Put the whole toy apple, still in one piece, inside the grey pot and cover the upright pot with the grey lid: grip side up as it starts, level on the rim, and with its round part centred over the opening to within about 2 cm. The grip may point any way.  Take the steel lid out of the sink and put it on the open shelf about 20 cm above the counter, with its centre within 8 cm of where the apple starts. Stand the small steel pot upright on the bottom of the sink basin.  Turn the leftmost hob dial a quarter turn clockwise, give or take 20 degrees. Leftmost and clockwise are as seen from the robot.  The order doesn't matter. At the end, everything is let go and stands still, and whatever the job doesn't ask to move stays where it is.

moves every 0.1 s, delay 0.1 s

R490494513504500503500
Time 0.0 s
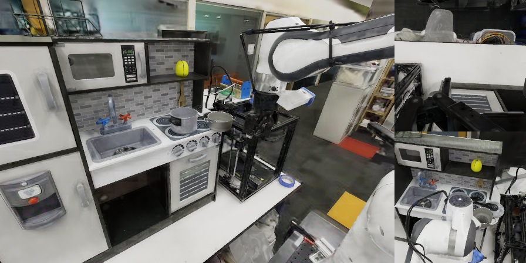C529 R555584380501600495422498437088e633502293

R481488527508501506500
R466479547513501510500
R457471561517501512500
R451467572519502513500
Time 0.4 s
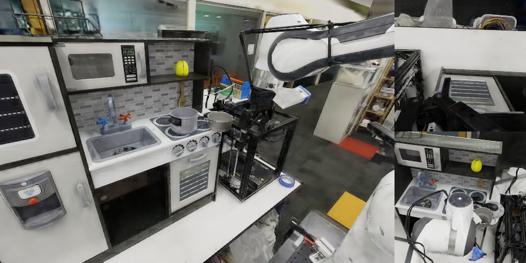C529 R549581387494600504423498437088e632502294

R450466577520502513500
R449466580520503513500
R449466580520503513500
R448466580520503513500
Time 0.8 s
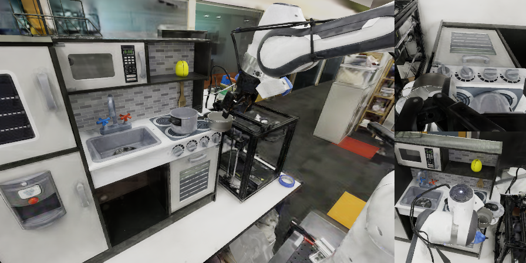C529 R534571408478594525422498437088e626500300

R448466580520503513500
R447466580520503513500
R446467580520503514500
R445467580520503514500
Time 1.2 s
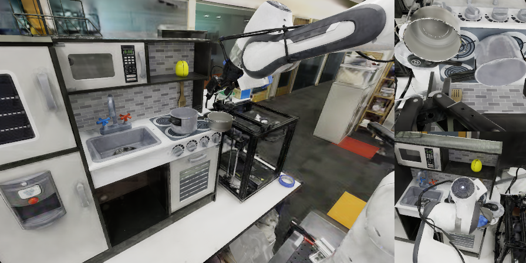C529 R519560429465582544421499438088e618498310

R445467581520503514500
R444467581520503514500
R443466581520503515500
R448470574518503514500
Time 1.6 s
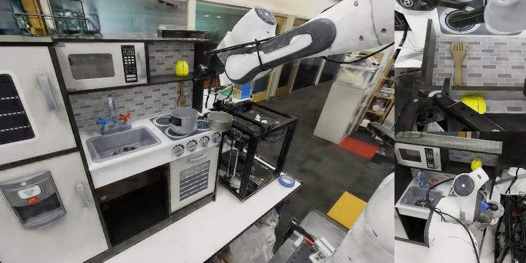C529 R505551450455565561420501440088e607498323

R453473566515502512500
R468482547510501508500
R480487531506501505500
R489491518503501503500
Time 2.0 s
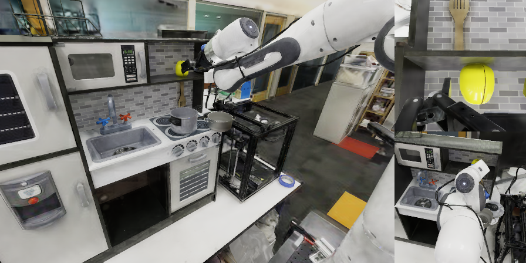C529 R493545466449551569419500441088e598502336

R494492510
R497493506
R498494505
R498497505
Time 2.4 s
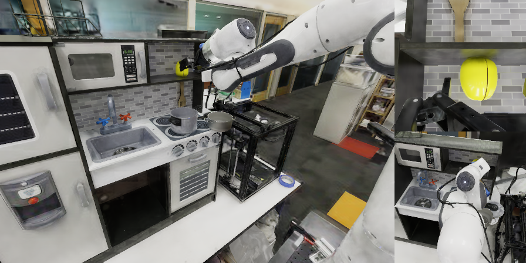C529 R492543468449549571419500441088e596503339

R498499504
R498501503
R499501501
hold
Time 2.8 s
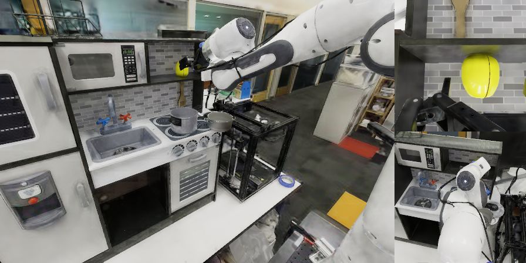C529 R491543469449549571419500442088e596503339

hold
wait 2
R504503495495500496500
R507506491490500492500
R499508502491500492500
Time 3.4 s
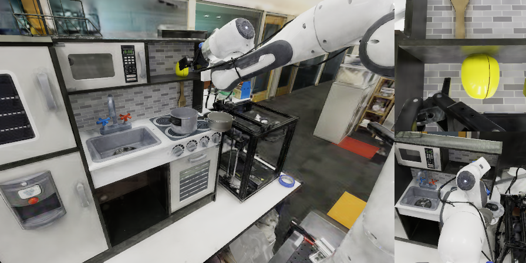C529 R491543470450550570418499442088e596504340

R490506513494499494500
R484506523497498496500
R480511532498498497500
R480512532498498498500
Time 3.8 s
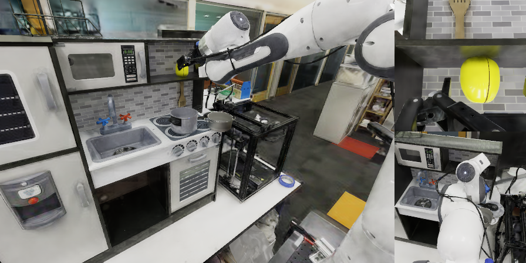C529 R489544472452555568418500443088e594505342

R481511530498499498500
R486507521498499498500
R492503513498499498500
R496501506498498498460
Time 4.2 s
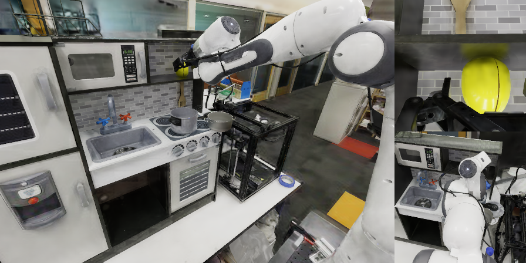C529 R484547479452555568418500443088e589509349

R498501502498498498460
R500501500498498498460
R501502499497498498460
R502502500498499498460
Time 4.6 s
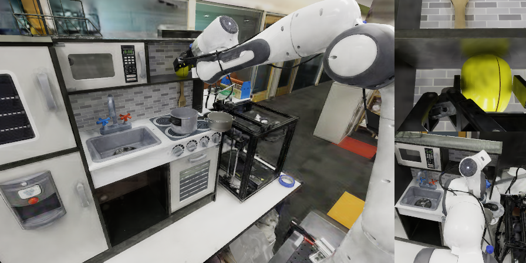C529 R483547480452556568418500442064e588510350

R501502500499499498460
R504496495499499499460
R506491490499499499460
R513488478497499497490
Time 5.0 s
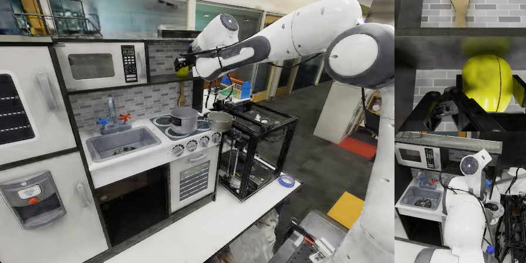C529 R484546480452557566419500441062e589510350

R519485467494498495490
R526485452491497493490
R533486440489496491490
R535498432486495488490
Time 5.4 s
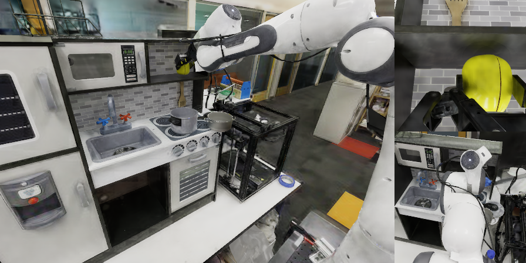C529 R486543474453564561421500439062e591507346

R535509429483494485490
R526532434479494480490
R518550441476494477490
R506565454474495475490
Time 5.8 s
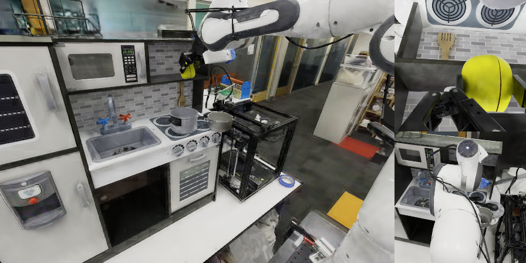C529 R492546455461581544425500433062e596503338

R496571466474496476490
R488565480478497478490
R485559490481497481490
R488538501489499487490
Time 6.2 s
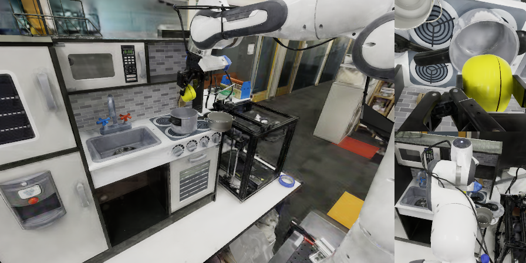C529 R493566440481597516430498429062e591506343

R493518509496501492490
R499503512501502495490
R503495510503502496490
R504493508504502497490
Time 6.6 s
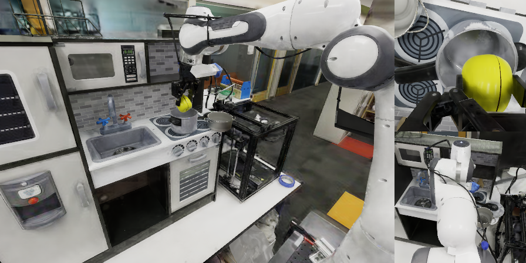C529 R489575439487599506431495427062e584512351

R504495507504502497490
R504498506503502497490
R503501504502503498490
R502502503501503499490
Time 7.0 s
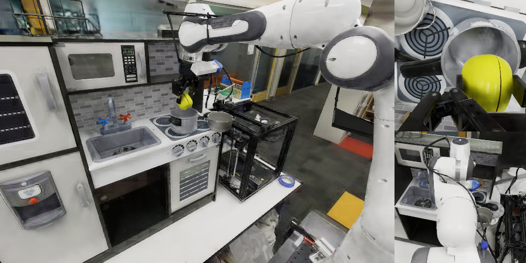C529 R490573440489599508432499427062e584512351

R500502501
hold
hold
hold
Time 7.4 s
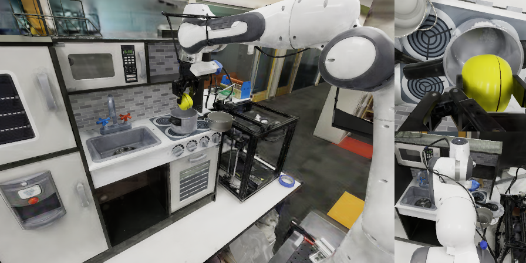C529 R490573441490599509430500428062e584513351

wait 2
R499511499
R498522496
R498532497
R498539497
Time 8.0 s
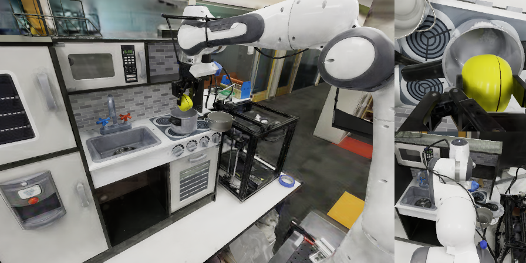C529 R490576440491599509430500429062e583513351

R499540498
R500539499
R500536500
R501533500
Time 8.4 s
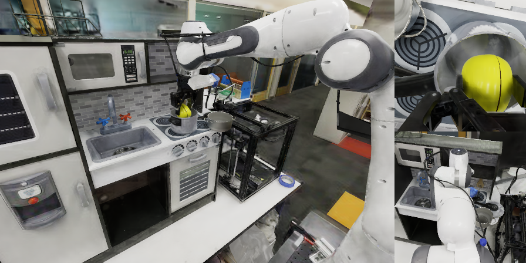C529 R489587440491599508430499428062e583514352

R501523499
R502513499
R502505498
R502501498
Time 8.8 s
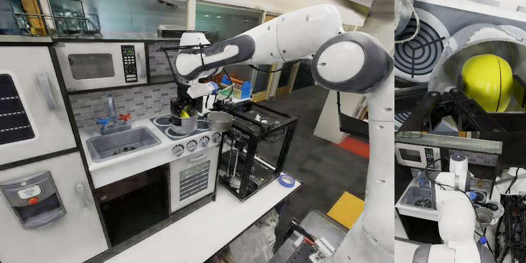C529 R488594441491599508430499428062e582515353

R502500498502501501514
R503500498502501501507
R504500497502500501507
R505500497
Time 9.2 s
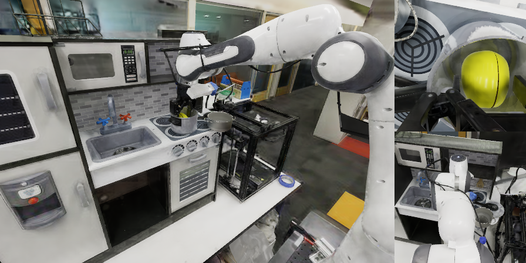C529 R488594441490599509430499429068e582514352

R505488496
R505476496
R503462495
R503453493
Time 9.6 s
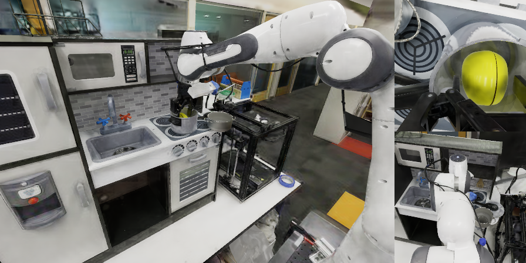C529 R489591441489599511430500429068e583513350

R489450479502497503485
R474450467505495507485
R455460450508492511468
R444470438510490514477
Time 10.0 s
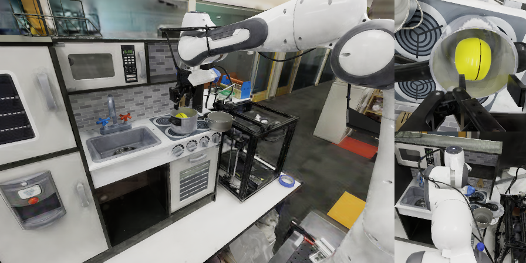C529 R485576436484597516432501427055e586509345

R438493434509489514469
R439512436508488513476
R443537447505489508485
R447554458503490505495
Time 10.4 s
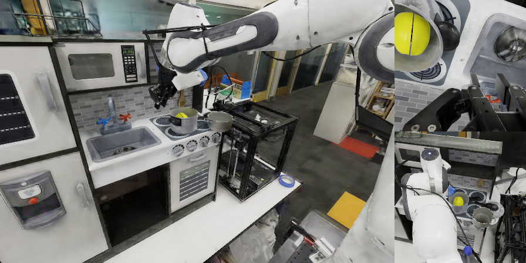C529 R466572417468592523441500419025e587506337

R447566469501491502500
R444572476500491501500
R444569486499494501500
R445563493499496501500
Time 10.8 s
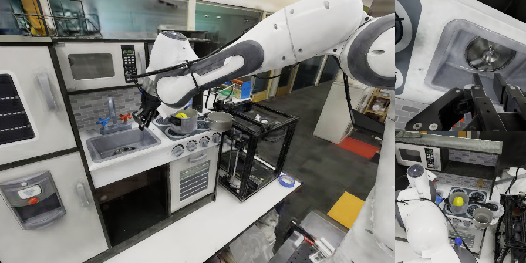C529 R452590404464591522449501414022e581509338

R458541501
R470520507
R480505511
R486497512
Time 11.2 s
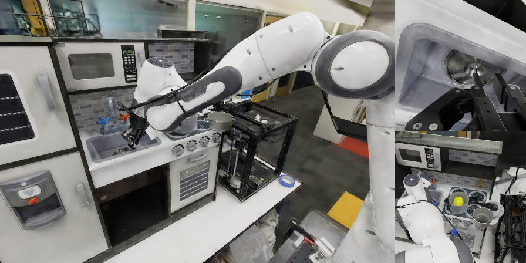C529 R443604401463591520452500412022e573515343

R489496510
R490499508
R492502506
R494503505
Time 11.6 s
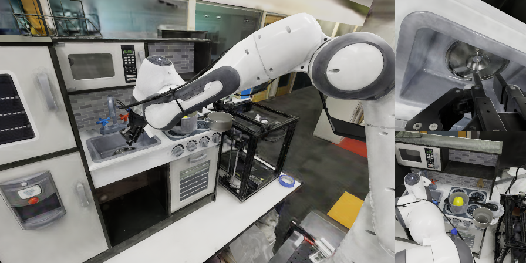C529 R442602402462590521452500412022e572516343

R496502503
hold
R500498499
R501497498
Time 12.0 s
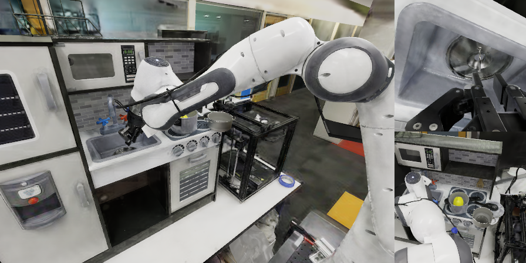C529 R440603404463590521451500413022e570518345

R502498498
R502499498
R503500499
R503500499
R503499499
R503500499
R503500499
R499511502500496500500
R495522505500493500500
R490531507500492500500
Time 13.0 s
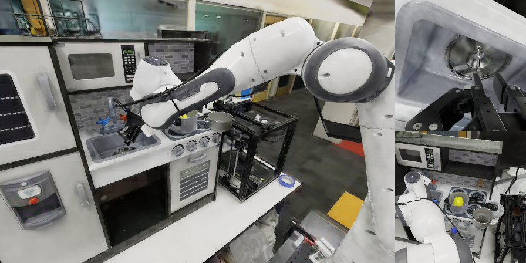C529 R440604404463591520452500412022e570518345

R485537509500493500500
R481534510500494502500
R478529511501495503500
R479523511501496503500
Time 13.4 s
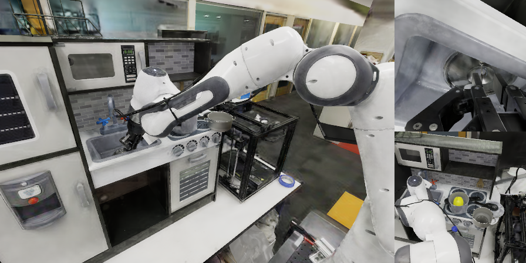C529 R439613404465592518455500411022e567521347

R480518511501496503500
R483513508501496503500
R485509507501496503500
R487505505502497503500
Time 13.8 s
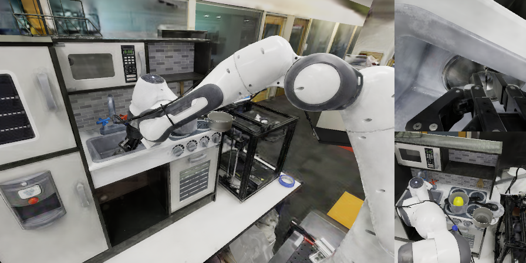C529 R437618406464592518455500411022e564525350

R488503504502497503500
R489502504502497503478
R489502504501497503478
R491502504501497502481
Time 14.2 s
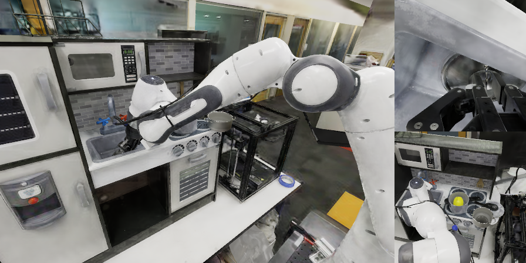C529 R436618406463591518456500410015e564526350

R493502503501498501491
R496502502
R498502500
R500493500
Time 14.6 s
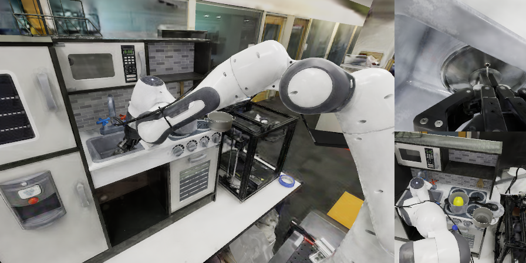C529 R434618407462591518458500409003e563527351

R501485499
R502476500
R503470500
R506463499
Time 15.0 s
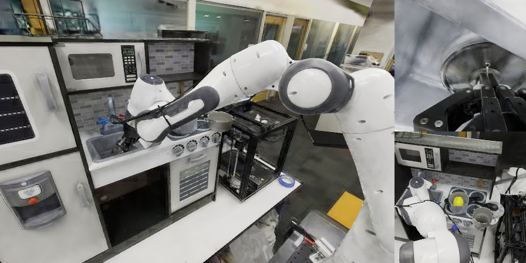C529 R432616408460590519458501409003e563527351

R509458497
R511448496498501498498
R513441496497501498498
R531440492497504499498
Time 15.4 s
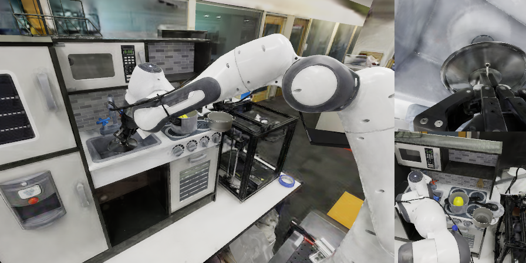C529 R431606409460589520458501409003e564525349

R548442488498507499498
R569447486498511500498
R586452483499515500498
R594451491500516502498
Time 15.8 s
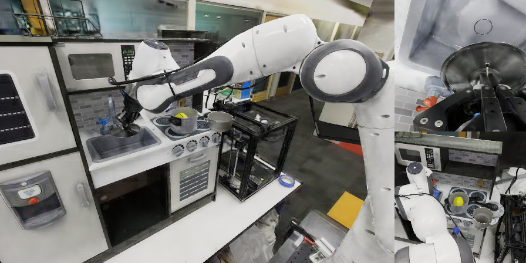C529 R438589410459588522454501411003e571517345

R596448499502516504498
R591446513503515506498
R585445524504514508498
R577446530505512509498
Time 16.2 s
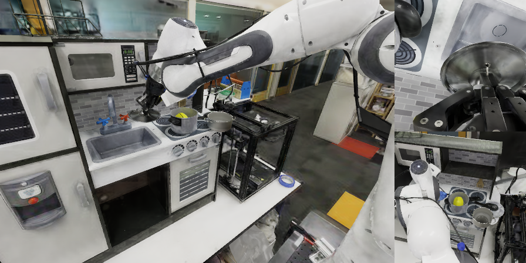C529 R458573414458585531443502418003e587505335

R571447533506510509498
R567449535506509509498
R564449536506508509498
R560454542506507508498
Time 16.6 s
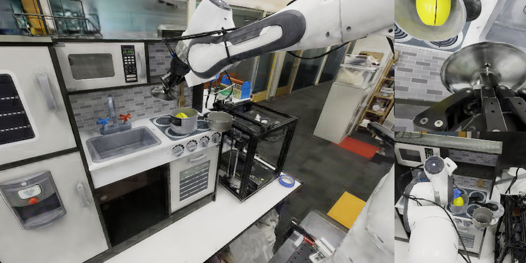C529 R475555428454578541435501424003e597500328

R556459548505506508498
R548472557503504505498
R539483566501502504498
R528490565
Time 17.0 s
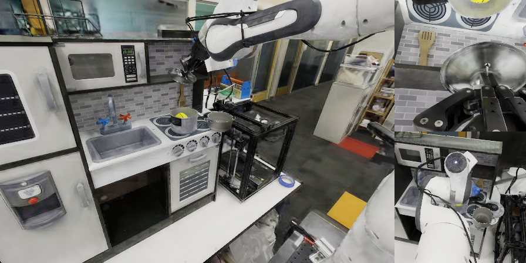C529 R490543444451572549430501428003e602499327

R518495563
R507499542
R501500522
R498499506
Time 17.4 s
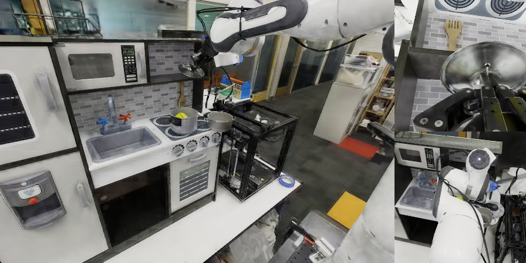C529 R497542462451571551430502429003e599501334

R499497497
R501496494
R502497493
R502498494
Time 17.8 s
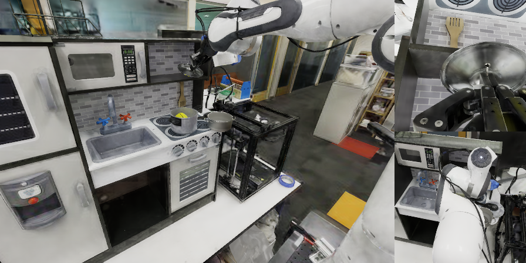C529 R496542464450571550430501429003e598502336

R503499495
R504500497
R504500498
R503500498
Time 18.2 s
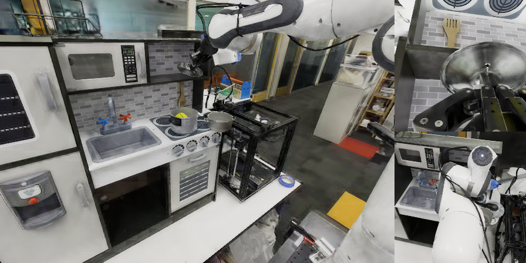C529 R496541463450572548430499428003e598502336

R502500498
R501501498
R501501498
R502502499
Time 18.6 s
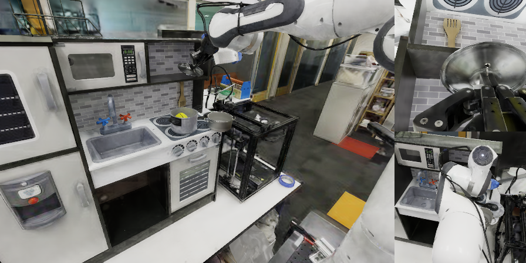C529 R496541463450572548430499428003e598502336

R502502499
R502502499
hold
hold
hold
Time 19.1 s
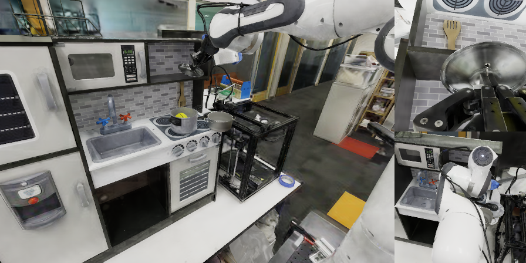C529 R497542462450572548430499428003e598502336

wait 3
R492503512500501499498
R485506522
R479509531499501498498
R474512538499501497498
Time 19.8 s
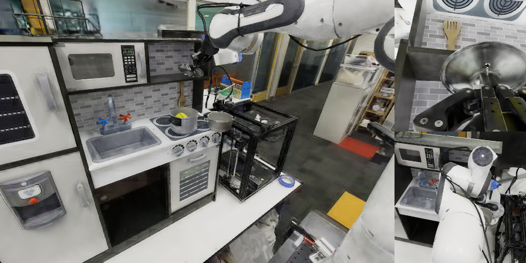C529 R496542463450572548430499428003e598502337

R476514536499501497498
R479515532
R485510524
R489505517
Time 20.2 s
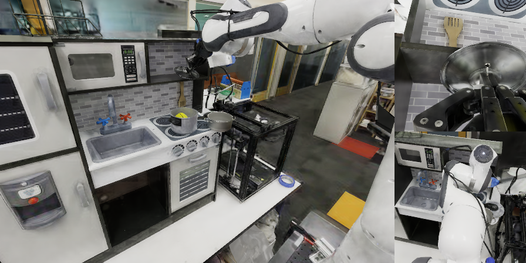C529 R492546470451573547431500428003e593506343

R493499512500502499520
R495497509500502499520
R495498508500502498517
R496501508499502498508
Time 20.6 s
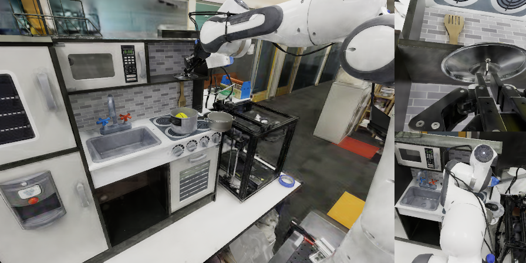C529 R490547471451573547431500428019e592507345

R495502507
R496503506
R504492497
R513481487500499500500
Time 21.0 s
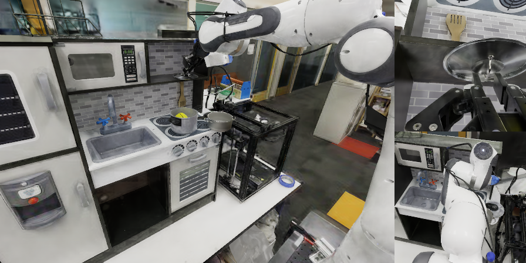C529 R490547473452574547430500429023e591508346

R527478472499495499500
R541479458497490497500
R555495443496485495508
R566511433495481494508
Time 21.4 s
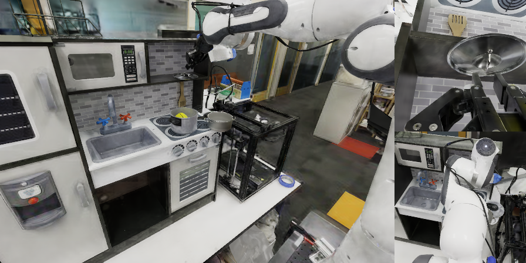C529 R494542470452576545432501427024e594506343

R567533429495481493506
R565549428495482493500
R560561430496484493500
R557567432496486494500
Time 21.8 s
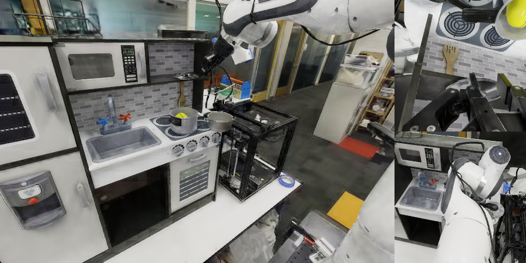C529 R511548456452582532445501417031e603500332

R553572437497487495500
R551573441497488496500
R539570454499491498500
R527565467501494500500
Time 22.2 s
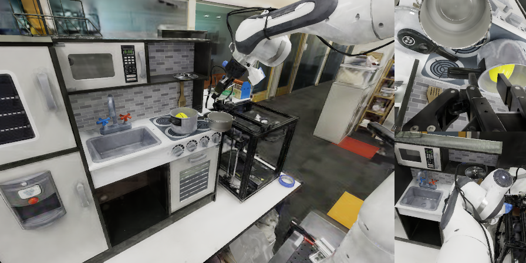C529 R524569442456587521455499411031e609498324

R516544478503497501500
R509525484504498502500
R505509489504499503500
R503501490504499503500
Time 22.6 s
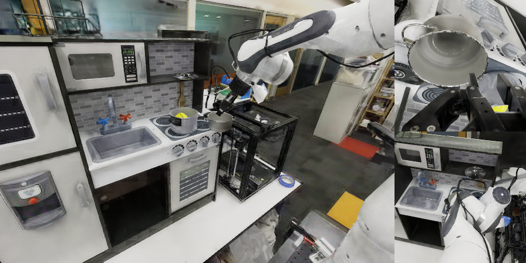C529 R528582437457588519457499410031e610498322

R503499491503499503500
R504499491503499503500
R504501490503499502500
R505503490
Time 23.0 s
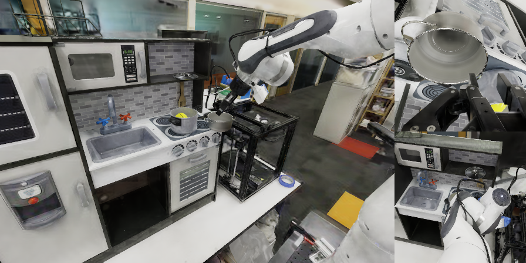C529 R528582437455587520458500409031e611498321

R504504492
R502504496
R500502499
R498501502
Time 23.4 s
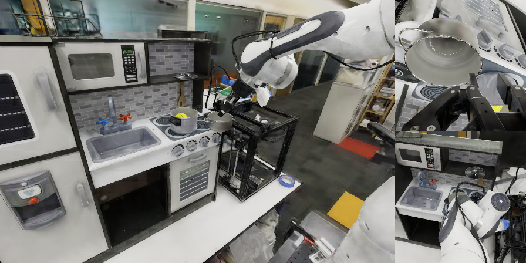C529 R530582434455587522458501409031e612497318

R498500503
R498500503
R498500503
R498500503
R498500503
R499500503
R499500504
R499500504
R499500503
R499501502
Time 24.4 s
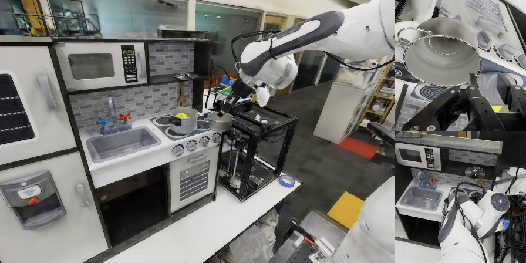C529 R529582434455587522458501409031e612497318

hold
hold
hold
hold
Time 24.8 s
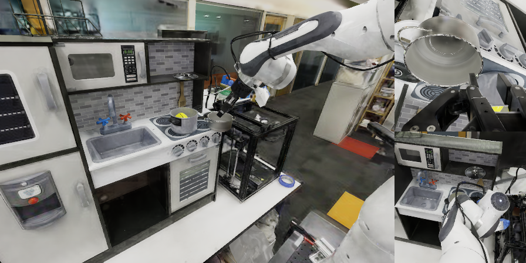C529 R529583435455587521458501409031e612498319

hold
R496509502
R492519505499500501500
R488527506
R486533507
R486535507
R486534506
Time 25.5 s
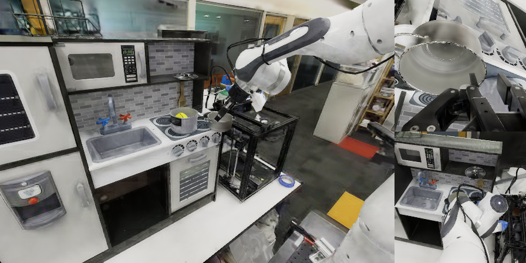C529 R527589436454587521457499410031e609498323

R489523504
R493513502
R495503501
R497498500
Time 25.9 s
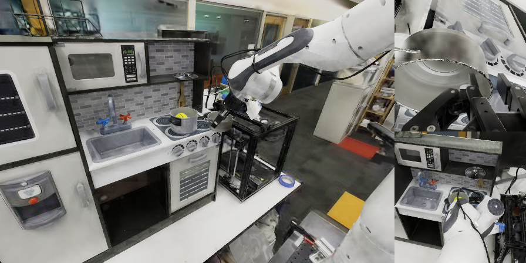C529 R524597438455587520457499410031e606499328

R497497500501498500470
R497499499501498500470
R498499499501498500473
R499500499501499500482
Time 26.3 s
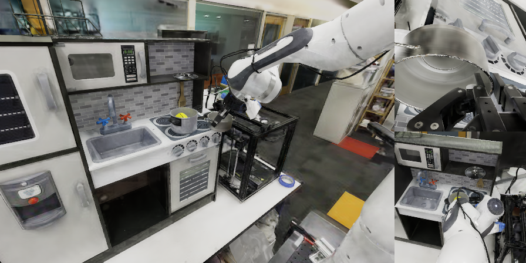C529 R524597438455587520458499409014e605499328

R500500499500500500492
R501501500
R502491497
R503482493
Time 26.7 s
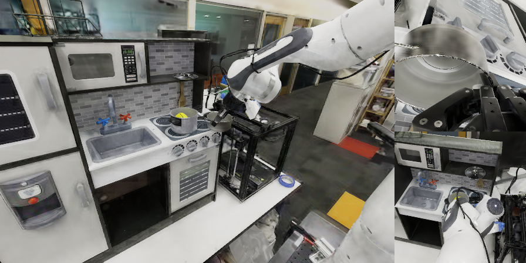C529 R523597437454587520459500409005e606499328

R504464492
R504447491
R502433489
R501425488
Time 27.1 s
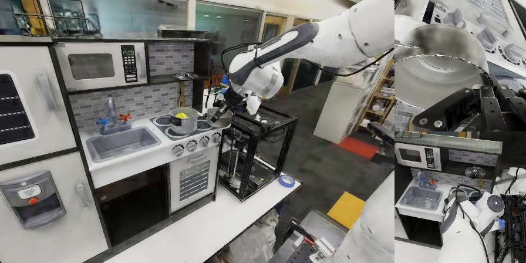C529 R522589437453586521459500409005e607498325

R485433479498503498496
R469443472498505498496
R449464463498507497496
R434481458498509497496
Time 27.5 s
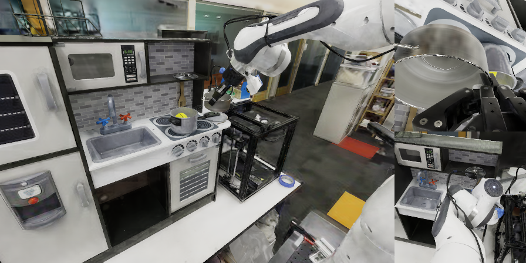C529 R516569433452585522458500409005e610498319

R427492456498509497496
R425496460499510498496
R424498465500511498496
R423498469500511499496
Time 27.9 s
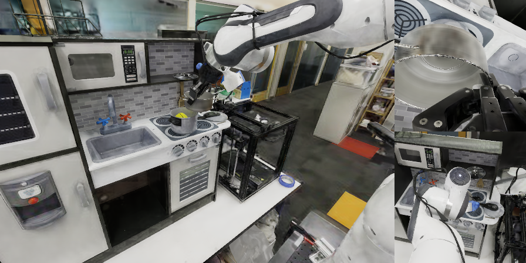C529 R494565417455586523454499411005e607498318

R421498470500511499496
R419498471500511500496
R419506472500513500496
R419514473500514500496
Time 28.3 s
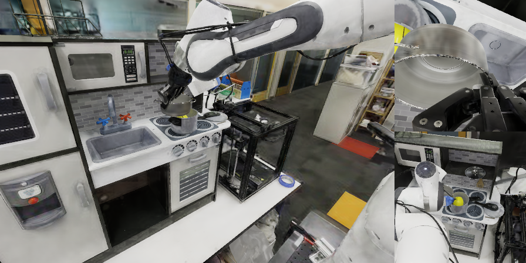C529 R471566404457586527447500415005e598500323

R423529475499515500496
R426541478499516499496
R438547486499515499496
R447547493500514499496
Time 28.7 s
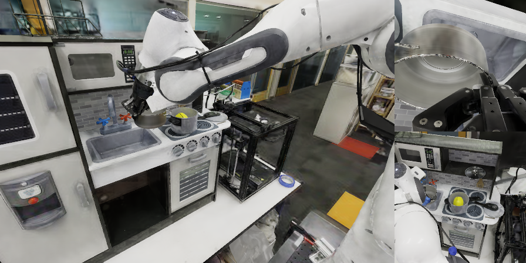C529 R449574393460586531438499421005e586505331

R461545503500511499496
R471541511501508499496
R483525514502506499496
R490510514502505500496
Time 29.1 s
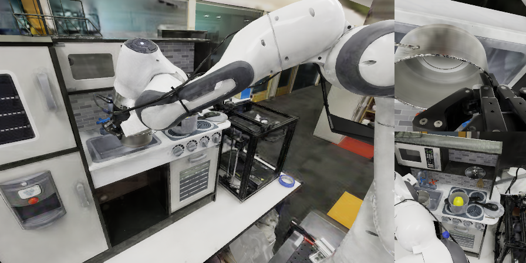C529 R437590389463588532433499426005e574512337

R494498512502504501496
R497492510503504501496
R499491508503504501496
R500493508503504501496
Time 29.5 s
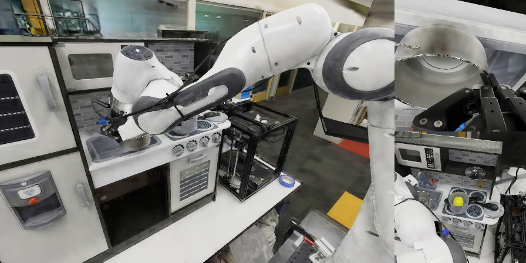C529 R435593391464587532432499426005e571514338

R501496506502503500496
R502498504
R502500502
R502501501
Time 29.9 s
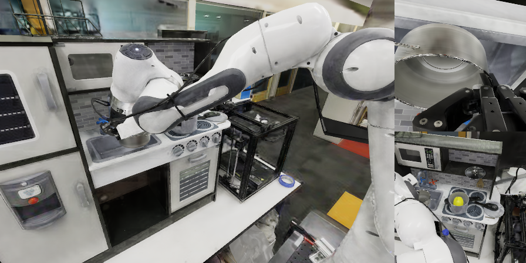C529 R435591392463586535431499428005e571514338

hold
hold
hold
hold
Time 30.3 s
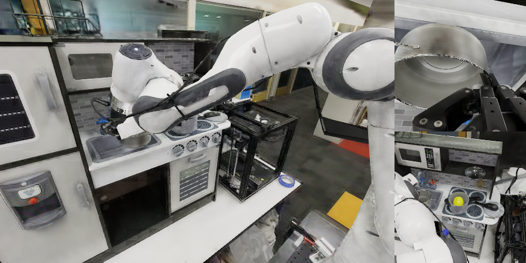C529 R435591393464587535430500428005e571514338

hold
R489502507
R478503515
R468506522
R461509526
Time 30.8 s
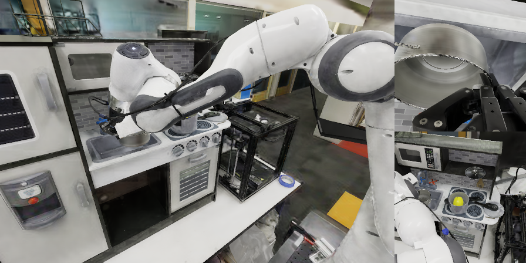C529 R433591394465587535429500429005e569516340

R464520524
R469530520
R479539513
R486544507
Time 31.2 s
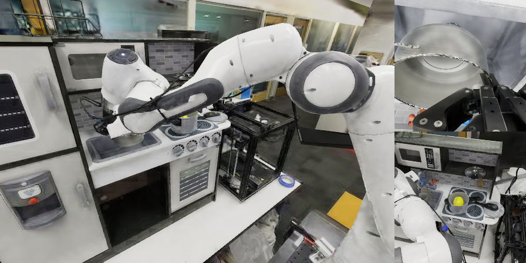C529 R426597400465587535428500430005e561524344

R490539504
R492532502501498502496
R493523502500499503496
R494517502500499503496
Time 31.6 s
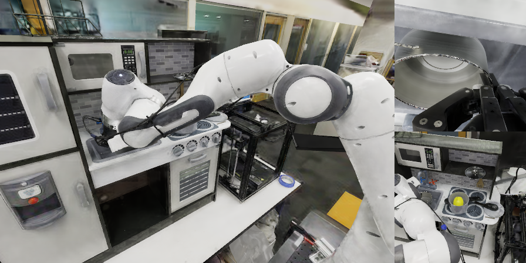C529 R424610401467588535429502429005e557530345

R495509501500499503496
R496504501500499503496
R497501501500499503496
R497501501500499503496
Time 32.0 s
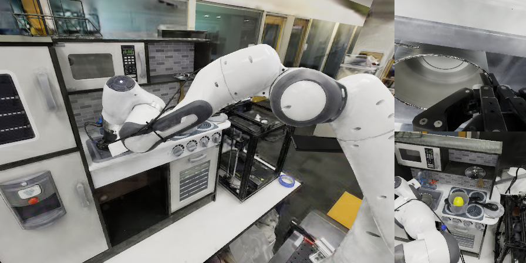C529 R423613401467588535430502429005e556531346

R497500501500499503524
R497500501500499503524
R498501500500500503521
R500503500500500501512
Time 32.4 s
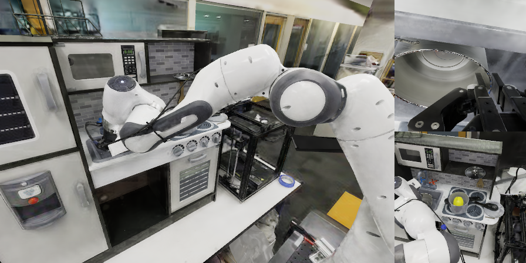C529 R422612402465587535430501429020e556531346

R504491497
R507478494
R513464491
R520452488
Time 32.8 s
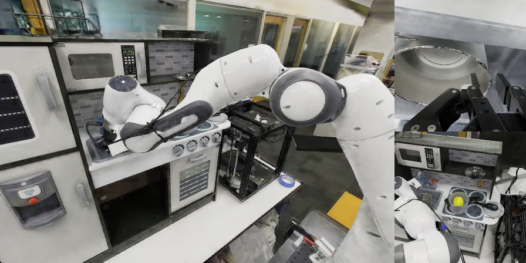C529 R422611402464586535430500428028e557530346

R535444484
R549440480498500497500
R563442483497498497500
R572445488498496496500
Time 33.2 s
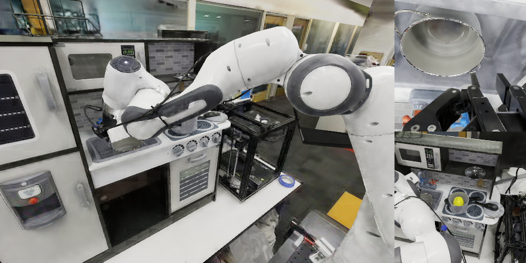C529 R425595400461584537430498429028e563522343

R583454502498491497505
R588463513499487498505
R590474525500483500508
R590483534501480501500
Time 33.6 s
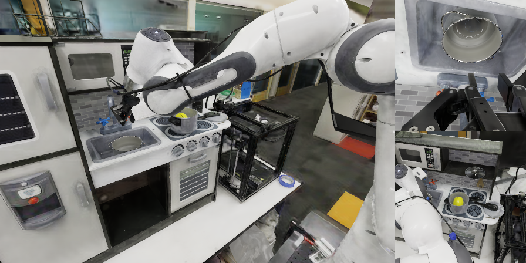C529 R443580404458585533435497424034e579510338

R588489537502479502509
R583490536502478502505
R560493521503483501500
R556491520503482502505
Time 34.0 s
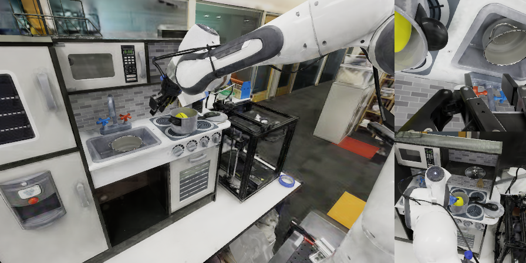C529 R467576419450583525449495414043e592503334

R555490521503480503505
R562490530502477504509
R569490540502475504500
R567492546502473505500
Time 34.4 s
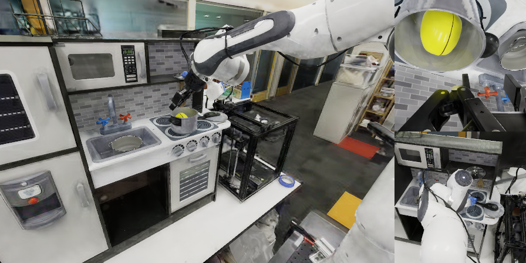C529 R484574430444581519463496407050e598501332

R559494548501471506500
R549496552501470508500
R540499558501469509500
R534503563501468510500
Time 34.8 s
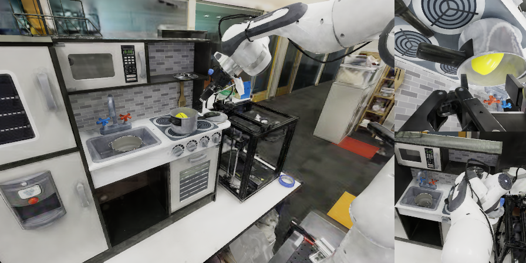C529 R507574446440579506486497401052e602502338

R531506567501468511500
R523516567501470512500
R516526567501471512500
R497536551501478510500
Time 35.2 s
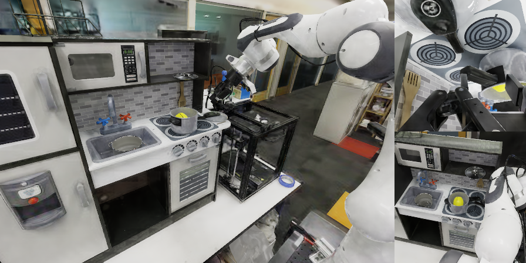C529 R521579464436576490512497401052e602511357

R482543535501485508500
R477529518501490506500
R479510506501492505500
R485492502502494504500
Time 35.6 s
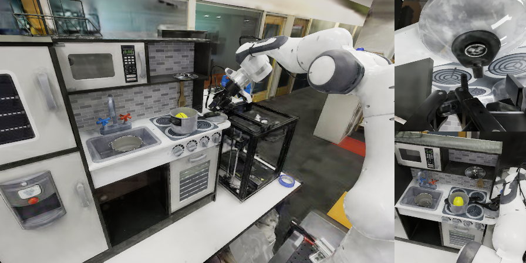C529 R521594475434573482523496403052e601524373

R490484501503495504500
R493484499502495504500
R495487498502495503500
R496491497501496503500
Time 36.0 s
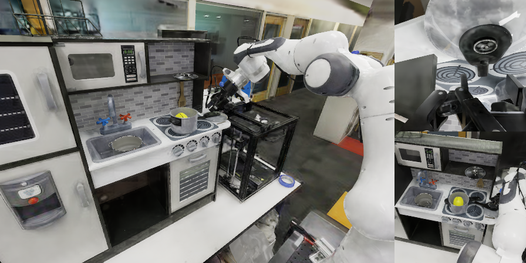C529 R519593476434573482525498403052e600526375

R497495498500497502500
R499499499
hold
hold
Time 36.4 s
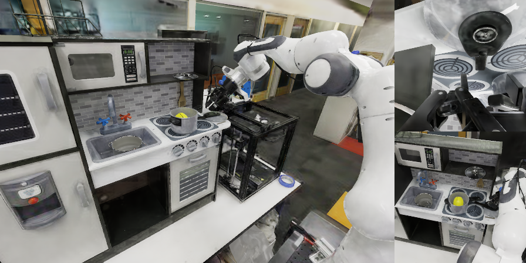C529 R518591475433572480528499404052e600526375

hold
hold
hold
R499498499
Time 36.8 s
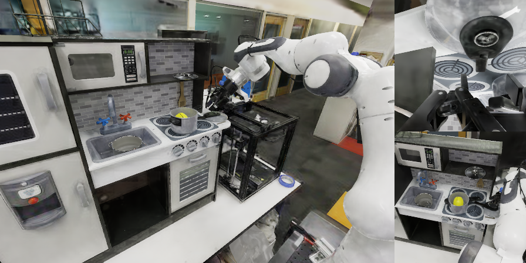C529 R518592475433571480528499404052e600527376

R499498499
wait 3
R492510496500499501500
R484520492500498501500
R479527491
R477532491
R478530494
R480527496
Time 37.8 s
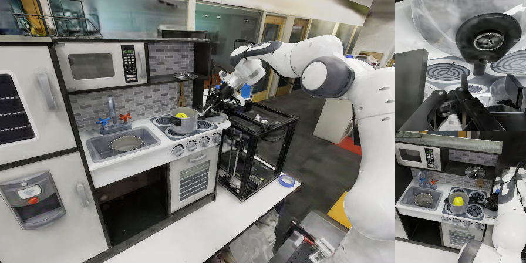C529 R513597472433570476531498405052e599528377

R484523497
R486520498
R491514500
R494510501
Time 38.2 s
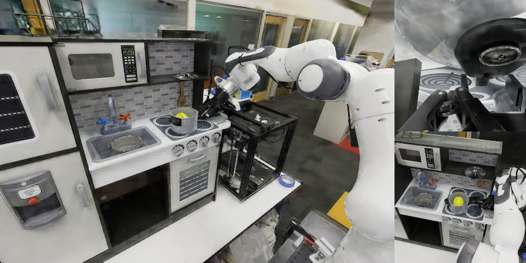C529 R508603471433570476531498405052e597530377

R497506502
R498505502
R498505502503501499460
R498505500502501499460
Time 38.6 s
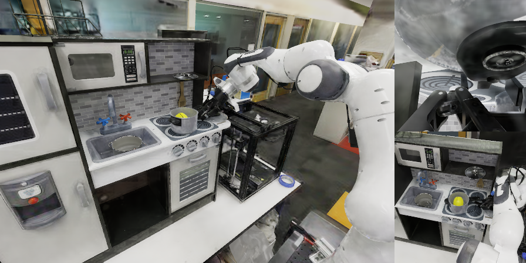C529 R508604471433570477531498405050e596530378

R499503499501500499460
R501504497500500499461
R502504497500500499471
R503505497500500499476
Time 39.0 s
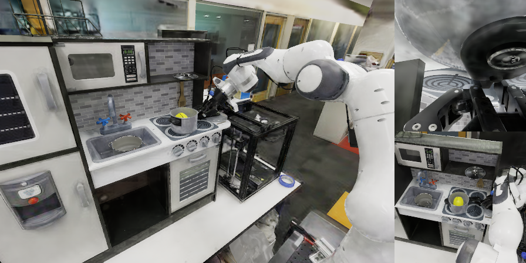C529 R507604472432570478530500405024e596530377

R506497498500503499477
R510490499500506499477
R521486508500516499490
R530481516499526499490
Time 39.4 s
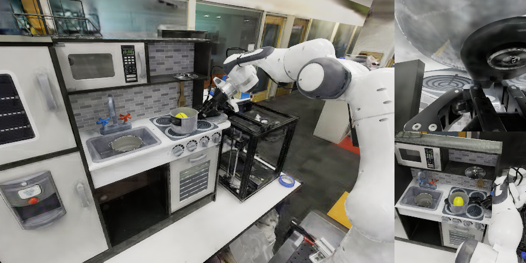C529 R507604472432570481527501404024e596528376

R534468518498532499490
R533455515498535500490
R522436505498531500490
R512422496497527501490
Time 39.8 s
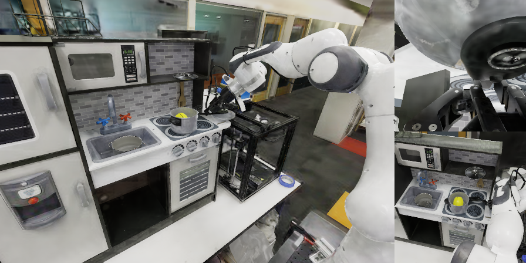C529 R516599480430571502498502400024e599520368

R492422484497528501490
R476427476498531501490
R460452466498533501490
R450473459498533500490
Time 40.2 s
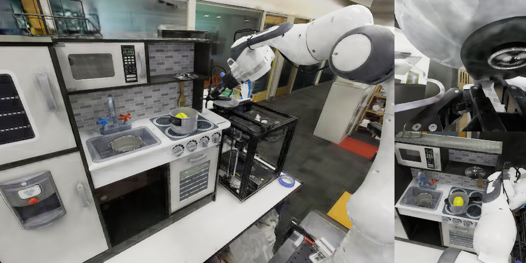C529 R515579479433571522470502405024e599510355

R447493457497533500490
R448502460497531501490
R463501473498522502490
R467499480498520502490
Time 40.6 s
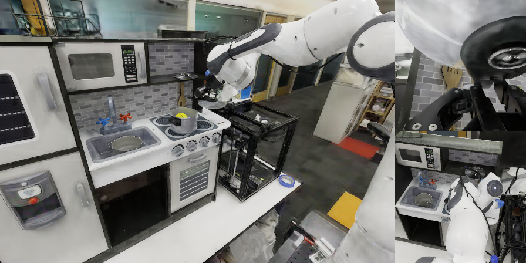C529 R499577466444571542442502419024e594506344

R480495491498515502490
R477493491498516502490
R476492491499513502490
R468492490499513502490
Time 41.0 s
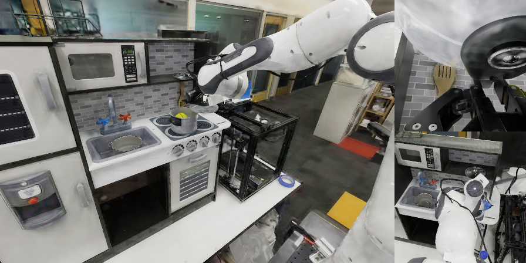C529 R493579461451572549430502428024e591506341

R463493490499513502490
R458492493499513502490
R454491496500513502490
R463490503500509502490
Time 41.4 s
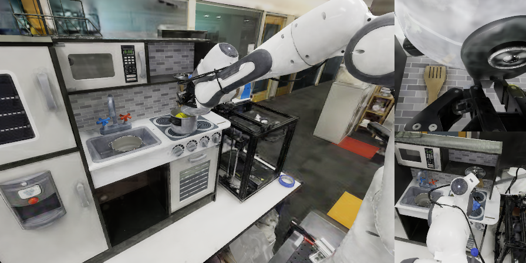C529 R485579455456572554423500436024e587506339

R473491509500507501490
R484493512500505500490
R490493514500504499490
R491493512500503499490
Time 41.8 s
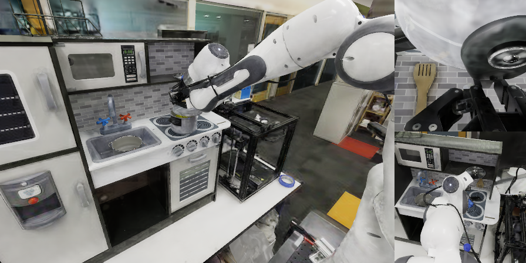C529 R479578454457571556420499440024e584507338

R490493509500503499490
R490492508
R491491507
R493490505
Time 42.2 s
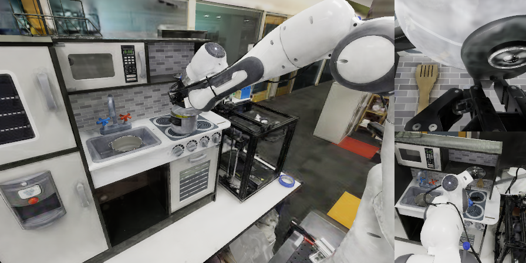C529 R478579456459572556419500441024e582508339

R496492503
R499495501
R501498499
hold
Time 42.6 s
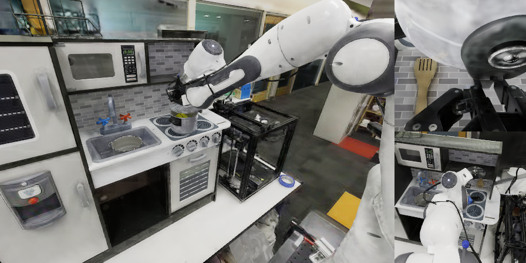C529 R476576457459571557419500442024e581509340

R502501499
R502501499
R502501499
R502501499
R502501499
R502501499
R502501499
R502501499
R501500498
hold
R500499498
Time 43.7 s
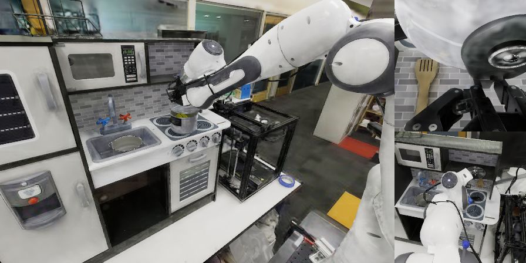C529 R477577457459571557418500442024e581509340

R500499498
R497506502
R493513506
R493517507
R492519508
R492514508
R492508507
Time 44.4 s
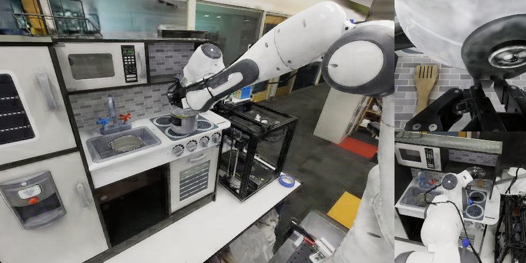C529 R477581457460572557418500442024e580510341

R493503506
R493500506
R494499505
R495499505
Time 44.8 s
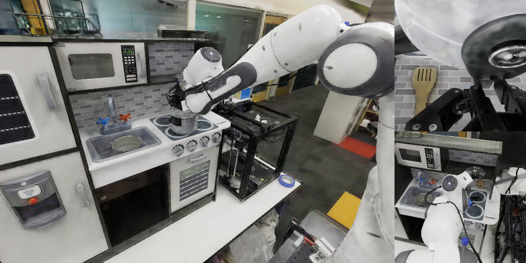C529 R476582458459571557419500442024e579511341

R496499504500500500514
R497500503
R498500501500499499517
R500501500500499499509
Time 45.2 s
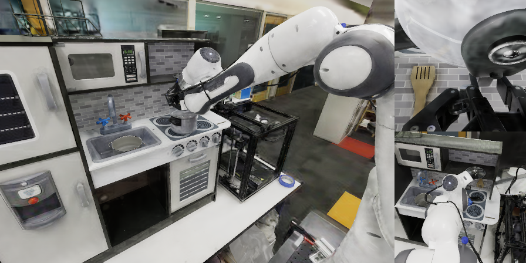C529 R475582459459571557418499442035e578511342

R504493495
R508485491
R511475480500499498500
R516467468500498497500
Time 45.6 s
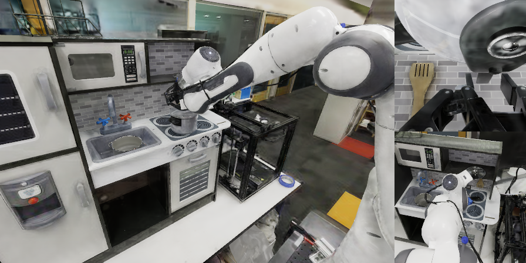C529 R474580460458570558419499442040e579511342

R518469446501494494500
R521475427501491492500
R524483410501489491500
R527488400501488491500
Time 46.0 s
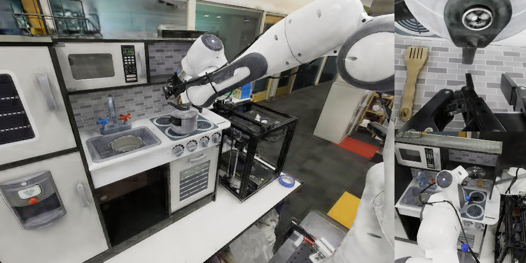C529 R474570449456569557424505436040e585506336

R531494396503487489500
R534499395506486487500
R539516403514484484500
R542530413521483482500
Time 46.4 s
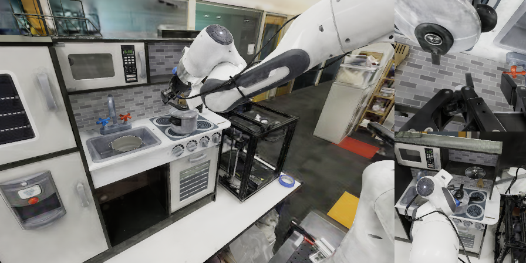C529 R476566423455570556436519425040e599500327

R539531439517488486500
R539539457519490486500
R533529476515494490500
R533536478520492489500
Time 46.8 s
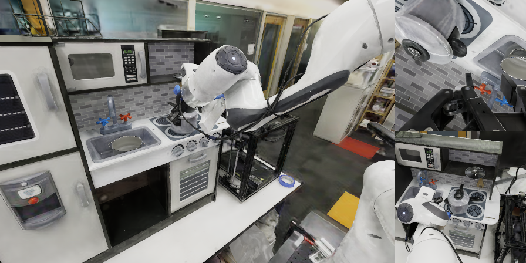C529 R482575405457565562453543423040e608498321

R527527483516494492500
R529536479522492490495
R532543477527489487495
R533550476533487485494
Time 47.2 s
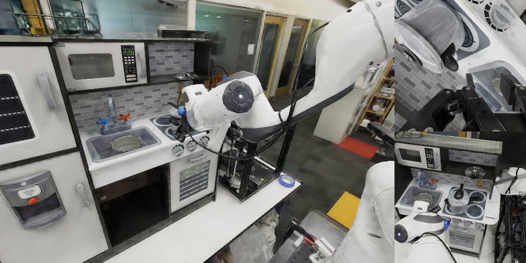C529 R487585401458557571468563430037e608498319

R532555476535485484500
R525553483536484484500
R518552488537484484500
R508548498537483485500
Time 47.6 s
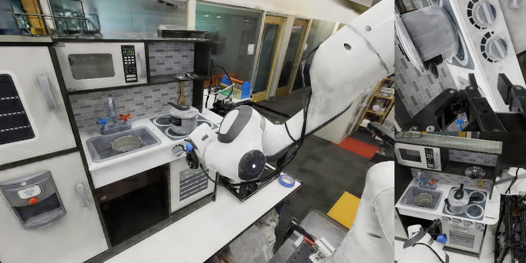C529 R495601397457537582492589455033e604498319

R501547504538483485500
R495546510537483486500
R491547513537483485500
R491536507525487489500
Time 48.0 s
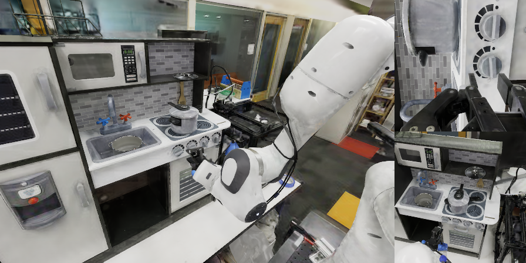C529 R497613401449511586512599495033e588503325

R493524502514491493500
R493509498506494497500
R493496496503495499500
R496492495501496500500
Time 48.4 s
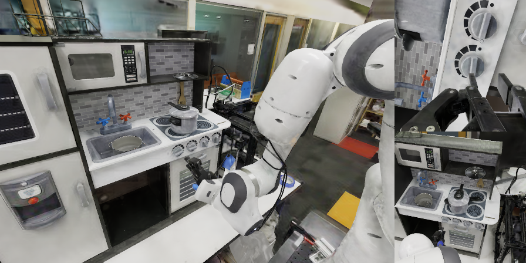C529 R496622403445502583520597511033e575510332

R498493494501496500500
R500494494500497500500
R502496494
R503497495
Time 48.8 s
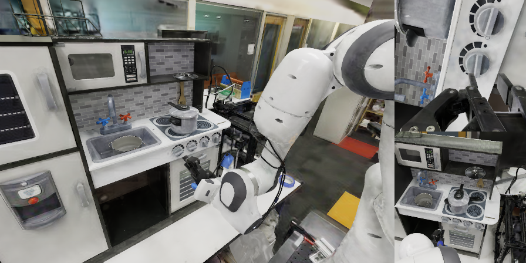C529 R494621403443500582520597513033e575510332

R504499496
R504500498
R502501499
R501502500
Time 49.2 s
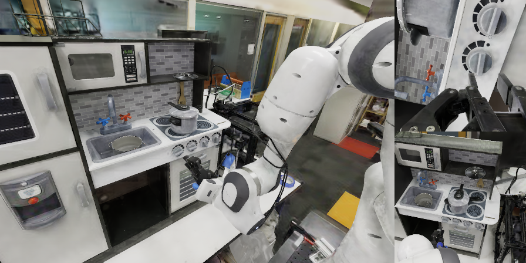C529 R495620402442500582520597514033e576509331

R500502501
R499502501
R499502501
hold
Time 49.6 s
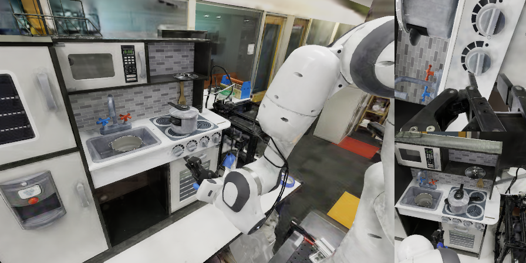C529 R495620401442501581520597513033e577508331

hold
hold
hold
hold
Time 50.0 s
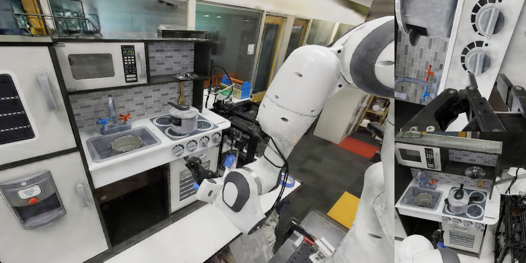C529 R495620401442501581520597513033e577508331

R491501512499500503500
R484501523497500505500
R479502530496500506500
R477505535496500506500
R480507531497500504500
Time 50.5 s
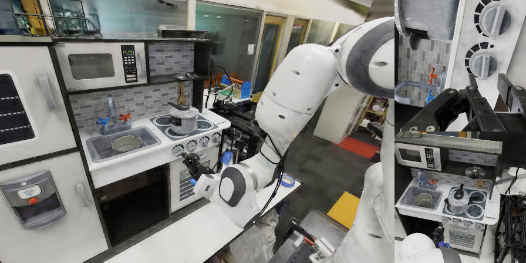C529 R492618406441500581515598510033e576509332

R482509526
R487510517
R491509511
R494509506
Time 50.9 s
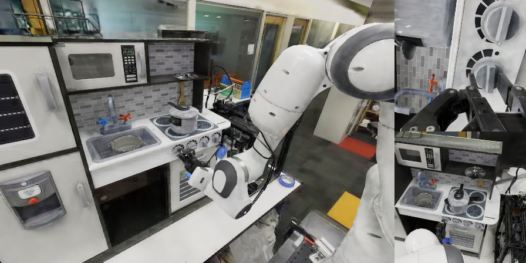C529 R488618412441500581512599509033e574511335

R496508504
R497507504499501500468
R497507504500501500468
R498506504500501500471
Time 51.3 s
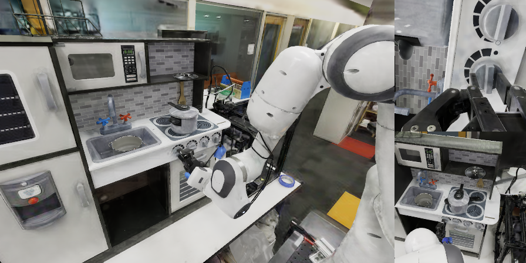C529 R487619413441500581512599508025e573512335

R499505502500500500481
R499502501500500500490
R499501501500500500492e496501496
R499501501494500509492e496501497
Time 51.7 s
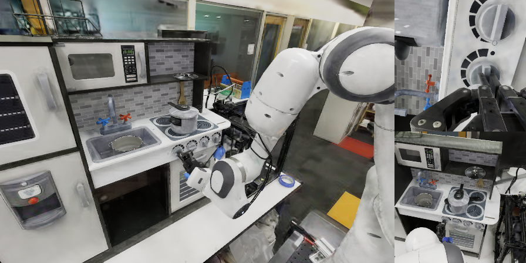C529 R487620413442501581512599508009e573512336

R499501501487500518492
R499501501477500532492
R499501501470500542492
R499501501464500550492
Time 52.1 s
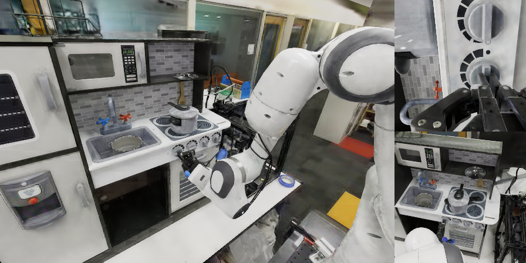C529 R487620413441501581491599493009e573512336

R499501502462500554492
R499501501460500556492
R499501502460500556492
R499501502464500551492
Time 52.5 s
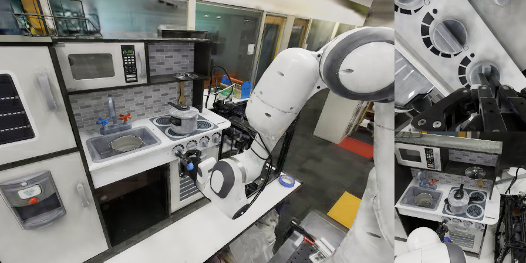C529 R487620413441501581443570458009e573512337

R499501501469500545492
R499501502477501533492
R499501502484501524492
R499501502491500514492
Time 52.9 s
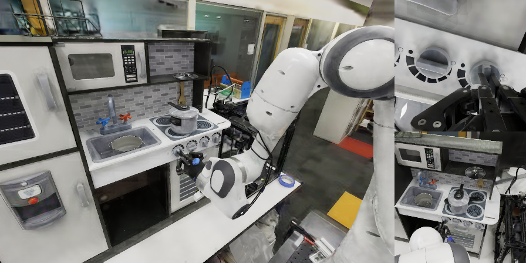C529 R487620413441501581422524443009e574512339

R499501502496500508492
R499501501499500504524
R499501501501500502524
R499501501501500501523
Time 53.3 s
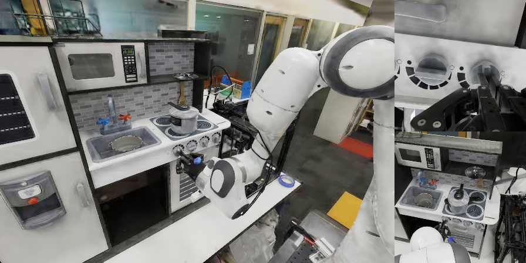C529 R487620414441501581420513442014e574512339

R500500499502500500513
R509498486502500500505
R519497473e510492495
R526497465501500500515e514489491
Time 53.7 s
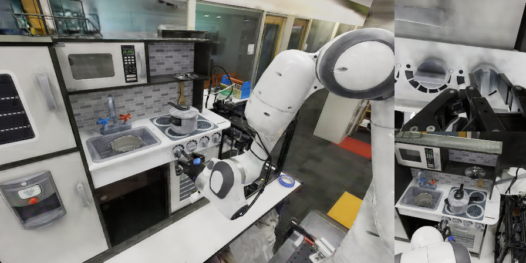C529 R486621413441501581420512441032e574513340

R532496463501501499514
R534492467501502499532
R534488469501503499523
R533486471501503500540
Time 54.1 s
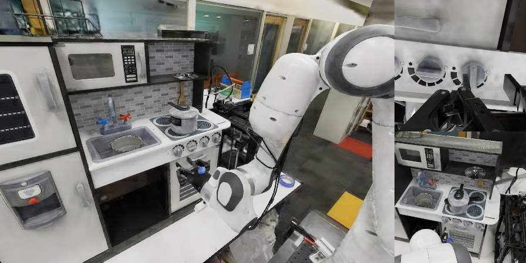C529 R491624403440501580421512440050e575512339

R532486471502502500535
R526486479502502500526
R521487486502502500517e514489488
R516487492501502500509e513490491
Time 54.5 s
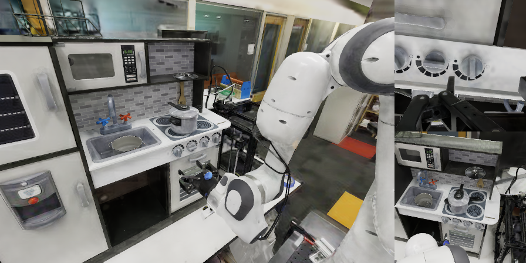C529 R496623397440501580421513440084e577510337

R513488496
R514489499
R513490499502502500500
R511491498
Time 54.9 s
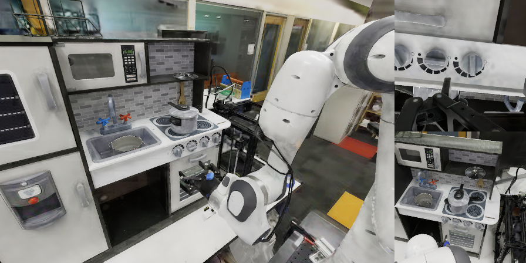C529 R497622396441501580420512441089e578509336

R508493497
R504495498
R501498499
hold
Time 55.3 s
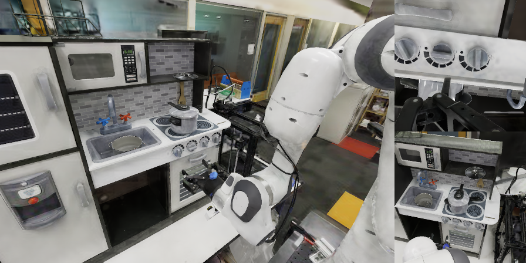C529 R500620395441500581420513442089e580508335

R498502500
R498502501
R498502501
R498502501
R498502501
R498502501
R498502501
R498502501
R498502501
R498502501
R498502501
R498502500
R498502500
hold
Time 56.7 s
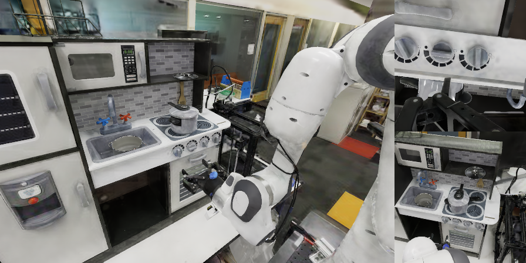C529 R500620395441500581420513442089e580508334

hold
hold
hold
hold
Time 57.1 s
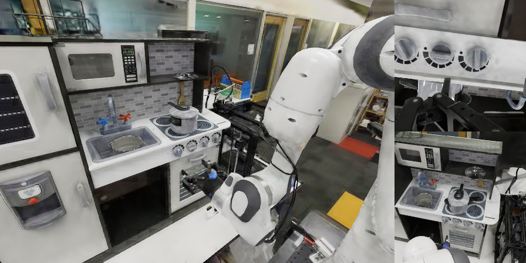C529 R500620395441500581420513442089e580508335

done
